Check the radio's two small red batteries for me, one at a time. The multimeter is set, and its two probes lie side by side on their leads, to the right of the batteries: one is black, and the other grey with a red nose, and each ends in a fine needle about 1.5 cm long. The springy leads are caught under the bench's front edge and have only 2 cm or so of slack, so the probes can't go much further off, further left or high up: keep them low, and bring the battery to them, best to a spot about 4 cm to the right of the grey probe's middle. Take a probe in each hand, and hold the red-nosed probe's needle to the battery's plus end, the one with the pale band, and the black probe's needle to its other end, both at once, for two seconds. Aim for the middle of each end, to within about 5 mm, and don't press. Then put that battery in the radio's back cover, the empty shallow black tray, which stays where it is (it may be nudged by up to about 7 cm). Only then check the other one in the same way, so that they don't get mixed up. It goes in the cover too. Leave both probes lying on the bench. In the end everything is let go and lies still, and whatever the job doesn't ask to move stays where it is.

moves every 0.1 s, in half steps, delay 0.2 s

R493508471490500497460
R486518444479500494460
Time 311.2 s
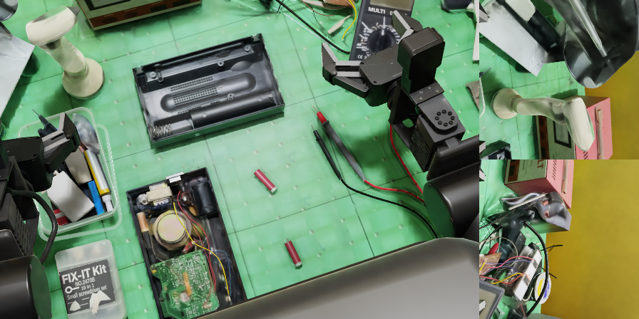C577 R542690343458527587590500543106e593656214 L427691307485557581599502517107e455659183

R484516444483500495460e539484480
R482514443483500495460e547482488
R483522433477496492468
R479518428477496494480
R482520429477498494493
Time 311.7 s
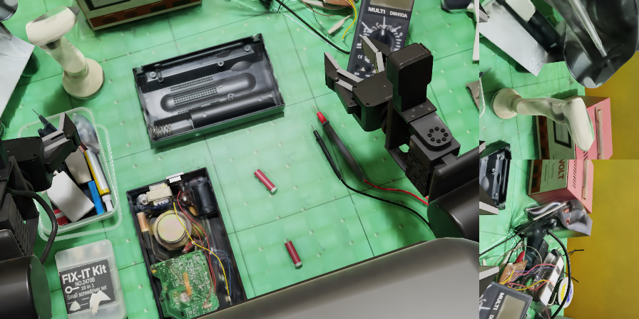C577 R540694332461542582591502542047e598654211 L427691307485557581599502517107e455659183

R480520428477500494500e522488487
R478518430477500494500e522488494
R479520428477496494500
R480518428477496494500
R482520431477498494500
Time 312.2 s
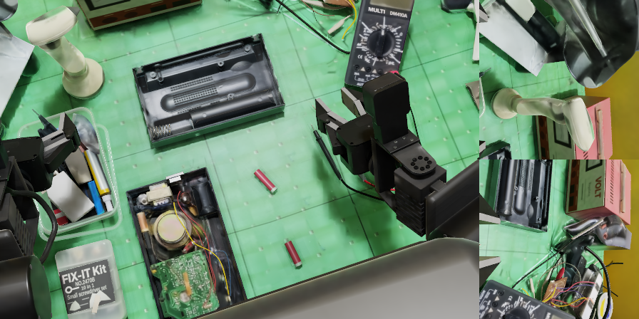C577 R535699314463560571591506542034e602651206 L427691307485557581599502517107e455659183

R479518432476500496500
R478518430474498495500e497500497
R478516430477498494500e499500502
R483516435479496492500
R480518430477496494500
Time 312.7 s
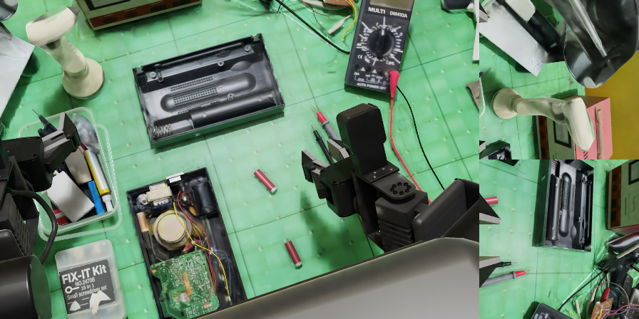C577 R531705296467577555590509542034e599651202 L427691307485557581599502517107e455659183

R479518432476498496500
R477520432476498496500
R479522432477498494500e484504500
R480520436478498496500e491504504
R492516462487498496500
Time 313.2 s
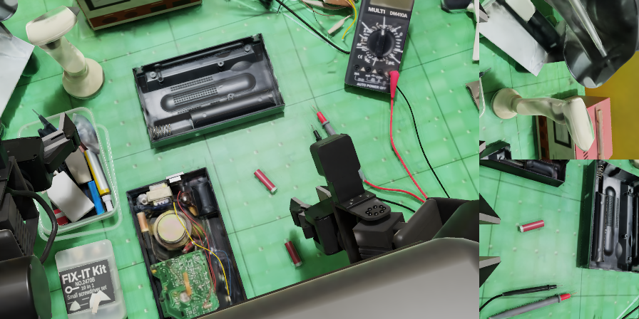C577 R526710279471588537590512542034e593652200 L427691307485557581599502517107e455659183

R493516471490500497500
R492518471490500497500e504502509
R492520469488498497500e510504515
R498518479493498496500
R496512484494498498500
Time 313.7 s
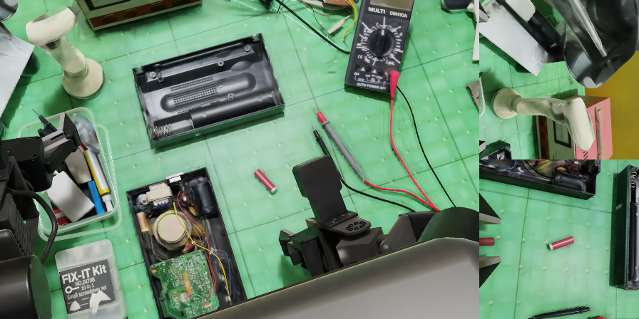C577 R523715269473593526590515541034e592652200 L427691307485557581599502517107e455659183

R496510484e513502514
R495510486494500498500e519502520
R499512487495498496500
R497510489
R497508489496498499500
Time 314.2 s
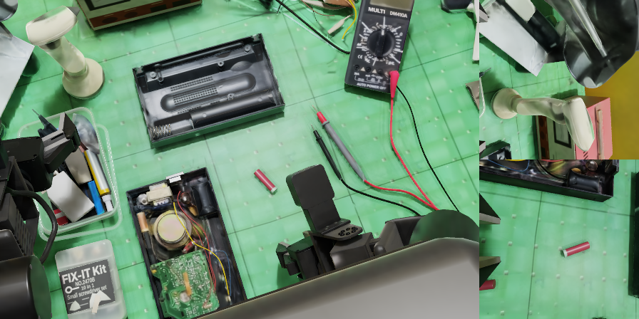C577 R523718265474594521590515541034e595653203 L427691307485557581599502517107e455659183

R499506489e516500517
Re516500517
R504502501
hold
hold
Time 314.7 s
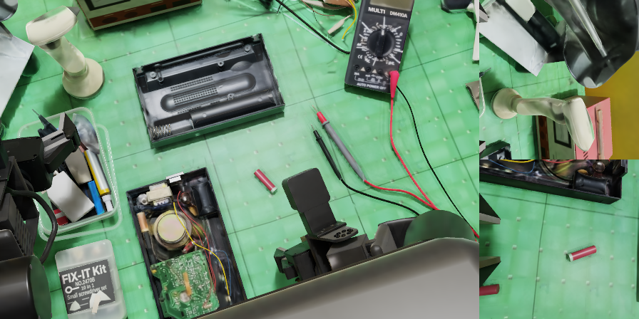C577 R522719263475595519590516541034e596653206 L427691307485557581599502517107e455659183

R522502504492498490500
R540502505486494482500
R541498516486496482500e470518533
R535498516488496484500e480514536
R531502515492496485500
R516502511496500493500
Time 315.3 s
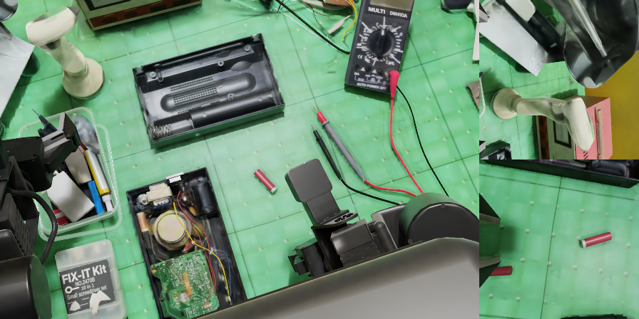C577 R529719263486599509589509544034e592655209 L427691307485557581599502517107e455659183

R509500505495500495500e517502528
R516500502493498494500e531500538
R522502504494496492500
R517502505496498493500
R513502504496498493500e571484572
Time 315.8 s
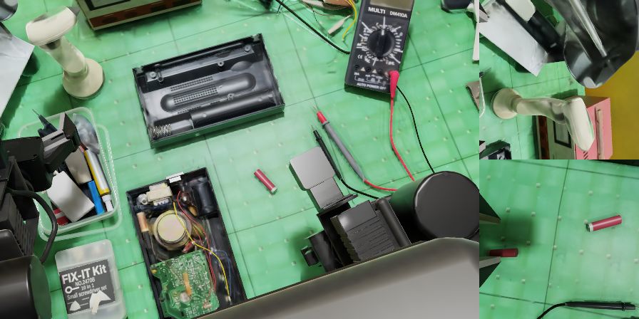C577 R534719265493600503589505545034e593656217 L427691307485557581599502517107e455659183

R518502503496496491500e580476586
R517502505498496491500
R506500502
hold
hold
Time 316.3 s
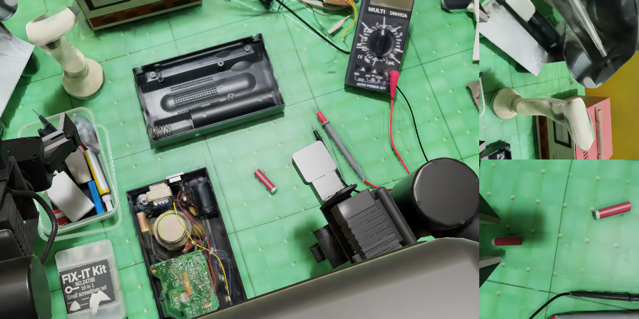C577 R537719266499600499589501546034e604654230 L427691307485557581599502517107e455659183

hold
hold
R502506501
R502512501
R502514499e517490521
R501514498500498500500e522488527
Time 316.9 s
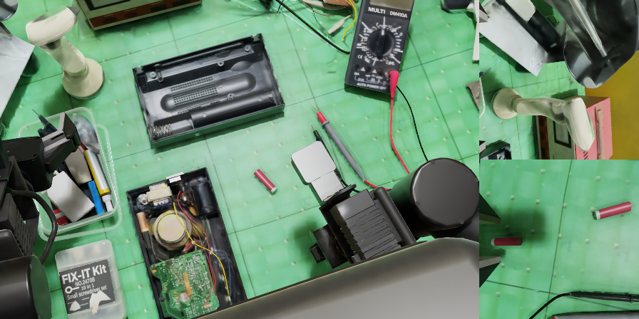C577 R537720266499600500589501546034e605653230 L427691307485557581599502517107e455659183

R504514501
R502514499
R502514499
R502516499e509494513
R501516496e510494515
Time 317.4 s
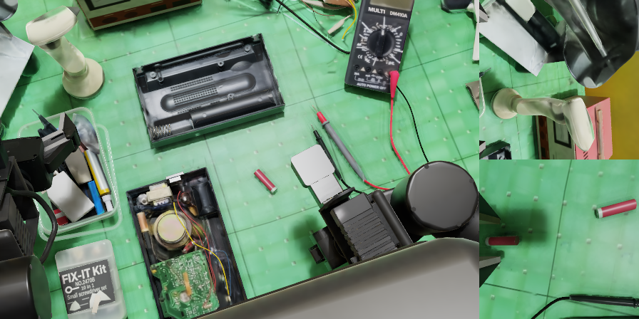C577 R537723265499600500589501546034e607652234 L427691307485557581599502517107e455659183

R504514499
R502514499500498500500
R502514499
R502516499
R502516499
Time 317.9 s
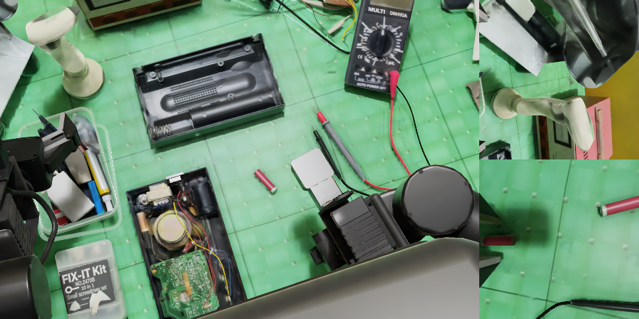C577 R538727265499600500588501547034e608651235 L427691307485557581599502517107e455659183

R501514498
R499514498e503498511
R499514498e501498511
R502514501
R500512500
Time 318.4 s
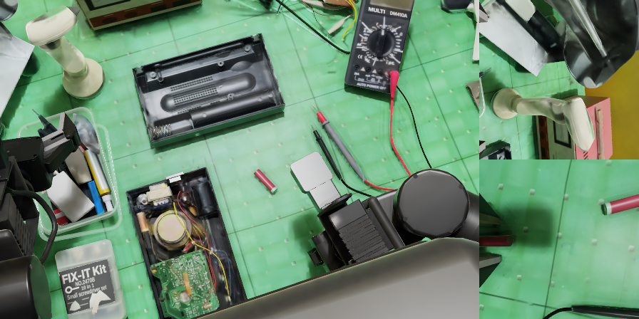C577 R538730265499600500588501547034e608651236 L427691307485557581599502517107e455659183

R498510499
R496508499
R498508499
R498510499
R500500500
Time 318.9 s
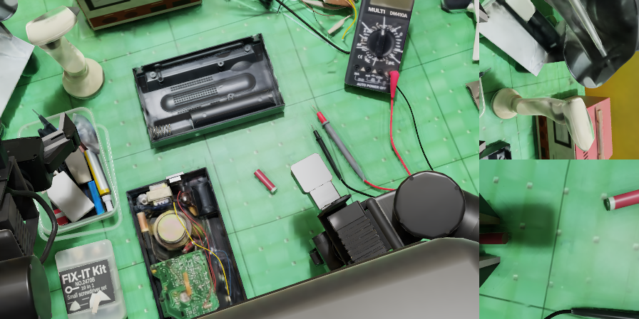C577 R538733265499600500588501547034e608651237 L427691307485557581599502517107e455659183

R500500500
R500506500
hold
R498496499
R499492498
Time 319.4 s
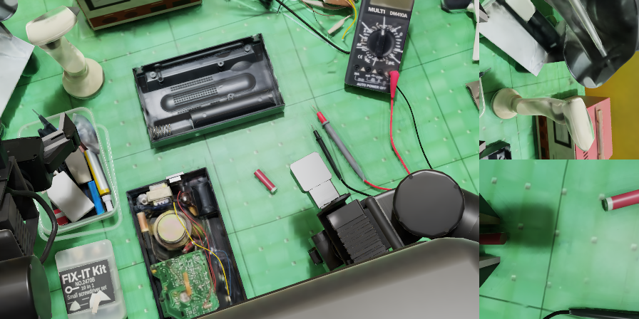C577 R538733265499600500588501547034e608651237 L427691307485557581599502517107e455659183

R499494498499500502465
R500498500499500502465
R502500501500500500478
R500500500500500500487
R500500500500500500487
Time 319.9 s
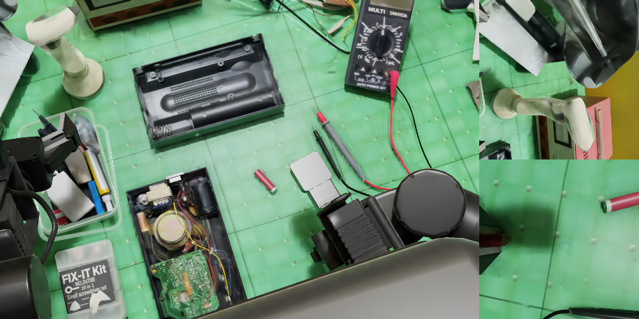C577 R538732265498600500588502547013e608651237 L427691307485557581599502517107e455659183

R500500500500500500487
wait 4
R498480499
R498460499
R503450518508488502490
R511450534514476502490 Le469494493
R513466549518470501490 L509500490498502499460e461492485
R512484555518468501490 L514502481494506500460
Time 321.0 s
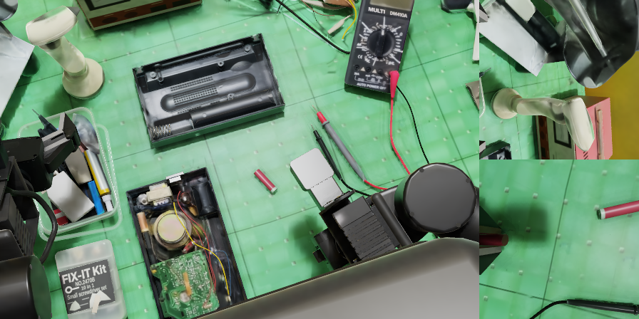C577 R538724267498600502585501552013e610650239 L428691307485557581599501517107e455659183

R514494554516466500490e519474553 L528502473492506498460
R514496556518466501490e522470556 L534500468492506498460
R515496558515464498490 L539502463490508497468e479490471
R514496554511462497490 L537502463490508497480e474488472
R515496560509462496490 L533502462490508499493
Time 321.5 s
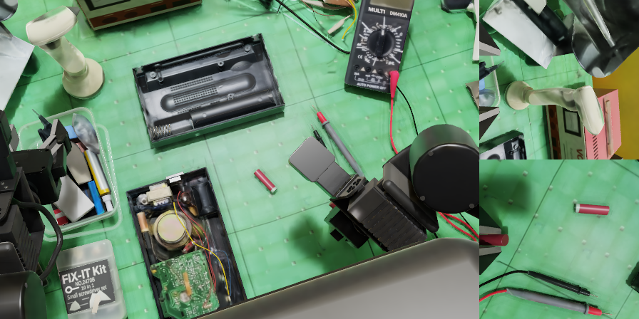C577 R541721279494599516567492574013e614644250 L432691302489562578599502512048e450657179

R516496561506462493490 L538502461490508497500
R516494563505462491490e498450581 L540502461490508497500
R516494563505462491490e498442581 L540502461490508497500
R519496565500462492490 L539502463490510497500
R518496563496464493490 L537502463490510497500e483488479
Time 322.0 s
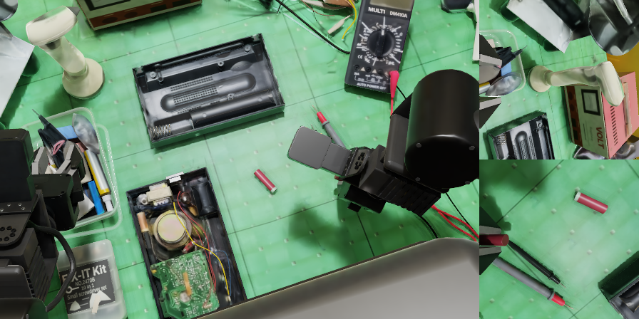C577 R544721292492598517537487592013e615635265 L441691292495568573600501506034e448655173

R518494563492464490490 L540502461490508497500
R519496559491464489490 L538502461490508499500
R516500561490466491490 L542502462490510499500
R519506557489468489490 L537502463492510500500
R512504539494480492490 L525500476494506498500
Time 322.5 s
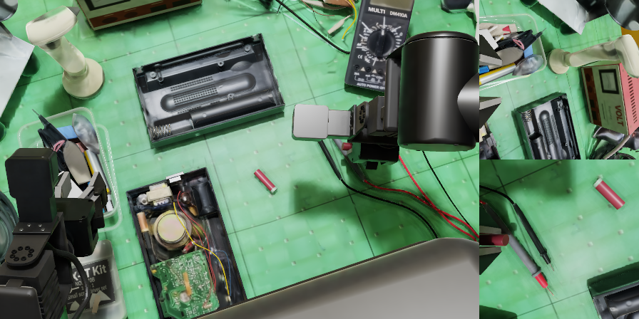C577 R548722305494600507504494600013e612622281 L449692283501574567600500499034e447654170

R504514522499490498490 L513502489
R502526509496494499490 L507500498e484494498
R505528505497496497490 L504500499e482494497
R502522507499496498490
R503518505
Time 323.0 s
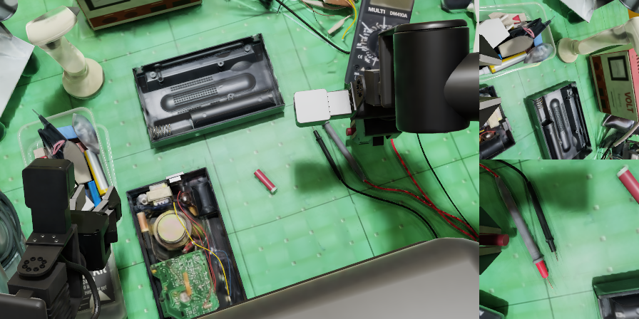C577 R550725311498600501490499600013e608618286 L453692279504577564600499495034e446653168

R501516504498496499490
R501516504
R501516504498496499490
R501516504
R502510501 Le484494500
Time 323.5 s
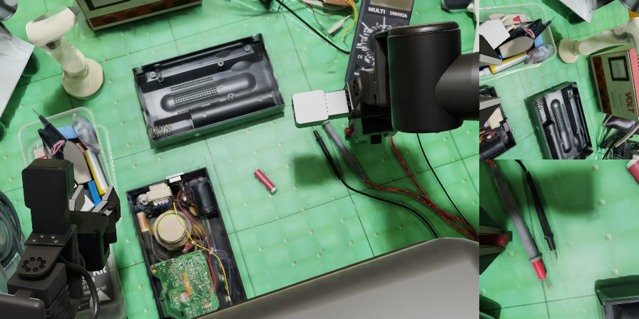C577 R550730313499600499488500599013e606619287 L453692279504577564600499495034e444653168

R502504499 Le485494500
L496500501
hold
L504498501
hold
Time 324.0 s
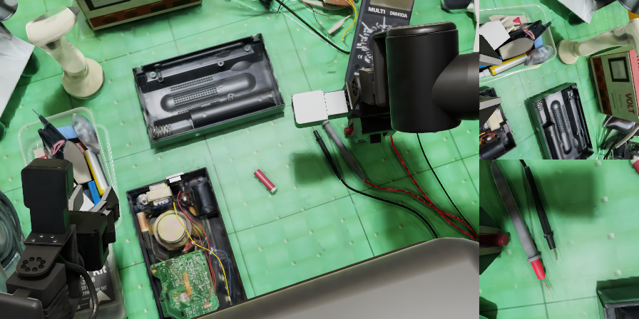C577 R550731313499600499487501599013e605619287 L453692279503577564600500495034e443652168

hold
hold
R500500500498498499514
R500500500498498499510
R499500504501500498508
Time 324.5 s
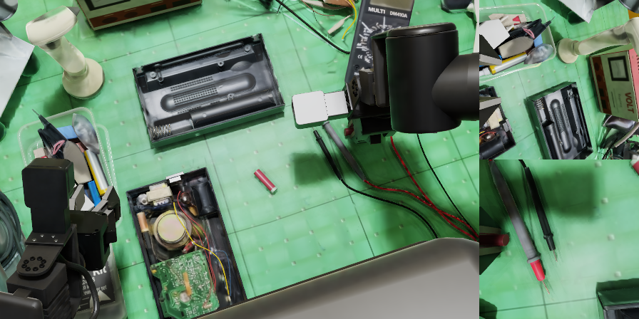C577 R550731313499600499486501599014e605619287 L453692279504577564600499495034e443652168

hold
hold
hold
R500478500 L520506503
R500456500 L538512506499498498500
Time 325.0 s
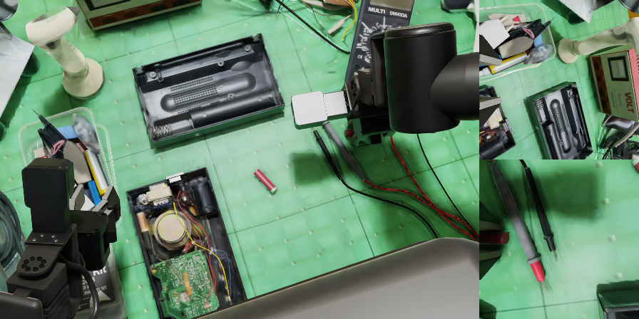C577 R550732313500600498486502599022e605619287 L453692279504577564600499495034e443652168

R498458499500514506500 L560518508495498495500
R495472496501530511500 L568520510495498495500
R497488489499536510500 L573520514496498493500
R496496484499534510500 L573522512495498495500e530514525
R497498487499534510500 L573520514495498495500e526512526
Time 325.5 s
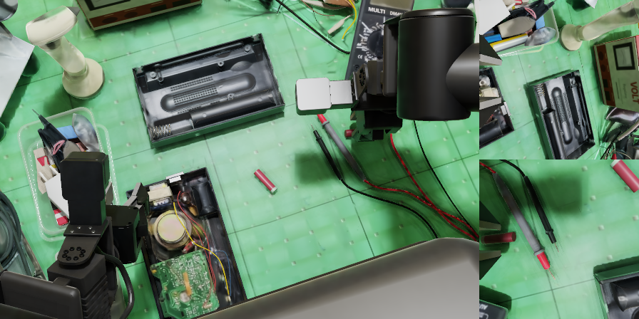C577 R549724312495600499500501600022e609618286 L464696281504578562600497497034e450655172

R497500487499536510500 L571520513495500495500
R497500487502536509500 L573518514496498493500
R500502485502536509500 L573520512495498495500
R498502485501534511500 L573520512495498495500e520506524
R499502487503534511500 L573520512496498493500e511506526
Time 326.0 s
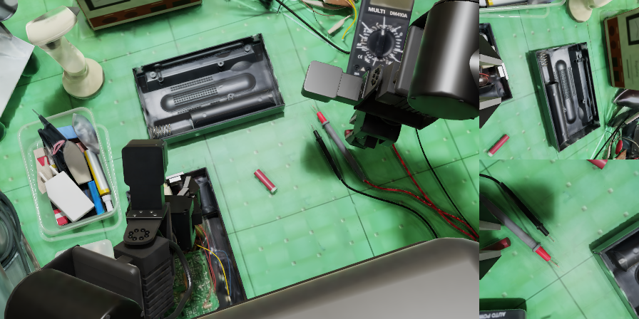C577 R548723310486599503531501595022e614623279 L481701284505581559600493500034e459658178

R500502485504536509500e521528456 L565522514
R500504485504536507500e519528453 L571520513497500495500
R497506482504534509500 L572518511495500495500
R495504482504528509500 L564516509495498495500e515504527
R502504486501520504500 L546512506e496502524
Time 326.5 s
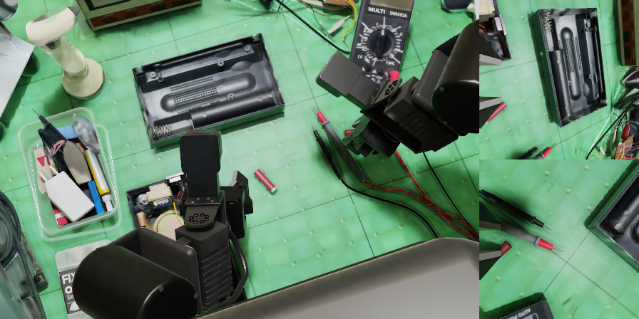C577 R547723309480597513559501581022e619628270 L497706287507582556599489502034e465659183

R501504490501516502500 L531512507498502499500
R500502494503516503500 L529510506
R498502491501514502500 L531506507499500498500
R500502492501510502500 L526504503e484502519
R499502496501508502500 L520504503e471502521
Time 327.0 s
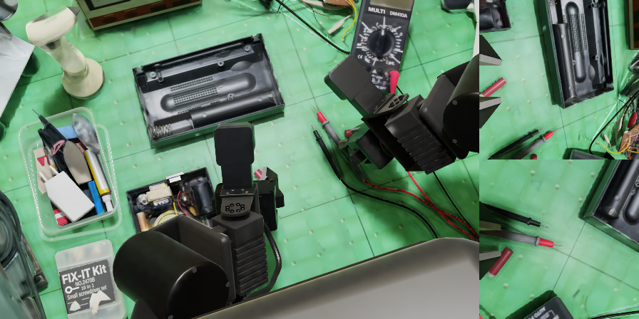C577 R547724307479596520573502568022e622630264 L508710289509583554599487504034e467660188

R500502494501508502500 L509508505499500502500
L510504503
R500506492502514501500 L510500501e477500514
R500510494505524504500 L506500500e466500518
R495512486505520505500 L496502501
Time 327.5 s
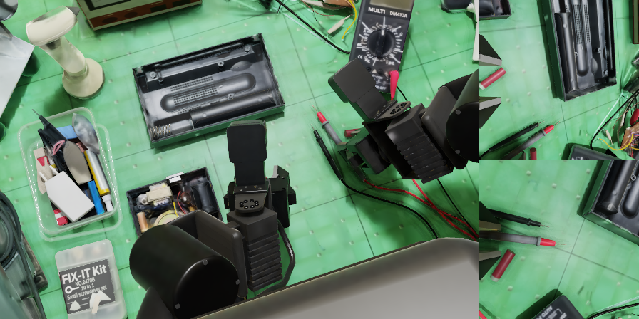C577 R547724307480595525579501561022e623631261 L512710290510584554599485505034e465660191

R497508487501510502500
R498502491
R497500497
hold
hold
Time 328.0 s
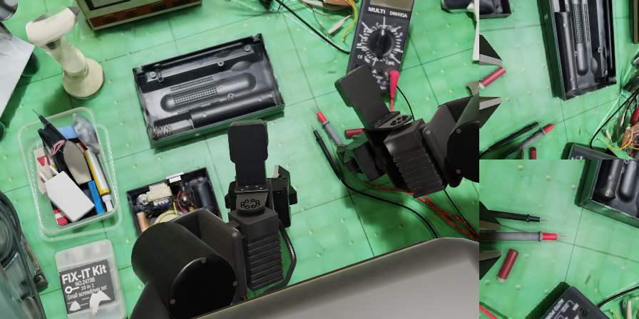C577 R546725305480594528585502553022e623633258 L511710290509584554599486505034e461660193

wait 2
R497502497
R495506495
R497512495
R501518496
R501518496
R501518496
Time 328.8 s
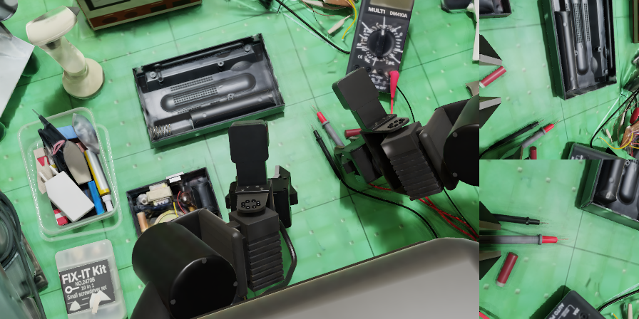C577 R546726305480594529585502553022e622634258 L511710290509584554599486505034e461660193

R501518496
R501518496
R501510498498500499478
R501504498498500499478
R501502498500500500488
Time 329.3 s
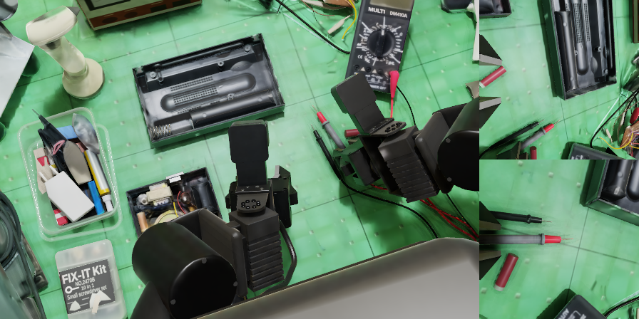C577 R546730305480594528585502553017e621635257 L511710290509584554599486505034e461660193

R501502498500500500490
R501502498500498500490
R501502498498498499490
hold
hold
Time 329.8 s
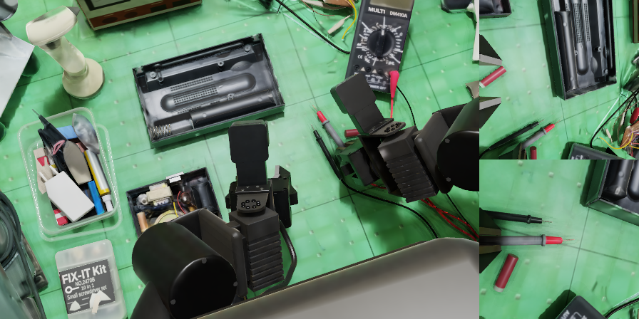C577 R546730305480594528584502553011e621635257 L511710290509584554599486505034e461660193

hold
hold
R501482498
R501464498
R522454496499500498490 Le476498512
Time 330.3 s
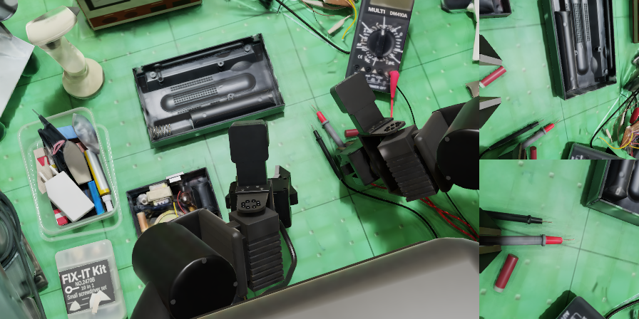C577 R546730304480594527584502554011e622635258 L511710290509584554599486505034e461660193

R545456488493498494490 Le470498517
R565468483486496490490 L518512511500504500500
R570476486483496487490 L547520517499506498500
R547484496490498491490 L542512514499506496500
R544486500492496492490 L545514517501506496500e495496542
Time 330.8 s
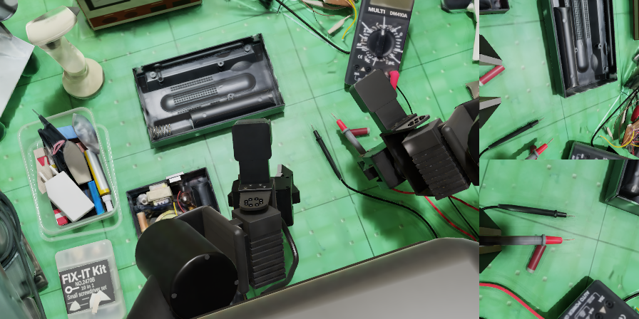C577 R555722299485597518583503555011e627628259 L514712291510584554599486503034e459660196

R555488490485496487490 L554522521501506498500e498494553
R551488495489498489490 L549522518500508500500
R539502500492498492490 L550518520499506498500
R534516497491496493490 L549520520499506498500
R530518498491498493490 L549518518e507490550
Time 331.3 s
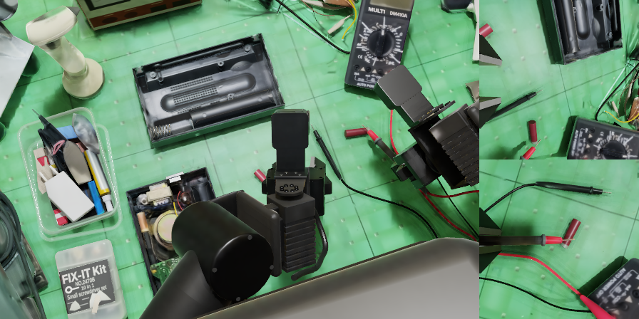C577 R568721295494600505582502558011e630623261 L527717296516583553599484496034e463659206

R515510498 L526512511e491490541
L513514512499502502500
L513518512
R499498504 L516518511500502500500
R499498504 L512516508e492492529
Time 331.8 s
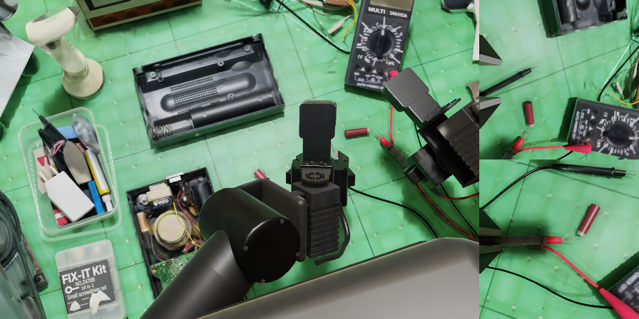C577 R572724295497600501581502558011e630623261 L535720299518583552598483493034e465658214

L507514506e488492530
L498514508
L498514506
L505512505
L505512505498500499500
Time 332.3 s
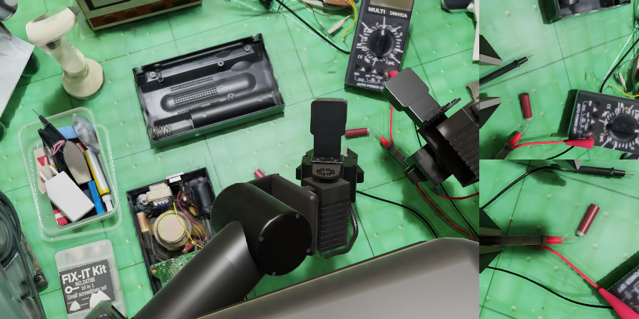C577 R572724295497600501581502558011e630623262 L539723300519583552598482492034e466656219

L495508505
L491504504
L489506501
L490506499
L490506499
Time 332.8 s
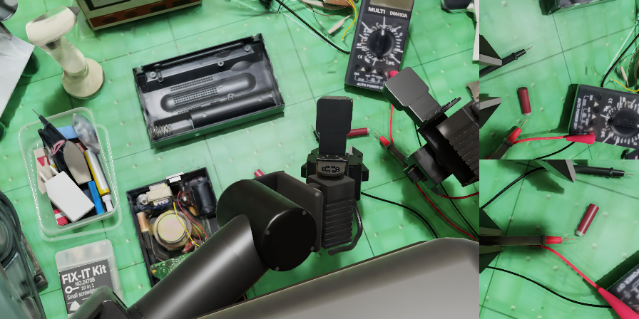C577 R572724295497600501581502558011e630623262 L541724301521583552598482490034e466655222

L490506499
L491504502
L494502500
hold
hold
hold
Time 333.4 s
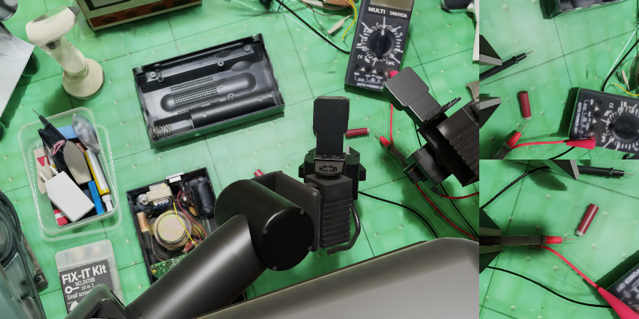C577 R572724295497600501581502558011e630623262 L540725301520584551598482492034e466655223

hold
L500506500
L500512500
L501514498
L502512499
L502514501
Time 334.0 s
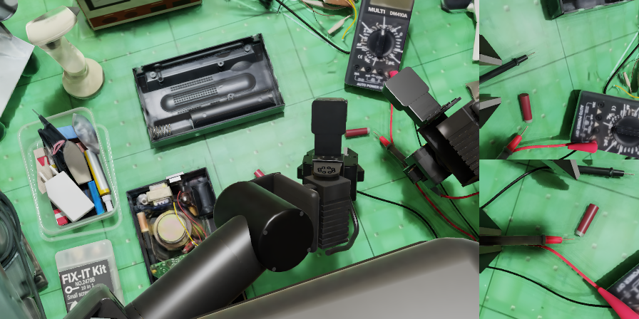C577 R572724295497600501581502558011e630623262 L540726301519584551598482492034e465655223

L500514500
L500510500
L502508501
L502508501
L501510502
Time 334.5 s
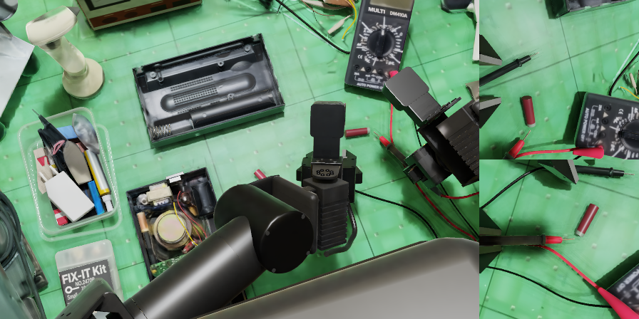C577 R572724295497600501581502558011e630623262 L540729301519584551598482492034e465654225

L502510501
L499512498
L500500500500500500500
L500500500
hold
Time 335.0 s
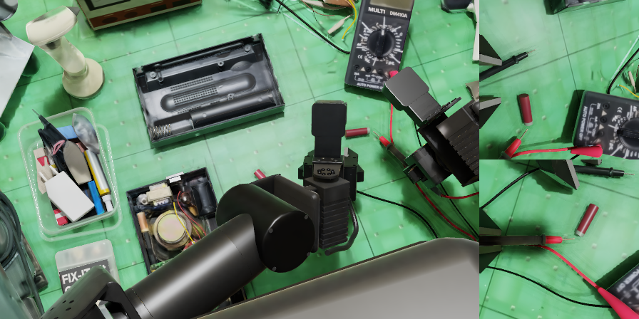C577 R572724295497600501581502558011e630623262 L541730302520583552598481492034e465653227

hold
L498502499500500500466
L498502499500500500466
L500502500500500500478
L499504498500500500491
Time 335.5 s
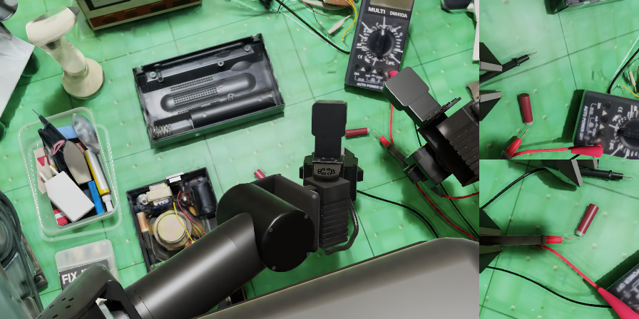C577 R572724295497600501581502558011e630623262 L541729302520583552598481492016e464653228

L498502499500500500491
L498502499500500500491
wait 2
L498490499
L498478499
L502478494494514498491
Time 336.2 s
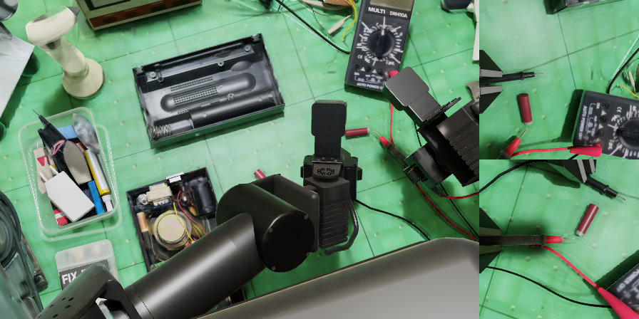C577 R572724295497600501581502558011e630623262 L541729302520583552598481492010e464652228

L503482490487528496491
L495486503492518498491
L493484509496516499491
L502488494490524497491
L499488498492522500491
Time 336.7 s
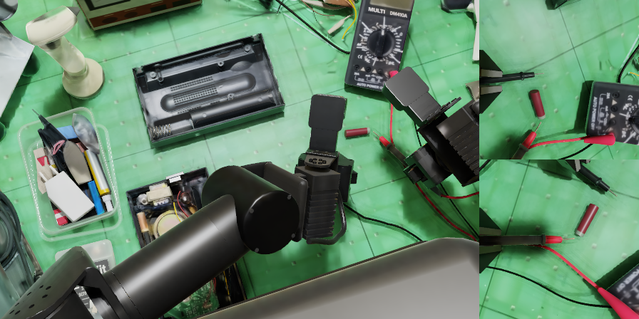C577 R572724295497600501581502558011e630623262 L540727298528587541595479478010e459650233

L498492499491520502491
L500498494489524501491e495470542
L501496498492522500491e497470541
L498494506498512501491
L502494507
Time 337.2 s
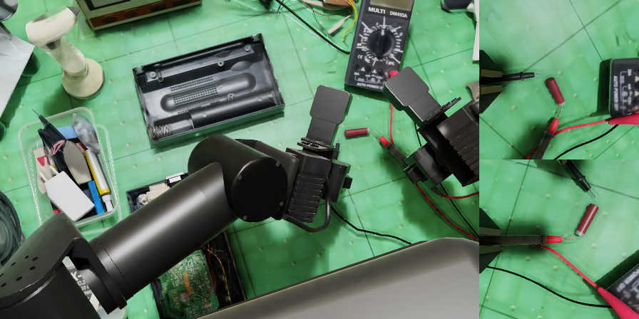C577 R572724295497600501581502558011e630623262 L539727295535590526590476463010e457645239

L506494502
L506496502
L506496502
L506496502
L506496502
L504496501
hold
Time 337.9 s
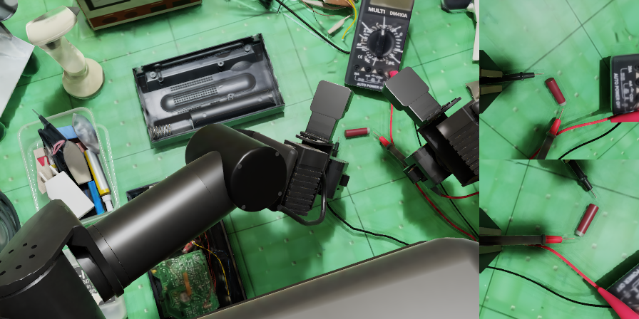C577 R572724295497600501581502558011e630623262 L539727296535591524589476461010e457643241

hold
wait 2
R498500501 L503500503
R493500502 L507500504
R493500502 L509500505
R494500500 L510500503
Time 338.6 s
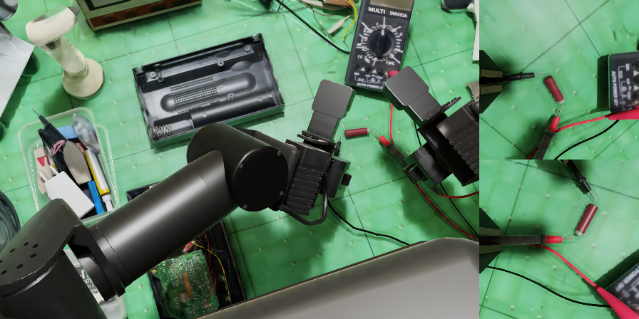C577 R572723295497600502581502558011e630623262 L540727296535590524589476460010e458643242

R496500501 L506500502
R496500499 L504500501
hold
hold
hold
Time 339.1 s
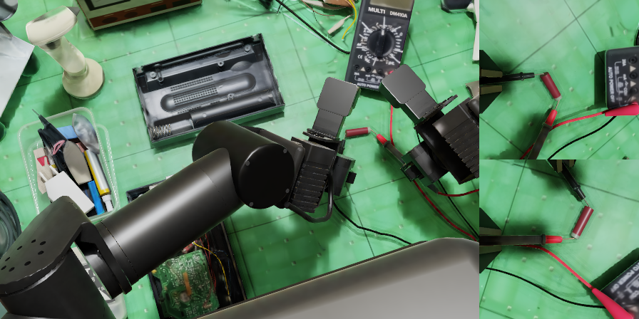C577 R571723296497600502581501558011e629623262 L541726297535590524589476461010e459643242

hold
hold
hold
hold
hold
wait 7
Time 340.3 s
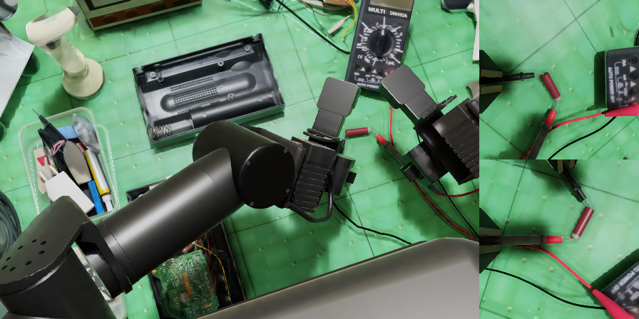C577 R570723296497600502581501558011e629623262 L541727297535590524589476461010e459643242

hold
hold
hold
hold
hold
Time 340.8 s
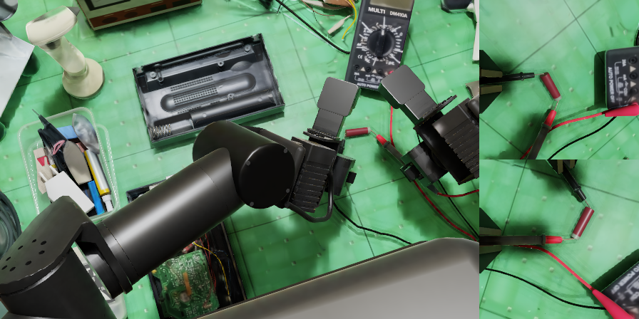C577 R570723296497600502581502558011e629624262 L541727297535590524589476461010e459643242

hold
hold
hold
hold
hold
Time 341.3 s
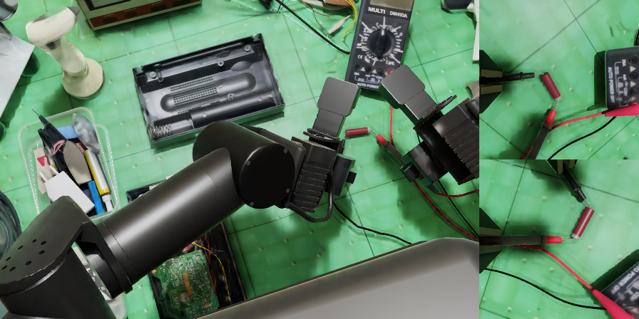C577 R570723296497600502581502558011e629624262 L541727297535590524589476461010e459643242

hold
hold
R504490501 L494496500
R510480503 L486492498
R507482506 L486494498504484499491
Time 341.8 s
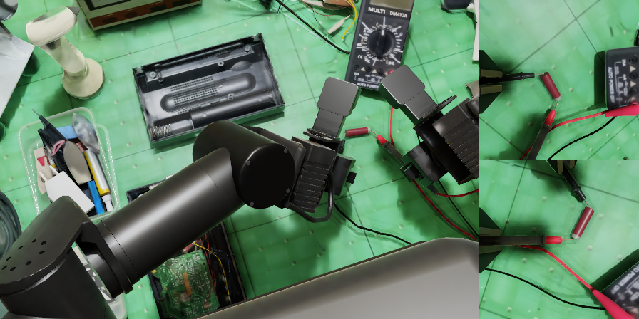C577 R570723295497600501581502558011e629623262 L541727297535590524589476460010e459643241

R506490508504500499490 L485500502507468498491
R502494507 L491510489505462495491
R502494507 L491510487505462497491
R500494506504502499490 L492510485505462497491
R496494507 L491508487507462498491
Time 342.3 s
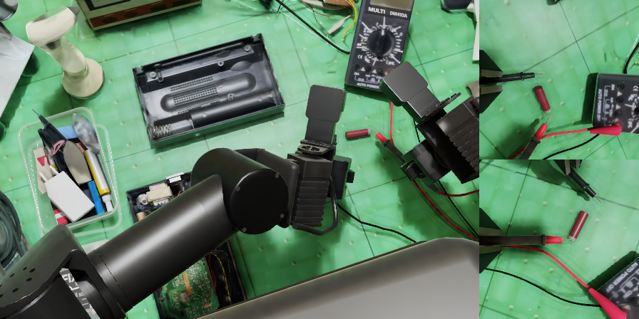C577 R570720295496600502581502559011e630622262 L539725297530588536595476478010e457648234

R496494505504500501490 L490510485506462500491
R496494507 L492510485504462499491
R495496509506502502490 L494510486504462499491
R495496511506502502490 L495510486506462500491
R494498507506502502490 L494516486506464502491
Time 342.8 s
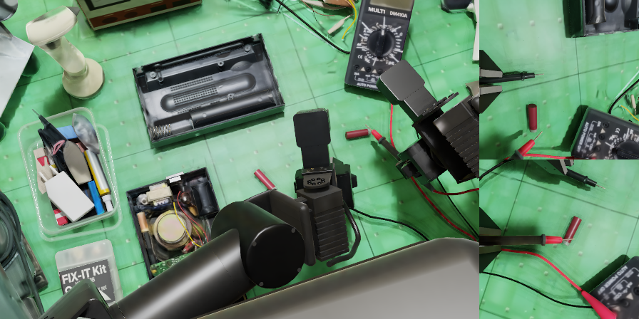C577 R567718296494600504581503558011e630622262 L537726296516584551597476509010e460655222

R493500509 L494522486504466501491e539508478
R492502508504502501490 L495520488500480500491e520500495
R489502509506502502490 L499518489
R491502510506502502490 L494508498499500502515
R490504506506500502490 L493504502501500502515
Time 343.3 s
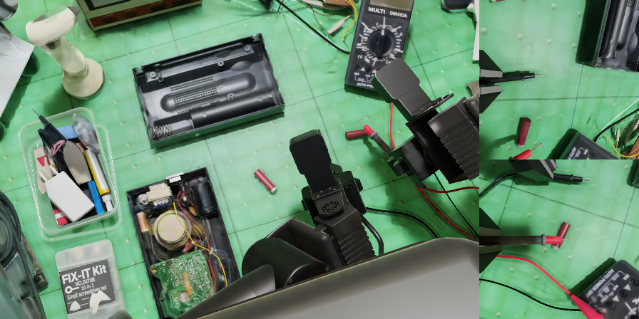C577 R564718298491599508582503557011e630623261 L537728294503582557591475532010e468657216

R492504508 L494502500501500502513
R490504506504502501490 L494504500
R471510515511504505490 L496482501
R453518520518504509490 L494460500
R444524514516504511490 L476448496499506504500
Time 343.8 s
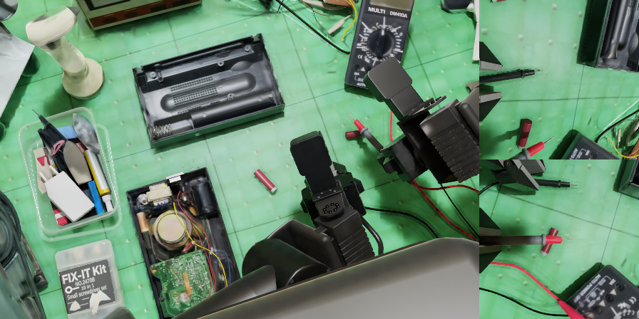C577 R559719300488598513582502557011e628625261 L537728294502582557592476532023e467657217

R447528510514504510490 L453450491498514508500
R464522511510504507490 L450464494500512508500
R482532503505502504490 L444470493500510506500
R494542507 L438470485500512508500
R496550501502502499490 L427470486501512511500
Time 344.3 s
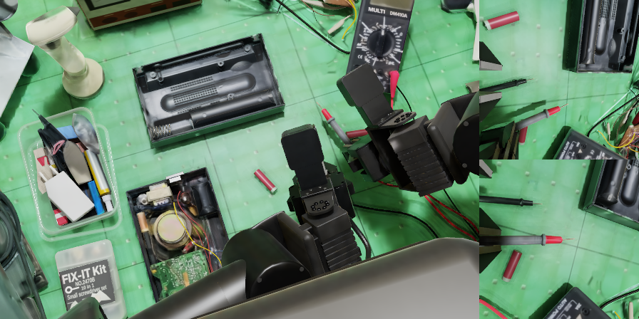C577 R547723304480595526584503554011e624632259 L530717292504583556595480524023e455656218

R498530501 L427472486500512508500
R502512499 L426476484500512508500
R507502504 L428478489502510509500
R507502504 L452484495503506505500
R505500504 L460488495501506504500
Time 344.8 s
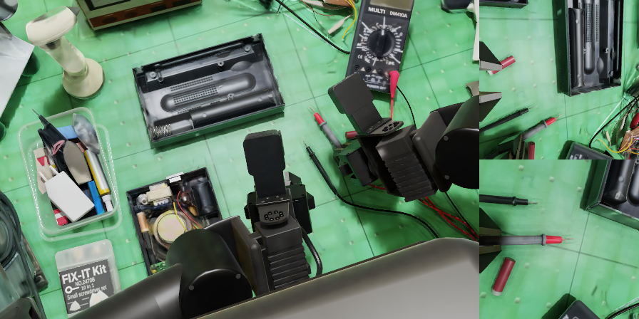C577 R545730304480594527584503554011e621635258 L515711287505584555598486513023e438652216

R504500501 L463488492501506504500
R504500501 L462488496501504504500
L470490496501504502500
L474492497
L476494497501502502500
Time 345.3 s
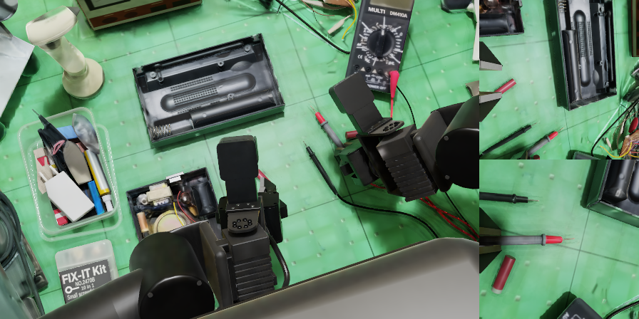C577 R545730304480594527584502554011e621635258 L506708284505583555599489507023e429648215

L480494499
L482494499499502502500
L482496499499502502500
L481494501501502502500e491498487
L487496501e497500489
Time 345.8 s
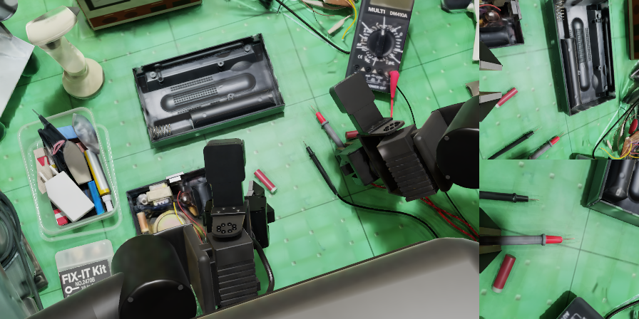C577 R546730304480594527584502554011e621635258 L502706283506583555599490505024e425646213

L494500498
L496502499
L496502499
L496502499
hold
hold
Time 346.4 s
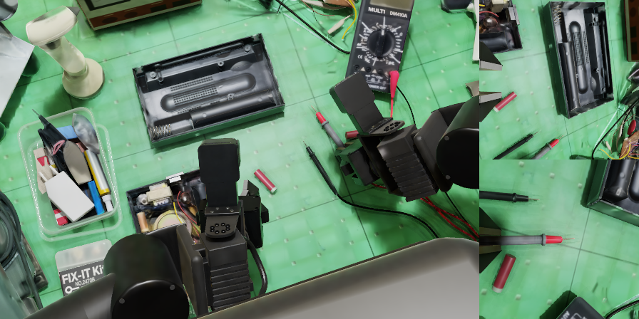C577 R546730304480594527584502554011e621635258 L501705283506583555599491504024e424645212

R500500500500500500514 L485496500501500502510
R500500500500500500513 L473492499501502502510
R500478500500500500511 L461490498501502502507
R500456500 L452486499503502503500
R500462506498486499508 L449486498
R504478509495470496507 L448486500505502504500
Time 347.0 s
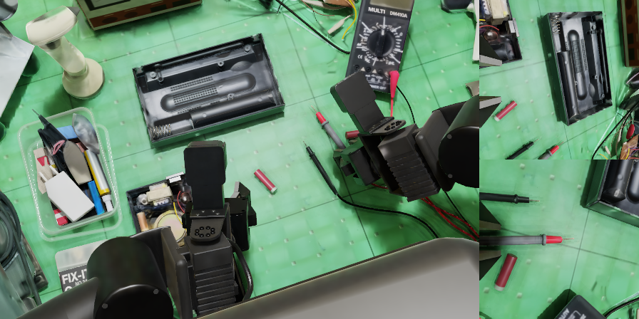C577 R546726304481594527584502554022e621634259 L494704282505583556600492503033e419642209

R506486516494466492505 L448484500505502504500
R507492519494468492500 L447484498503502503500
R505496518494468492500 L446484500503502503500
R504498516494466492500 L446486500505502505500e471474471
R500496515494466492500 L447484498505502505500e473474470
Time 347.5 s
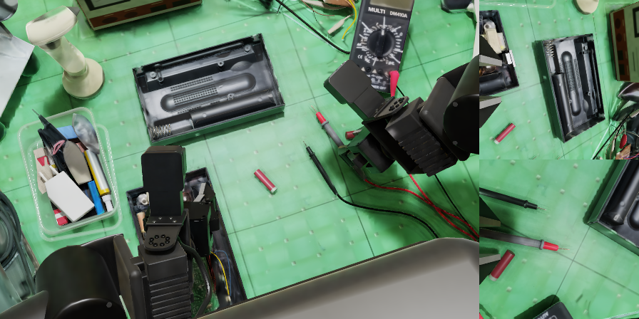C577 R547723306479596517568502573029e621630265 L483701281505581558600493501033e410636205

R503496513494466490500 L450486492
R503498513496466491500 L448488494503502503500
R503498513496466491500 L447488496
R503498511496466491500 L445486495503500503500
R503498513496466491500 L447484498505502504500
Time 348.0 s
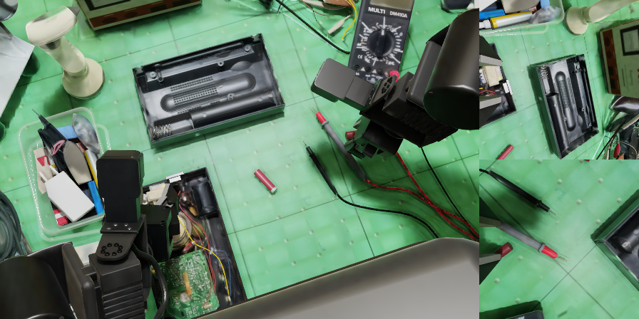C577 R549723308484599506543502590029e617626274 L471697281504579561600496498033e403628198

R503500511499466489500 L447486498505502505500
R503500511499468489500 L451488497
R500500506500480494500 L467490499
R500500508501484496500 L473490501503502503500
R501502504499482496500 L477490502
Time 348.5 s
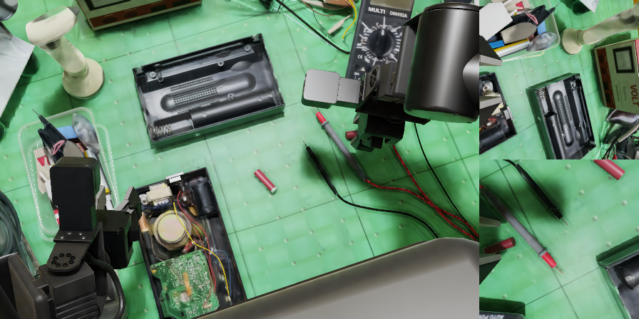C577 R550723310491600500516502599029e612622281 L459694279503578563600499497033e398619193

R501502504500484494500 L475492501
R500502506499488496500 L481492501
R499502504499490498500 L483494502
R501502502501494498500 L489496501
R499506502501488496500 L495496503
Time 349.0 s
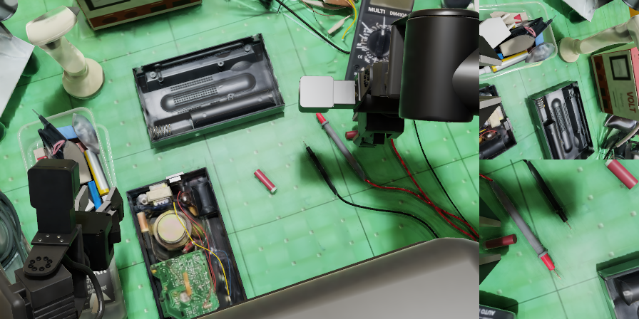C577 R550724311495600499503502600029e610619284 L454692279503577564600500496033e396615191

R501510504500480494500
R502512507500476492500
R502506507501486496500
hold
hold
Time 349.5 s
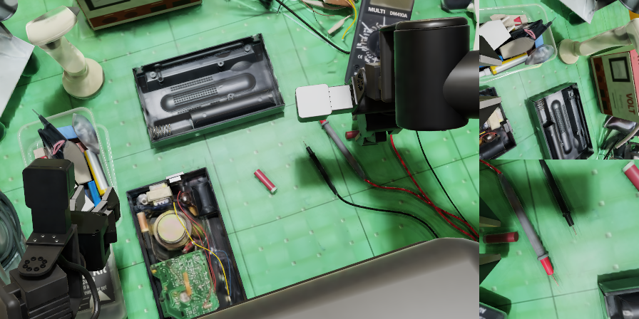C577 R551726312499600499490501599029e608618286 L453692279503577564600500496033e395614190

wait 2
R502510499499498498500
R502518499
R501520498
R501518496500496500500
R502518494
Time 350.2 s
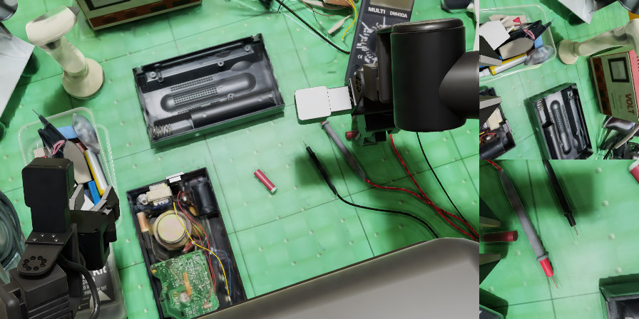C577 R551728313500600499488501599029e607618287 L453692279503577564600500496033e395614190

R502516494
R501516496500496500500
R499512498
R499506496498498499471
R497502497498500499471
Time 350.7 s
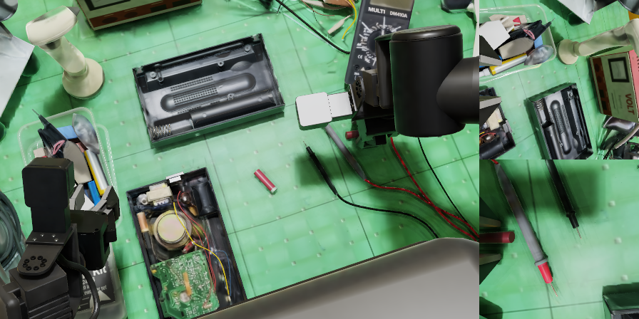C577 R552731312500600499486501599029e606620286 L453692279503577564600500496033e395614190

R496502499500500500482
R496500499500500500487
R498500499500500500487
R498500499500500500487
hold
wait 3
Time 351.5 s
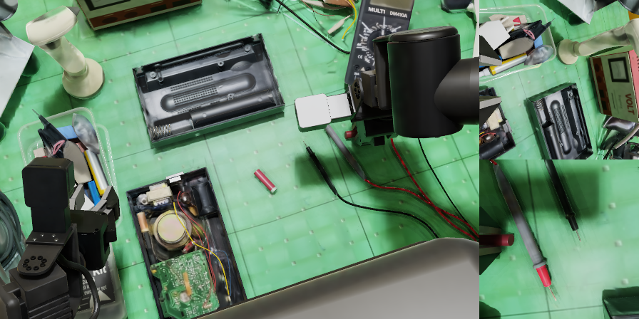C577 R552732312501600498485502599013e606620286 L453692279503577564600500496033e395614190

hold
R500480500
R500460500
R484442512501504502490
R469434521501508502490
R448450531503510505490
R434472536503512505490
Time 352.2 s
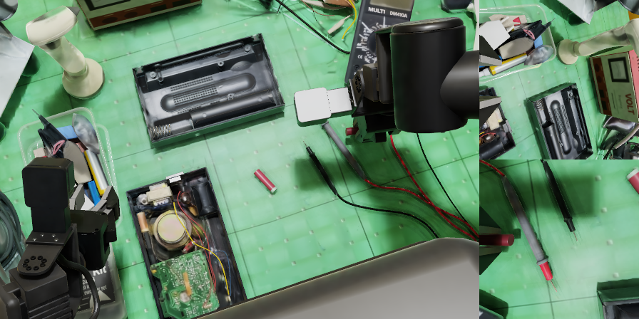C577 R550724312501600498488502599013e606617287 L453692279503577564600500496033e395614190

R439486533501512504490
R440492531501514504490
R437498532501516504490
R436500530501514504490
R440500531501514504490
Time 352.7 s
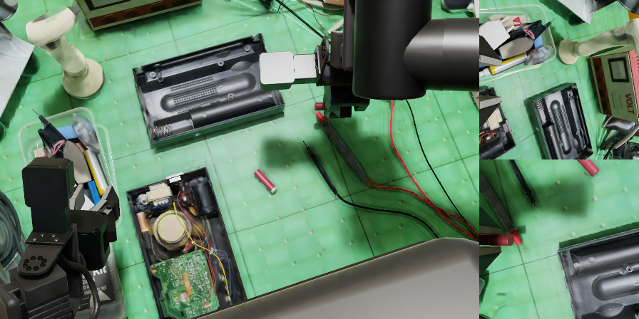C577 R536718320497600499499501600013e597619291 L453692279503577564600500496033e395614190

R437500532501514504490
R440498531501512504490
R438498530503514505490
R440500531503514503490
R444500524501512502490
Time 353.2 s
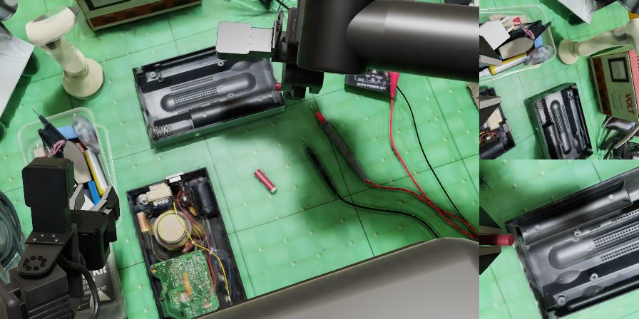C577 R521718328493600501511500599013e583623292 L453692279503577564600500496033e395614190

R464500517499508502490
R473502515499506502490
R475506516501506502490
R471506515501506502490
R478506513
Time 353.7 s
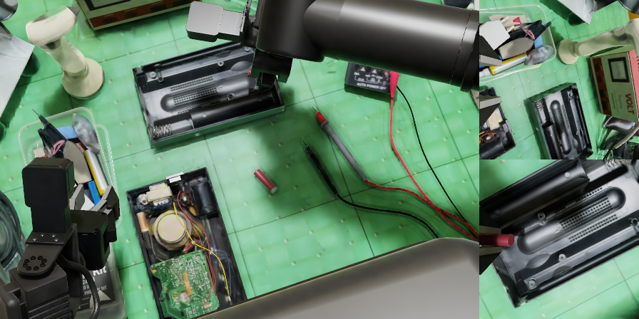C577 R510719333492600502520500598013e571624292 L453692279503577564600500496033e395614190

R483506508502504501490
R487504509
R488504507499502502490
R486504506499502502490
R487504509502504501490
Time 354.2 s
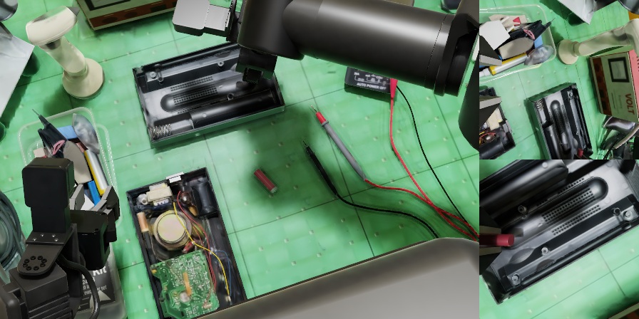C577 R506721336491600503523499597013e564625291 L453692279503577564600500496033e395614190

R490502508
R495500505
hold
hold
hold
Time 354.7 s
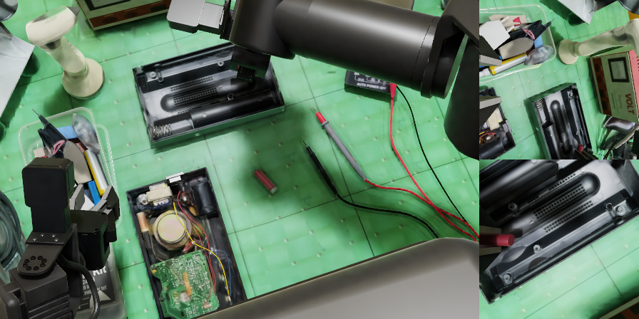C577 R504722337491600504525499597013e561625290 L453692279503577564600500496033e395614190

R492502498
R487504494500498500490
R489516495
R497526497
R503528497
R503522497
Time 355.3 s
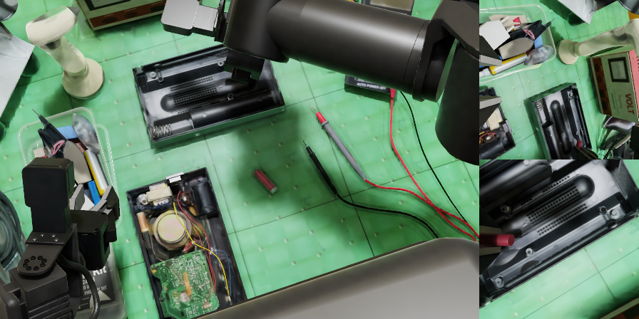C577 R502723336490599504525499597013e559625289 L453692279503577564600500496033e395614190

R502518499
R502518499
R501518498
R501516498
R501512498
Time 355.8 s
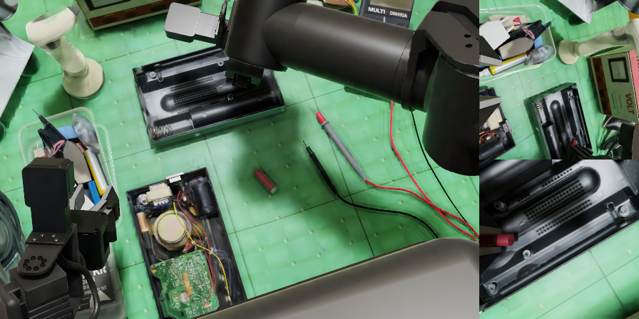C577 R502729336490599504525499597013e555627287 L453692279503577564600500496033e395614190

R502508499
R502504499
hold
hold
hold
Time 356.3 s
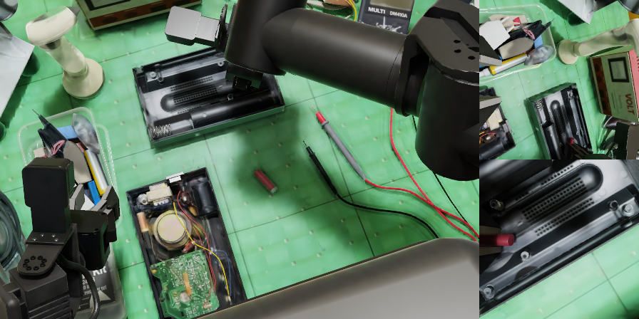C577 R502730336490599504525499597013e554627286 L453692279503577564600500496033e395614190

R500500500500500500514
R500500500500500500508
R500500500500500500506
hold
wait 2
R500468500
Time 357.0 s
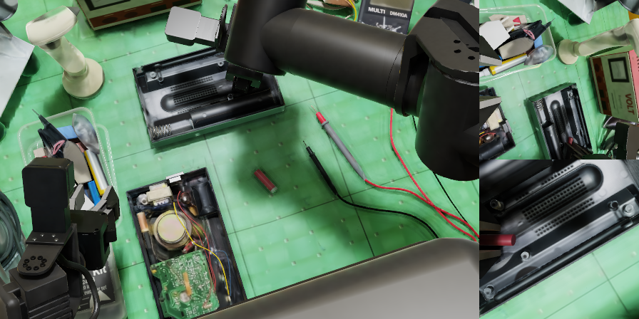C577 R502730336491599504525499597021e555627287 L453692279503577564600500496033e395614190

R500436500
R504426485500510500511
R511436460498518499511
R511466437496524499507
R513490429496528499500
R512502427494526500500
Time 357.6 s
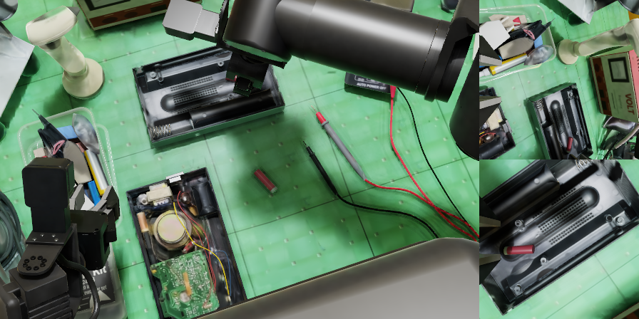C577 R505717329494600505535498594031e565628288 L453692279503577564600500496033e395614190

R510504426494524500500
R510500426494526500500
R520500437495528496500
R527506433495530496500
R523508425492528498500
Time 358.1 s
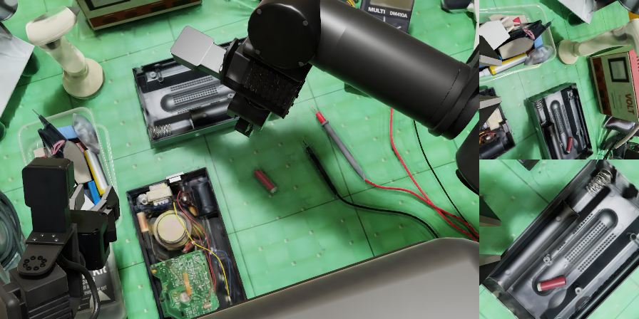C577 R507716314496600503552500585031e570637281 L453692279503577564600500496033e395614190

R516510426492524500500
R506508454494514500500e530512483
R504518470496510501500e532498503
R512522487501508496500
R510524480501506498500
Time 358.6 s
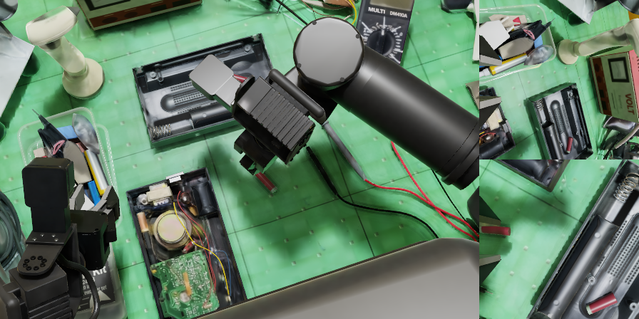C577 R510718299497600499568503573031e576646271 L453692279503577564600500496033e395614190

R507522481499506498500
R506516485e522490510
R503514488500504500500e522486517
R509510496502502499500
R506510493501504498500
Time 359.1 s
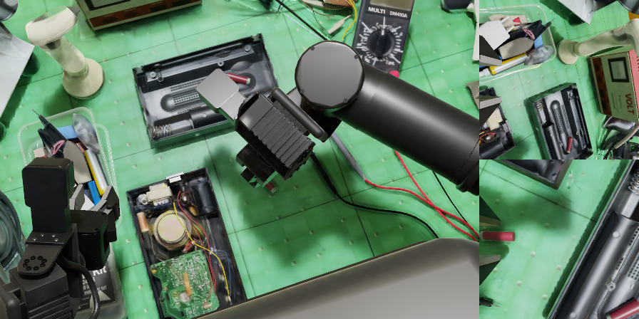C577 R512723295498600498573503569031e579646270 L453692279503577564600500496033e395614190

R505510491
R503510488498502499500e510496503
R502506494e509494507
R503500503
R501498504
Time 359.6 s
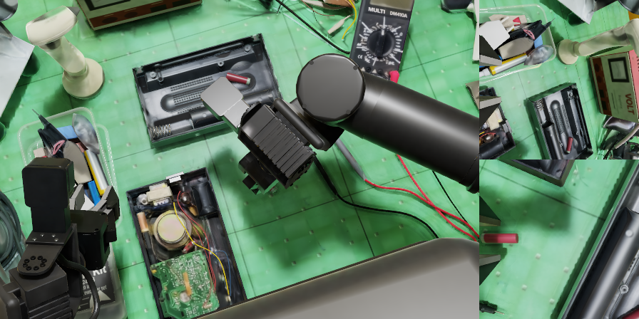C577 R512725293499600498574502567031e582646271 L453692279503577564600500496033e395614190

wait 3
R500510500
R498518499502502501500
R499520498
R496518493
R496516493
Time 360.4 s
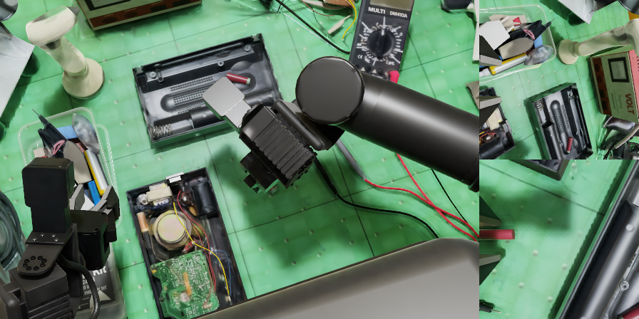C577 R513727294499600500575501566031e582645271 L453692279503577564600500496033e395614190

R495516495
R495516495
R497512495500502500500
R497506497500502500469
R497502497498500499469
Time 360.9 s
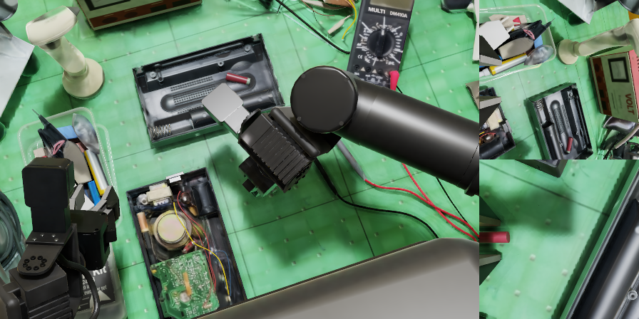C577 R512731293499600500575501566031e581646271 L453692279503577564600500496033e395614190

R497500497498500499481
R499500498500500500487
R499500498500500500487
R498500499500500500487
hold
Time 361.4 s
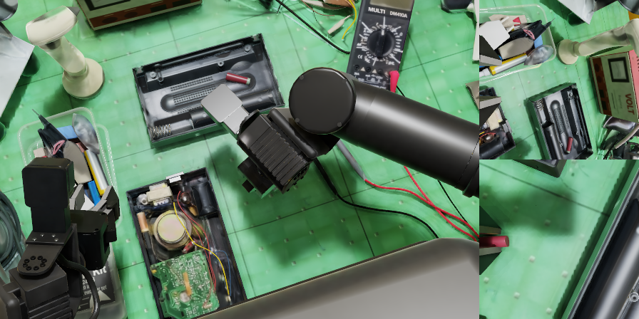C577 R512732293499600499575501566013e580646271 L453692279503577564600500496033e395614190

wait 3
R500480500
R500460500
R512450510508490502490
R530450519513480504490
R542468522518474503490
R544484527520470501490
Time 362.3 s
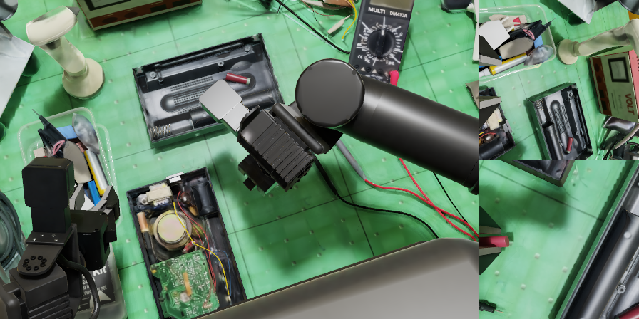C577 R513724293498600502572500569013e583645271 L453692279503577564600500496033e395614190

R547494524518468501490e554468521
R547496525516468500490e555462526
R552496529513466497490
R553496527509464496490
R554496529508464494490
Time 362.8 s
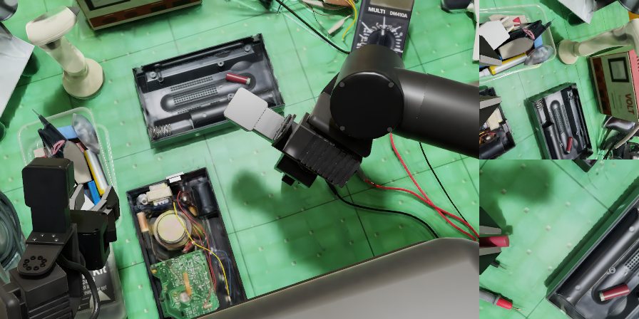C577 R524721299494599516551489585013e596638275 L453692279503577564600500496033e395614190

R556496530504464493490
R554496529500464492490e529436539
R555496532498466491490
R554496531492466492490
R552496529488468490490
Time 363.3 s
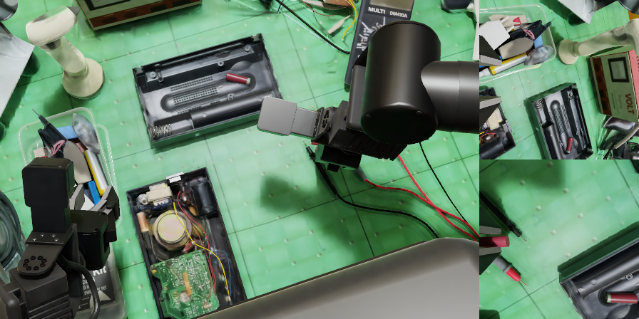C577 R536721305493599516521486597013e605626282 L453692279503577564600500496033e395614190

R550500530488468490490
R548506528486470490490
R534504520492484492490
R519514514497492495490
R507526504496494499490
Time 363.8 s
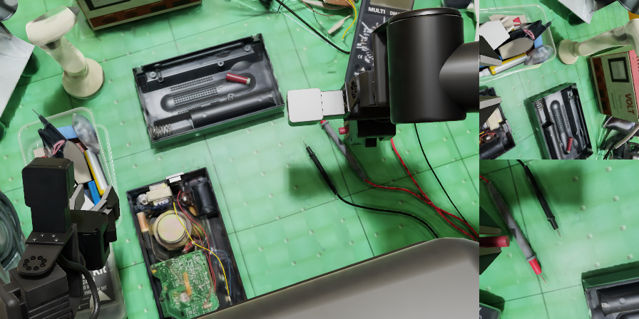C577 R547722311497600503493497600013e607614289 L453692279503577564600500496033e395614190

R510530501497496497490
R506524500499496498490
R505520497
R505516497496496499490
R505516497
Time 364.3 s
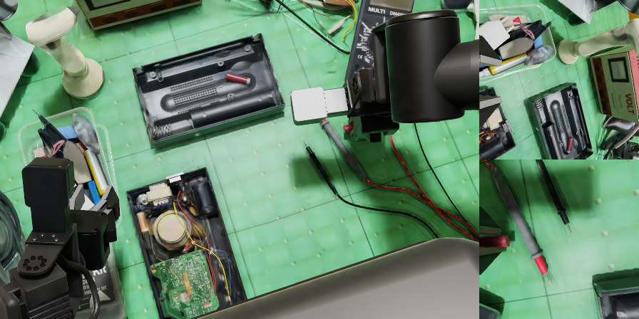C577 R550727313499600501489499599013e604614290 L453692279503577564600500496033e395614190

R504516501
R504516499498498499490
R503512497
R501504496
hold
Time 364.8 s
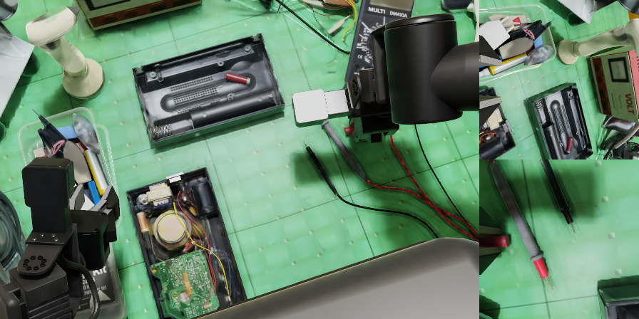C577 R551731313500600499487501599013e603616290 L453692279503577564600500496033e395614190

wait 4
R501502498500498500514
R502502499500500500510
R500500500500500500508
hold
hold
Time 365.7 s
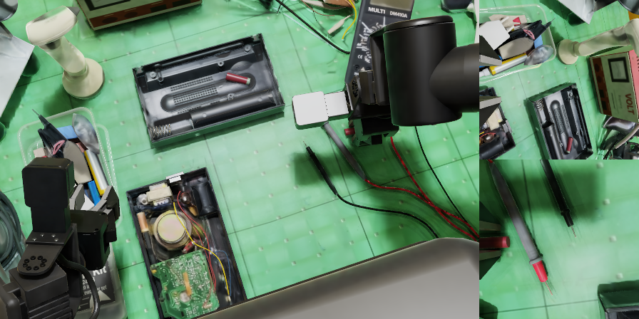C577 R551731313500600499486501599022e603616290 L453692279503577564600500496033e396615191

hold
R499478502 L516506500
R500456500 L535512501499498498500
R496458499499514504500 L554522500495498495500
R493472496499530510500 L563526499495498495500
R494488492501534511500 L566524500495498495500
R497496487499534510500 L569524498493498494500
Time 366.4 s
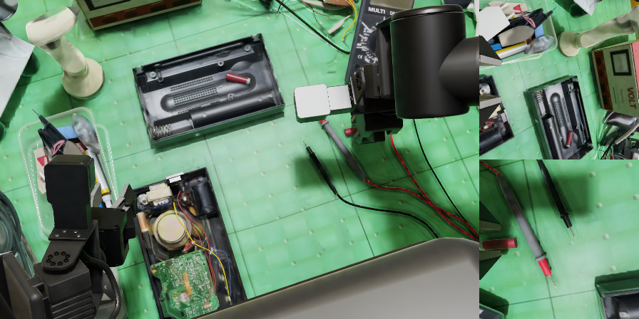C577 R550725312498600498493501600022e606613290 L460694280503577563600498497033e398620194

R494500486499534512500 L568524500493498494500
R497500489501536511500 L568526500495500495500
R497502487501536511500 L566526500495500495500
R495502486501534511500 L566526500495498496500
R495502486502534509500 L568524500493498496500e550552514
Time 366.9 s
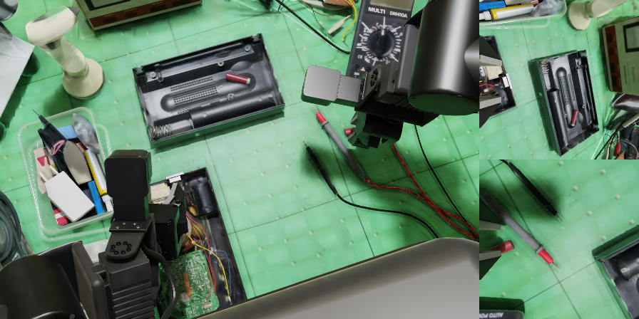C577 R549723310488599502524501597022e612617284 L476699281505579561600494499033e407632200

R495502486504534509500 L571524499493498494500e553550511
R495502486504534509500e525522463 L566524500496496493500
R498502485504534509500e525522461 L565524499495498495500
R494504484504534509500 L565524497493498494500
R498504485504530507500 L558520500495498495500
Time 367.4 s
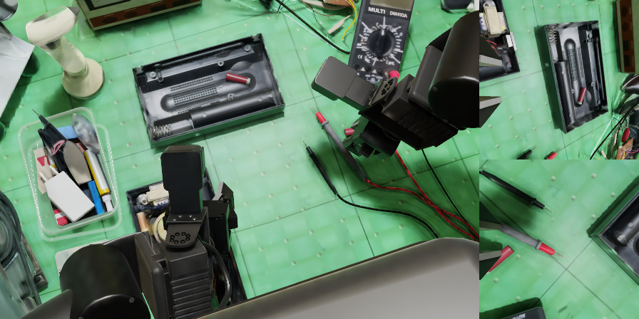C577 R547723308481598511553501585022e618621277 L492705282507582557599490502033e418643205

R499504489502520507500 L542516497
R500504492503516505500 L534514497496500499500
R502502494503516503500 L530514498
R500502492501514502500 L527512499497500497500
R500502494501512502500 L521510498
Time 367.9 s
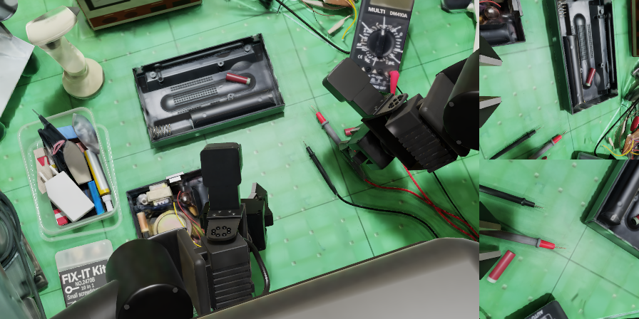C577 R546723306479596519570501572022e622624271 L504708283509583555599487503033e427649208

R499502496501510502500 L518508497
R499502496501508502500 L516508496
L509506496e514508494
R500506494501512502500 L505504495e508506492
R500510494505522504500 L501504498
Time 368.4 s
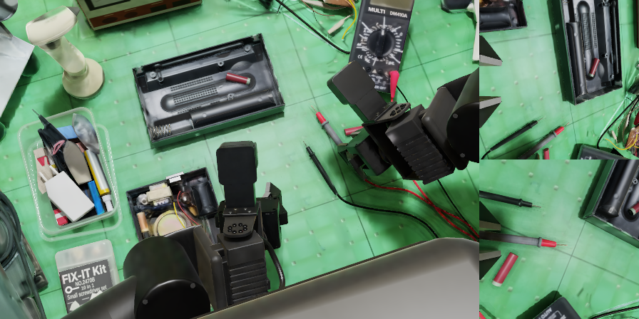C577 R546724305478595522576502565022e623625268 L508710283510583554599486503033e431650209

R499512487503522503500
R497508489501512502500
R495502495
hold
hold
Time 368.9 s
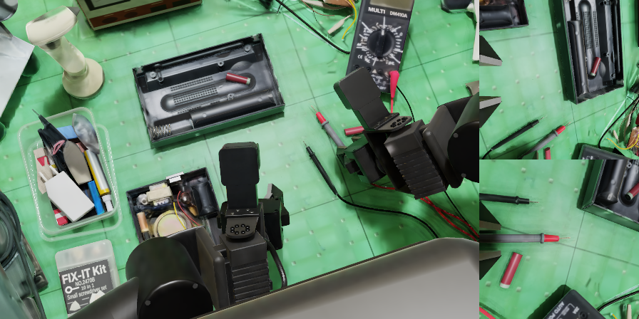C577 R546725304480594528583502555022e624627266 L508710283510584554599486503033e432651209

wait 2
R498510499
R498516499
R499520498
R501518498
R501518498
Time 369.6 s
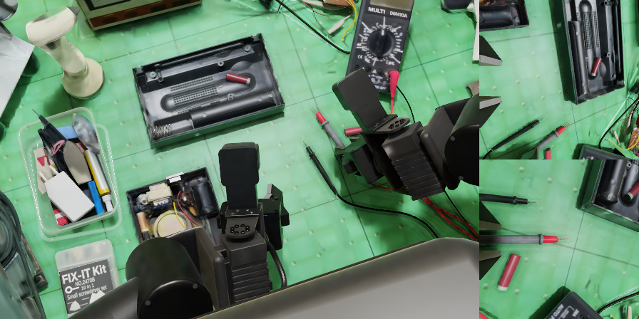C577 R546727305480594529584502555022e623627266 L508710283510584554599486503033e432651209

R501518498
R499516496
R499510496498500499478
R499504496498500499478
R501502496498500499488
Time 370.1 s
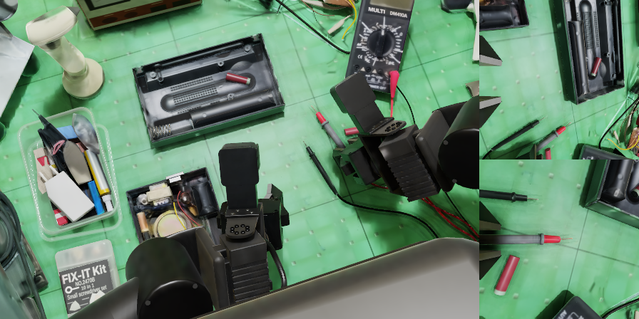C577 R546730305480594528584502555017e622629265 L508710283510584554599486503033e432651209

R501502498498500499490
R501502498498500499490
R501502498500500500490
hold
hold
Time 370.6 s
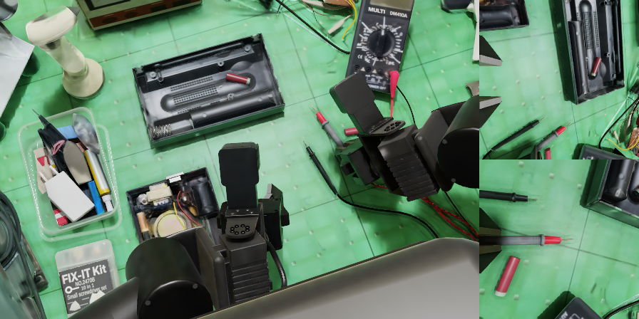C577 R546730305480594528584502555011e622629266 L508710283510584554599486503033e432651209

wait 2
R501484498
R501466498
R525456492495498496490
R546456490491498493490
R567468490489498489490 L523508508499494498500
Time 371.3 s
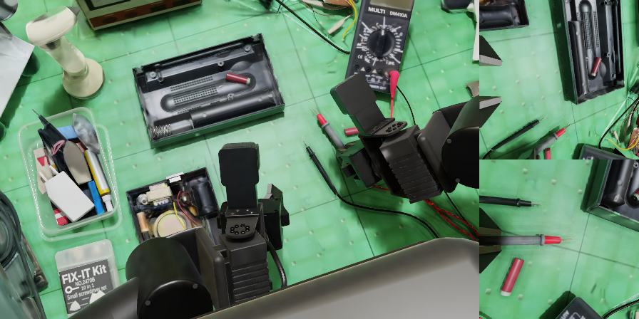C577 R546727303480594526583503555011e623627266 L508710283510584554599486503033e432651209

R572478489483498487490 L545518517499492498500
R549486497488498490490 L540514511499494498500
R545486504492498492490 L544516512496494499500
R554488492486498490490 L555522519496490499500
R552490498489498489490 L557518518499492498500
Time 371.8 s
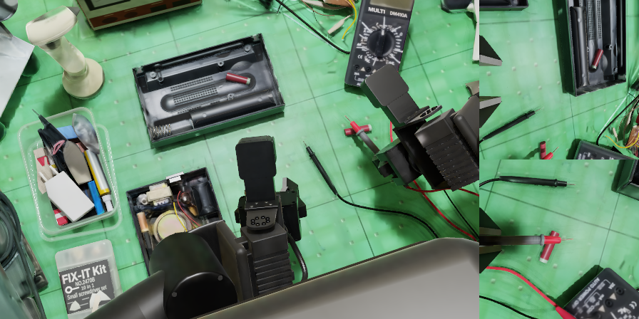C577 R560721299488598514582502557011e629619266 L515713286508584554599485508033e440654211

R543504502490498491490 L556520514499494498500
R535516499491500493490 L554522515499492498500
R534520497491500493490 L554518515497494497500
R518512497495498496490 L533512507
R506502502 L523512506498498499500
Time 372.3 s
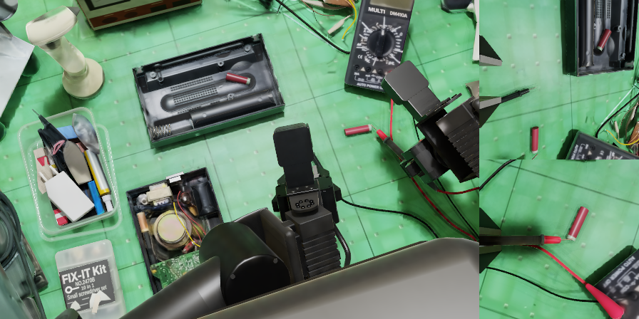C577 R571723297495600503582502558011e630616267 L528718291506585553597483516033e454657215

L520516510500496500500
L522516510
L520514503
L514510502
L512508503501498498500
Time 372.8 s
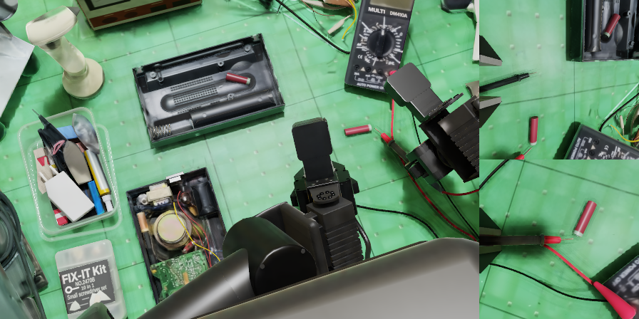C577 R572724297496600502581502558011e630616267 L534722293505585552597483519033e462657217

L511510505e505494518
L512510503e507494521
L510506509
L507502506
hold
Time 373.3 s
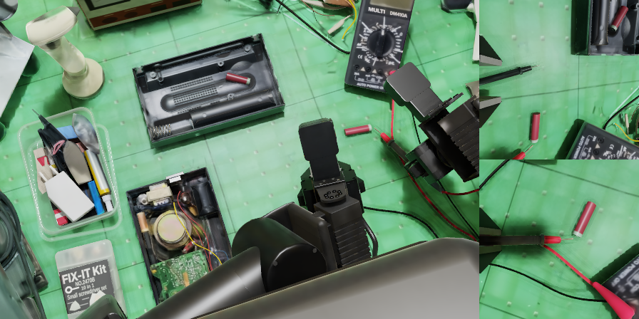C577 R572723297496600502581502558011e630616267 L536724294505585552596482520033e464656219

hold
hold
L500508500
L500514500
L501516498
L501516496
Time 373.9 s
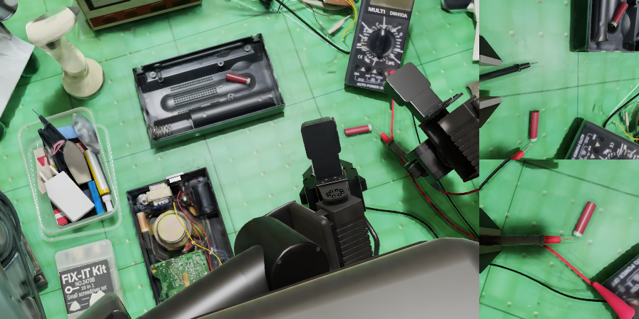C577 R572723297496600502581502558011e630616267 L537726295505585553596482520033e465656220

L501516496
L502516494
L503512497
L504506495498500499467e499496510
L501502496498500499467e497496510
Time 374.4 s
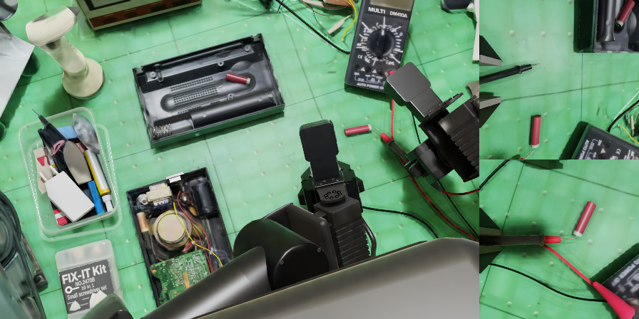C577 R572723297496600502581502558011e630616267 L537729295505585553596482520033e466656220

L498500501499500502478
L496502499499500502491
L498500499499500502492
L498500499500500500492
hold
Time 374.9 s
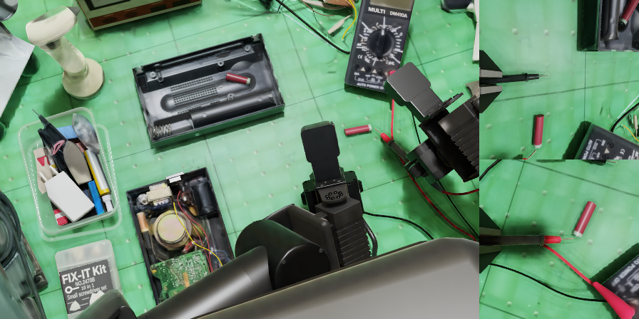C577 R572723297496600502581502558011e630616267 L537729294505585552596482520009e466655221

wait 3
L500488500
L500476500
L501480502496514499492
L503490505493528496492
L496492513493532496492
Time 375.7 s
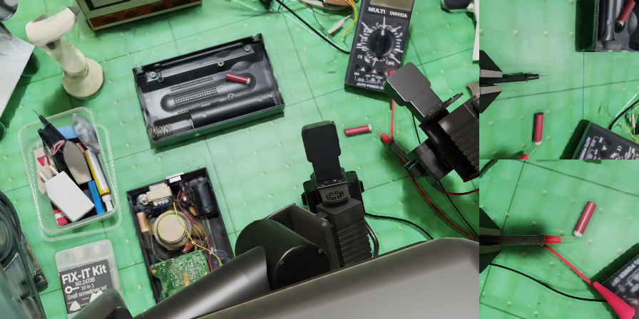C577 R572723297496600502581502558011e630616267 L538727293507586551597482518009e464655222

L496490515493532496492
L496490515492532498492
L496492515492532498492
L496494513492532500492
L495496511491532502492
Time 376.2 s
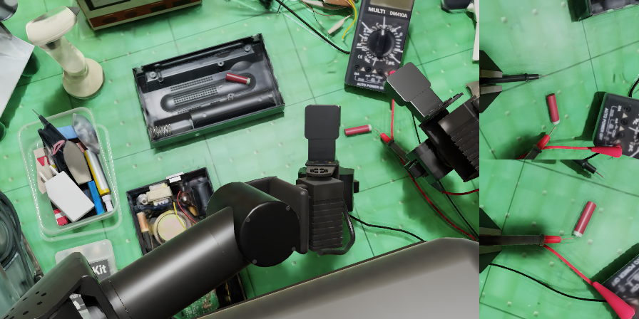C577 R572723297496600502581502558011e630616267 L539726294524589539597478491009e458651230

L499498512492534500492
L501502513492534500492
L497502512495518503492
L497498510
hold
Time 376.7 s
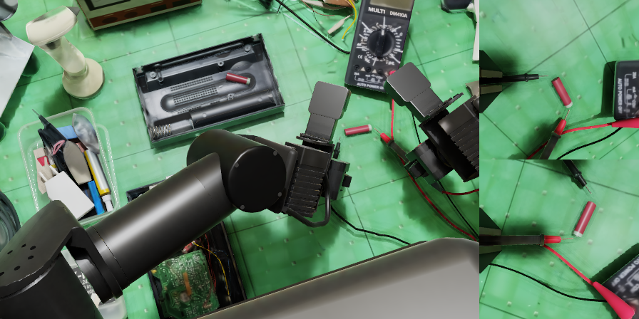C577 R572723297496600502581502558011e630616267 L539726295534592522591475466009e457643241

hold
hold
R498502501 L504500501
R495502503 L509502505
R493502502 L509502505
R491502502 L510500503
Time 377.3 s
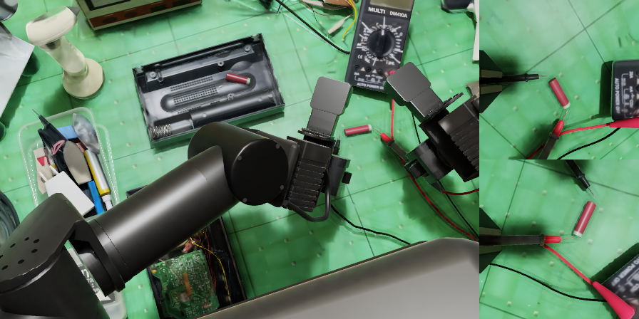C577 R572723297496600502581502558011e630616267 L539726296533592522591476465009e458642243

R494502500 L508500502
R496502501 L506500502
hold
hold
hold
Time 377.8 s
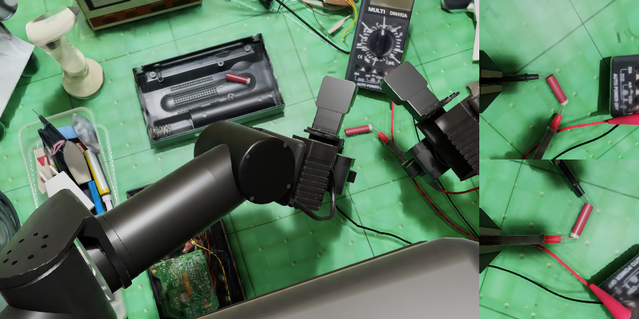C577 R571724297496600502581502558011e629617268 L541727296533592522591476465009e460642244

hold
hold
hold
hold
hold
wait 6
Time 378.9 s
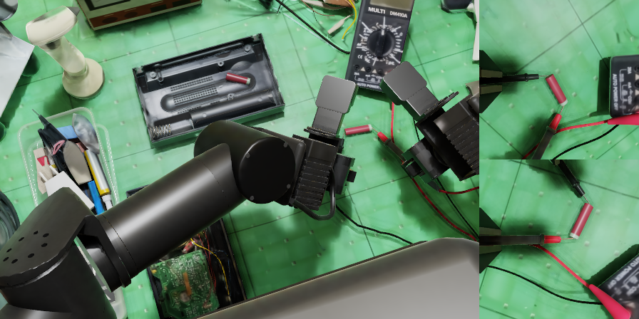C577 R571724297496600502581502558011e629617268 L541727296533592522591476465009e460642244

hold
hold
hold
hold
hold
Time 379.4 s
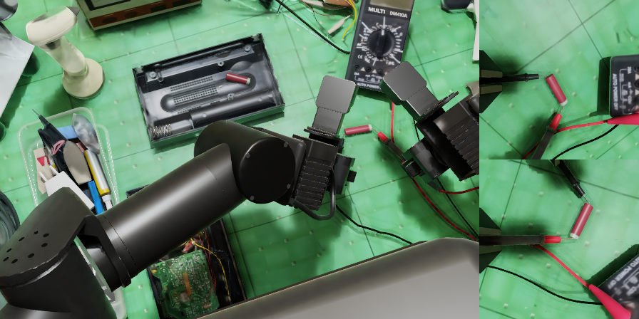C577 R571724297496600502581502558011e629617268 L541727296533592522591476465009e460642244

hold
hold
hold
hold
hold
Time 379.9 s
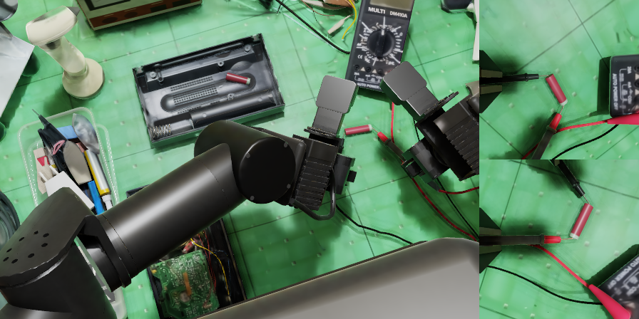C577 R571724297496600502581502558011e629617268 L541727296533592522591476465009e460642244

hold
hold
hold
R504490501 L492496500
R510480501 L486492498
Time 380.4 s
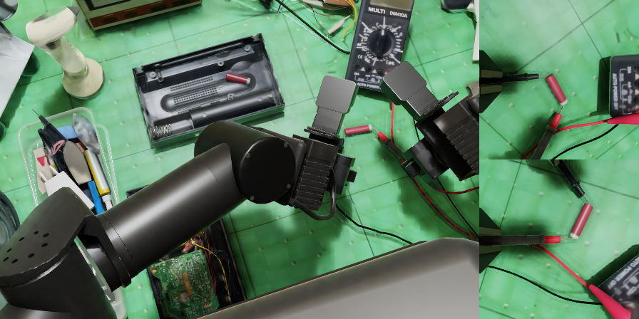C577 R571724297496600502581502558011e629617268 L541727296533592522591476465009e459642243

R505480504 L486496498504484499492
R502488507 L485502500509468498492
R498492506504502501490 L492510485505464497492
R496492505 L492510483504464499492
R498494506 L494508486506462500492
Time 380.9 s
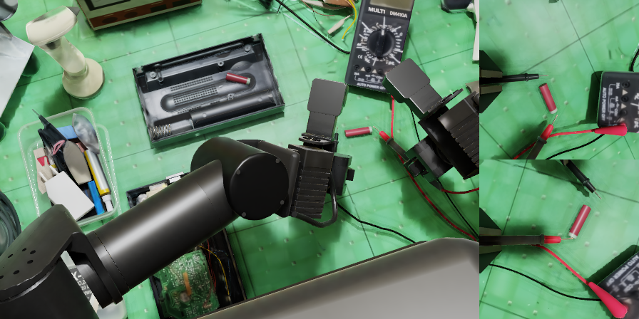C577 R571721297496600502581503558011e630616268 L539725297530590531594476477009e456645239

R496494505504502501490 L494510486507462498492
R492492506 L494512484504464499492
R494492507504500501490 L492512483504464501492
R492494508504500501490 L496508484506464500492
R490496508506502502490 L498508483506464500492
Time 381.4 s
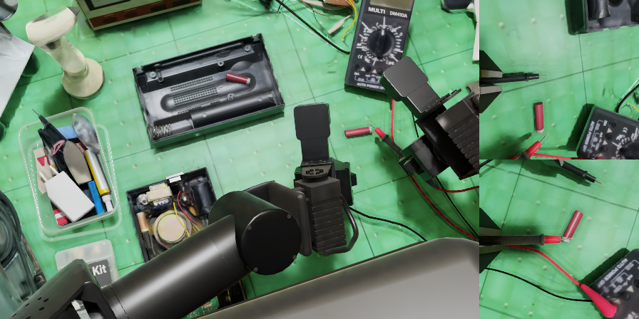C577 R569719298494600504582502558011e630615268 L537726296518587546597476507009e459653227

R488498507506502502490 L497516482504464501492
R486498505505502504490 L496522484503466503492
R486500506 L497520487499480502492
R488502505504500501490 L500516492
R488502507506502502490 L493506502501500502516
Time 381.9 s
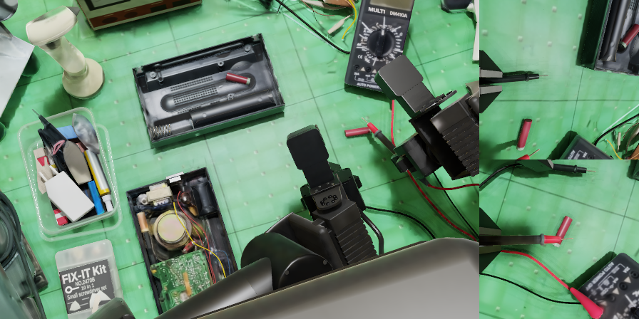C577 R565719299492599508582502557011e630616267 L537728294503584554590475535009e467656219

R488502507505502504490 L493502502501500502516
R486502505505500504490 L494504500499500502513
R486502505 L494504500
R466508509510502507490 L494482498
R448514517516504511490 L496458499
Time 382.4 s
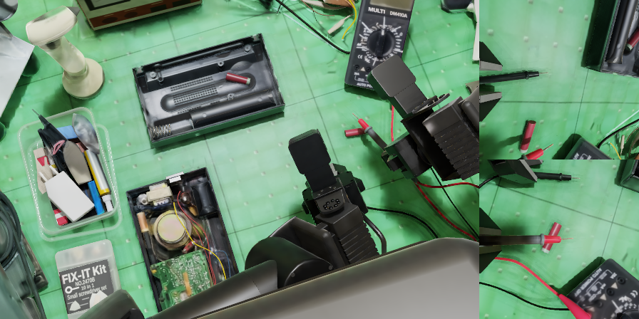C577 R561719300489599512582502557011e629618267 L537729293502584554590475536023e465655221

R441522511516504511490 L478446496499506504500
R443524509514504510490 L455448492498514508500
R463520504509504507490 L452464495500512508500
R481530503505502504490 L448470494502512507500
R491542504506502502490 L442470484502514507500
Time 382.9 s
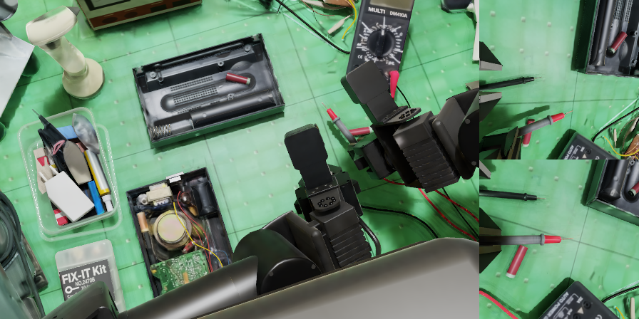C577 R548722304481595525583502555011e625624267 L532719291502585552593479531023e457654222

R492548500 L430472483502514509500
R497528497 L430474483502516509500
R502510501 L428474482504516509500
R505502504 L432478483504514509500e434480477
R503502503 L455486490500508506500e460488481
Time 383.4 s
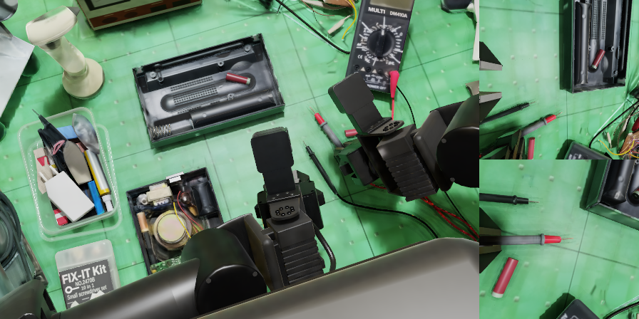C577 R545730304480594527584502555011e621629266 L518712287504584553597484518023e440651221

R504500501 L465488492501504502500
R504500501 L468488489501506502500
R504500501 L465490490501508504500
L471492494501506504500
L476492496
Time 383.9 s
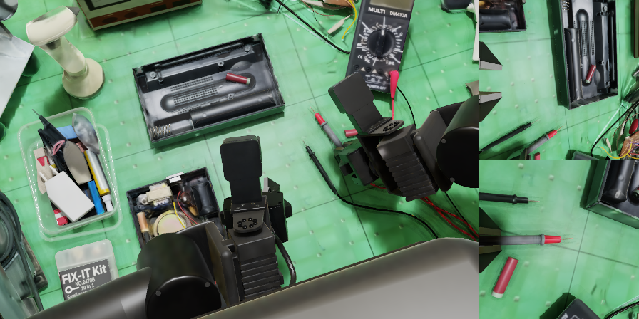C577 R545730304480594527584502554011e621629266 L507708284505584554599489509023e429647218

L481494495501504502500
L485496496
L485496496501504502500
L485496494
L485496496501504502500
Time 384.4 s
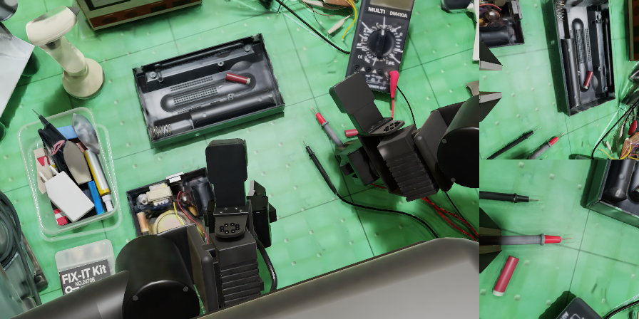C577 R545730304480594528584502554011e621629266 L503706283505583555599490506023e424644217

L490498497
L496498501
L498500499
hold
hold
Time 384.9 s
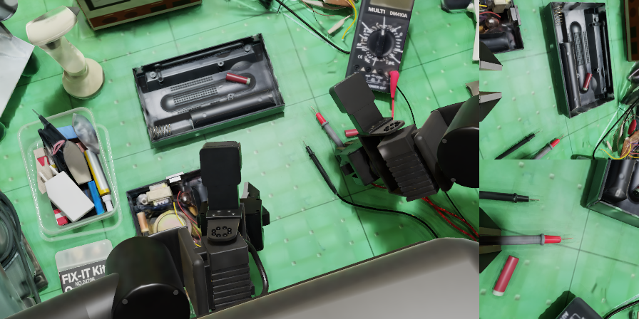C577 R545730304480594528584502554011e622629266 L501705282505583555600491504023e422643216

R500500500500500500514 L486496498500500500510
R500500500500500500513 L474494497502500501510
R500478500500500500511 L459490499501500502507
R500456500 L452486499503502503500
R502460507499484498508 L448484502
R505476514495468496507 L446486500503502503500
R505488518493464494505 L446484502505502505500
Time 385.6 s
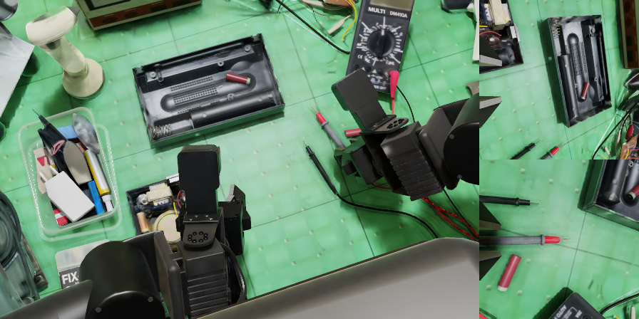C577 R546725304480594526583502556023e623627266 L493703281506582556600492502033e416639213

R507494519494466492500 L446484502505500505500
R506496516494466492500 L446484500503500503500
R504496516494466492500 L446484500503502503500
R504498516494464490500 L444484501505502504500e470472465
R502498515496464491500 L446484502505500504500e473472463
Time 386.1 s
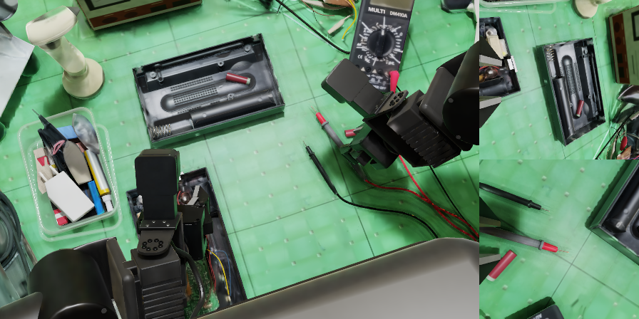C577 R547723306479597514562502579029e621623273 L481700280505581558600494500033e407632208

R502498515496464491500 L448488494503500503500
R503498513496464491500 L448488494
R503498513497466489500 L445486497503502503500
R505500512497466489500 L444484501505502504500
R505500512497464489500 L446484500505502505500
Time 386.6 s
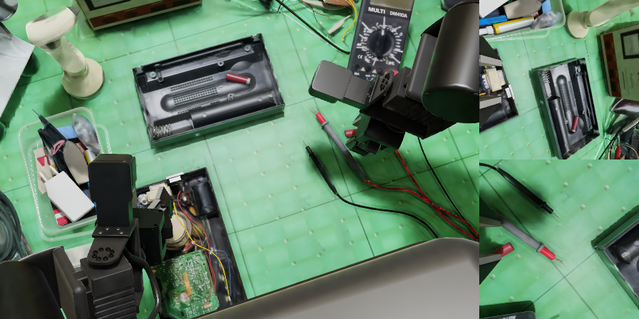C577 R549723309486599503530502595029e615619281 L467696280504579561600496497033e400623200

R505500512499468489500 L451484499
R502500509500478494500e489496511 L466488501
R502502507499482496500 L470492502504500501500
R502504501499484496500 L475492501
R501502502500484494500 L474494497
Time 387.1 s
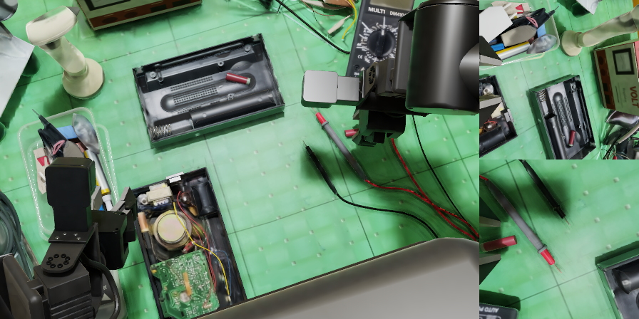C577 R550723312492600499508501600029e611617285 L458694279504577563600499496033e396616195

R501500504499486496500 L480494499501500502500
R499500504501488496500 L481494501
R503506505502484494500 L489494501
R503512505500478494500 L495496503
R504512507500478494500 L499498504
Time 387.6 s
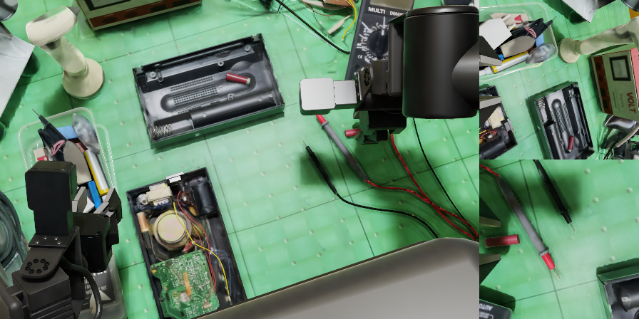C577 R551724312496600499495501600029e609615287 L453693279503577564600500496033e395612192

R505508505502486494500 L499498504
L499498504
L499498504
hold
hold
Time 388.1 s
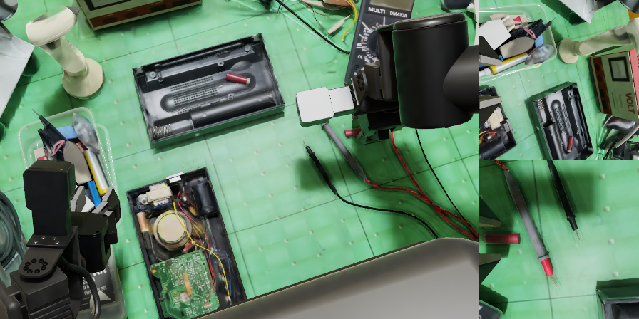C577 R551726313500600499483501599029e607615289 L453692279503576564600500496033e395612192

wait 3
R500510500498502499500
R501516498
R499518496499502502500
R497516495499504502500
R497516495
R497516497
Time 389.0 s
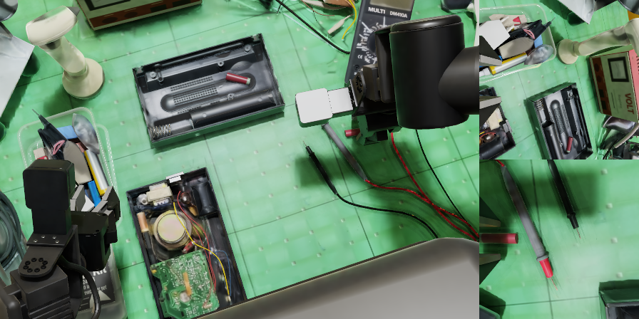C577 R552729313500600499484501599029e606616289 L453692279503576564600500496033e395612192

R499516498500502500500
R499510498
R497504497500502500471
R498502499500500500471
R498500499499500502482
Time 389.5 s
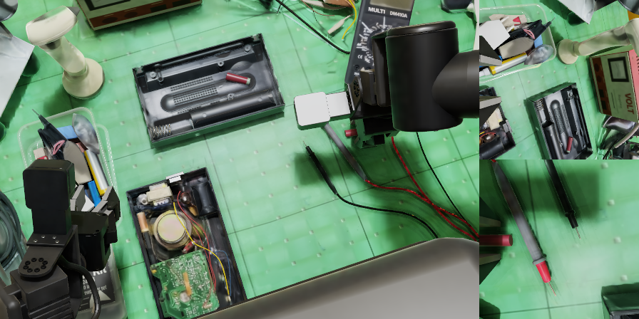C577 R552732313501600498486502599024e604618288 L453692279503576564600500496033e395612192

R498500499499500502488
R500500500500500500487
R500500500500500500487
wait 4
R500480500
R500460500
R483440510
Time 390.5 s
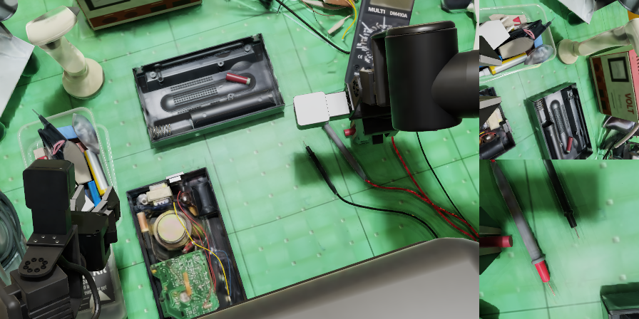C577 R551731312500600498486502599013e604617289 L453692279503576564600500496033e395612192

R462432517503498503490
R440450523505496505490
R431474524505496505490
R430488520503496505490
R432492523503496505490
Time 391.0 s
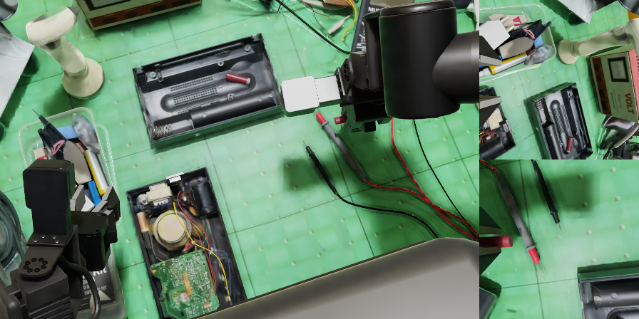C577 R544720315499600500484500599013e603614291 L453692279503576564600500496033e395612192

R429496524503496505490
R430496522503496505490
R430496522503496505490
R427498523503494505490
R429498524505494505490
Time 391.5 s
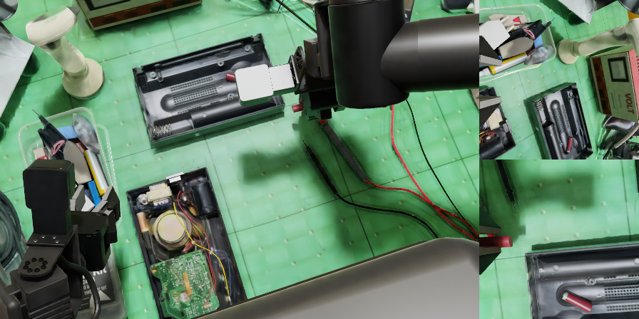C577 R527719320495600502481498598013e591616294 L453692279503576564600500496033e395612192

R429496524505496504490e446516500
R429496524503496503490
R429500516501496504490
R431500518503496505490
R432498521503496505490
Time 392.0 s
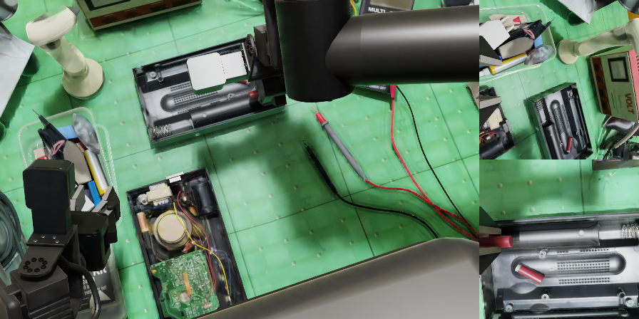C577 R508718326491599504477494597013e577619295 L453692279503576564600500496033e395612192

R437498518503496505490
R458498515
R466502511
R468504512501498502490
R469506508
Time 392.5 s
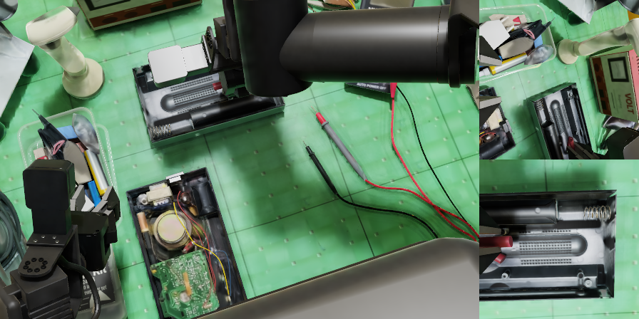C577 R496719329487599506475491596013e566620294 L453692279503576564600500496033e395612192

R480508505
R482506503500498500490
R484504504
R484504504502498501490
R485506502
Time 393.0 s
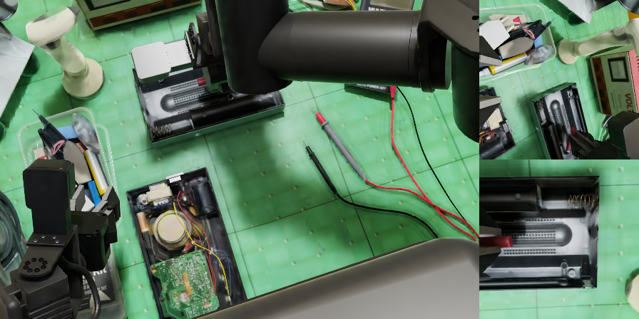C577 R490720331486599506474490596013e559621292 L453692279503576564600500496033e395612192

R485506502
R489504501
R496502501e500508494
Re505508497
hold
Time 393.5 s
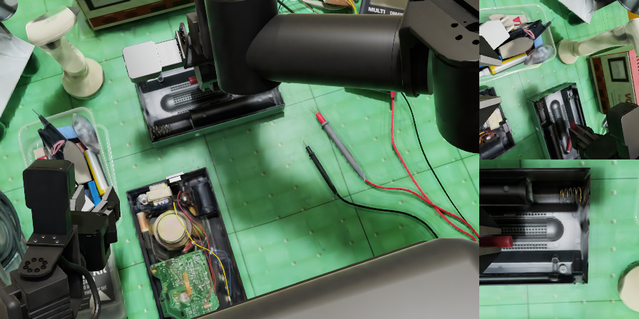C577 R487721332486599507473489596013e556622291 L453692279503576564600500496033e395612192

hold
hold
hold
hold
hold
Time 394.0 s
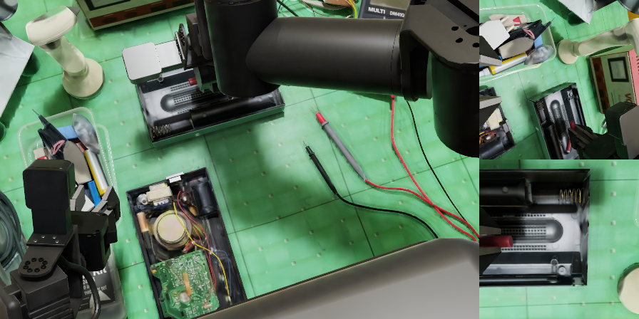C577 R487721332486599507473490596013e556623290 L453692279503576564600500496033e395612192

hold
R499512498
R499524496
R496530491
R496526491
R496520493
R496518493
R496516493499500502490
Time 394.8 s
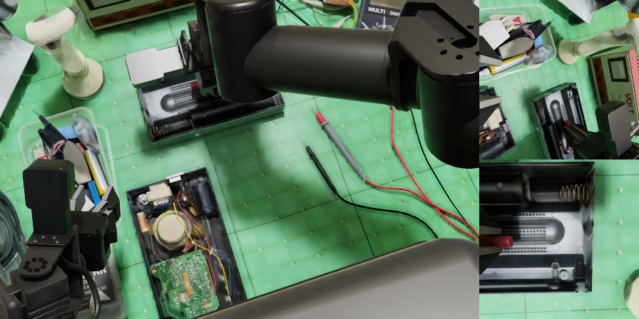C577 R487726332486599507474490596013e554625288 L453692279503576564600500496033e395612192

R498516493
R498516493
R495510495
R495504495
R497502497
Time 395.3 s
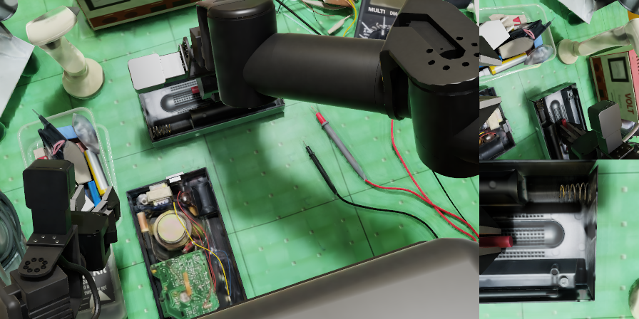C577 R487729331485599507474490596013e552627286 L453692279503576564600500496033e395612192

R497502497
R497500497
R495500496
R497500497
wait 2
R500500500500500500514
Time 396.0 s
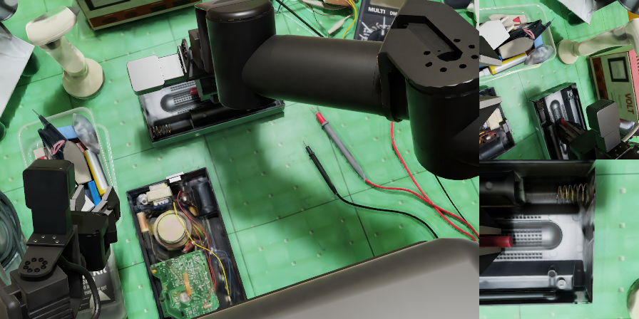C577 R486730331485599507474490596013e552627286 L453692279503576564600500496033e395612192

R500500500500500500508
R500500500500500500506
hold
hold
hold
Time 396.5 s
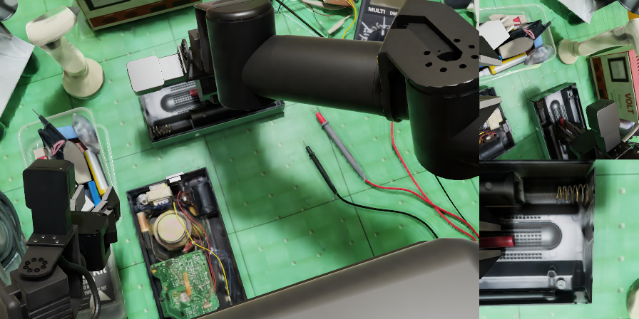C577 R486730331485599507474490596021e552626286 L453692279503576564600500496033e395612192

R500468500
R500436500
R502424507502500501539
R507430506501500502539
R528432497499500502527
R547430496500500500509
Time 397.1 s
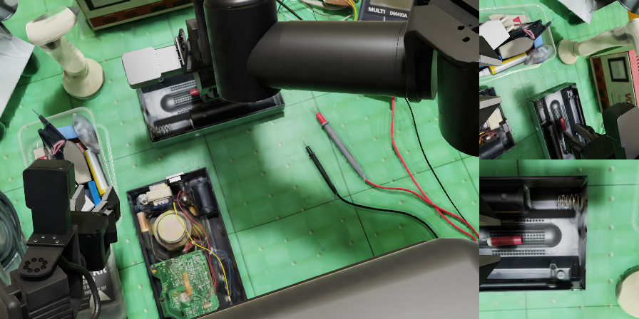C577 R487719330485599507474490596041e559622291 L453692279503576564600500496033e395612192

R557432495
R558436493
R535460499
R511484505e517500498
Re503508497
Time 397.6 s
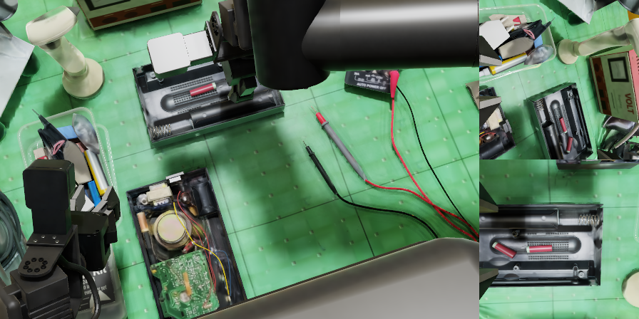C577 R498704328485599506473490596059e574615297 L453692279503576564600500496033e395612192

hold
hold
hold
hold
hold
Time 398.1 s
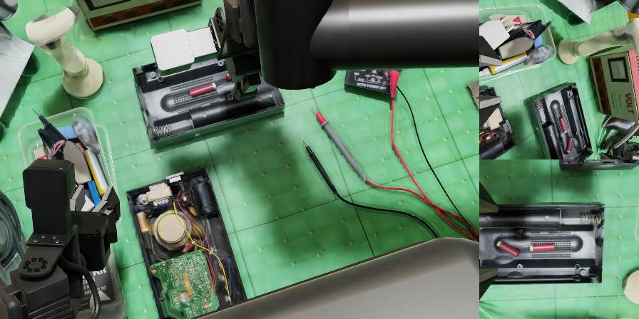C577 R499703328485599507473490596059e576615297 L453692279503576564600500496033e395612192

hold
hold
hold
hold
hold
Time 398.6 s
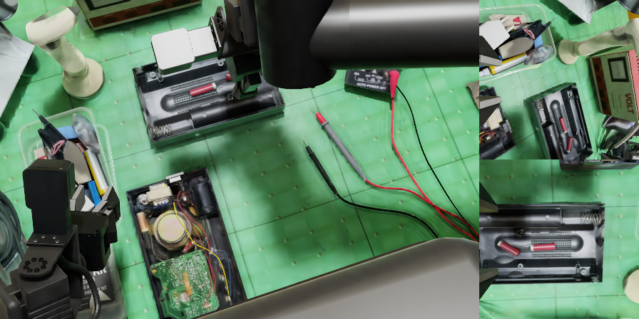C577 R499703328485599507473490596059e576615297 L453692279503576564600500496033e395612192

hold
hold
hold
hold
hold
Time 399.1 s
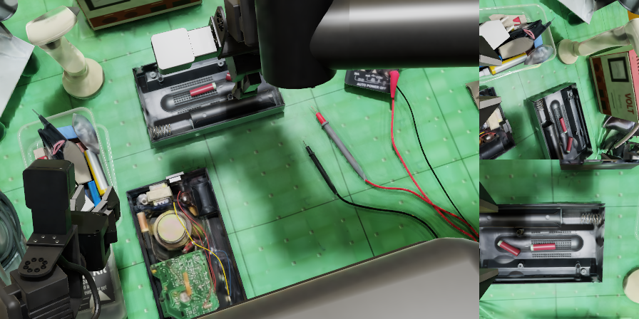C577 R499703328485599507473490596059e576615297 L453692279503576564600500496033e395612192

done
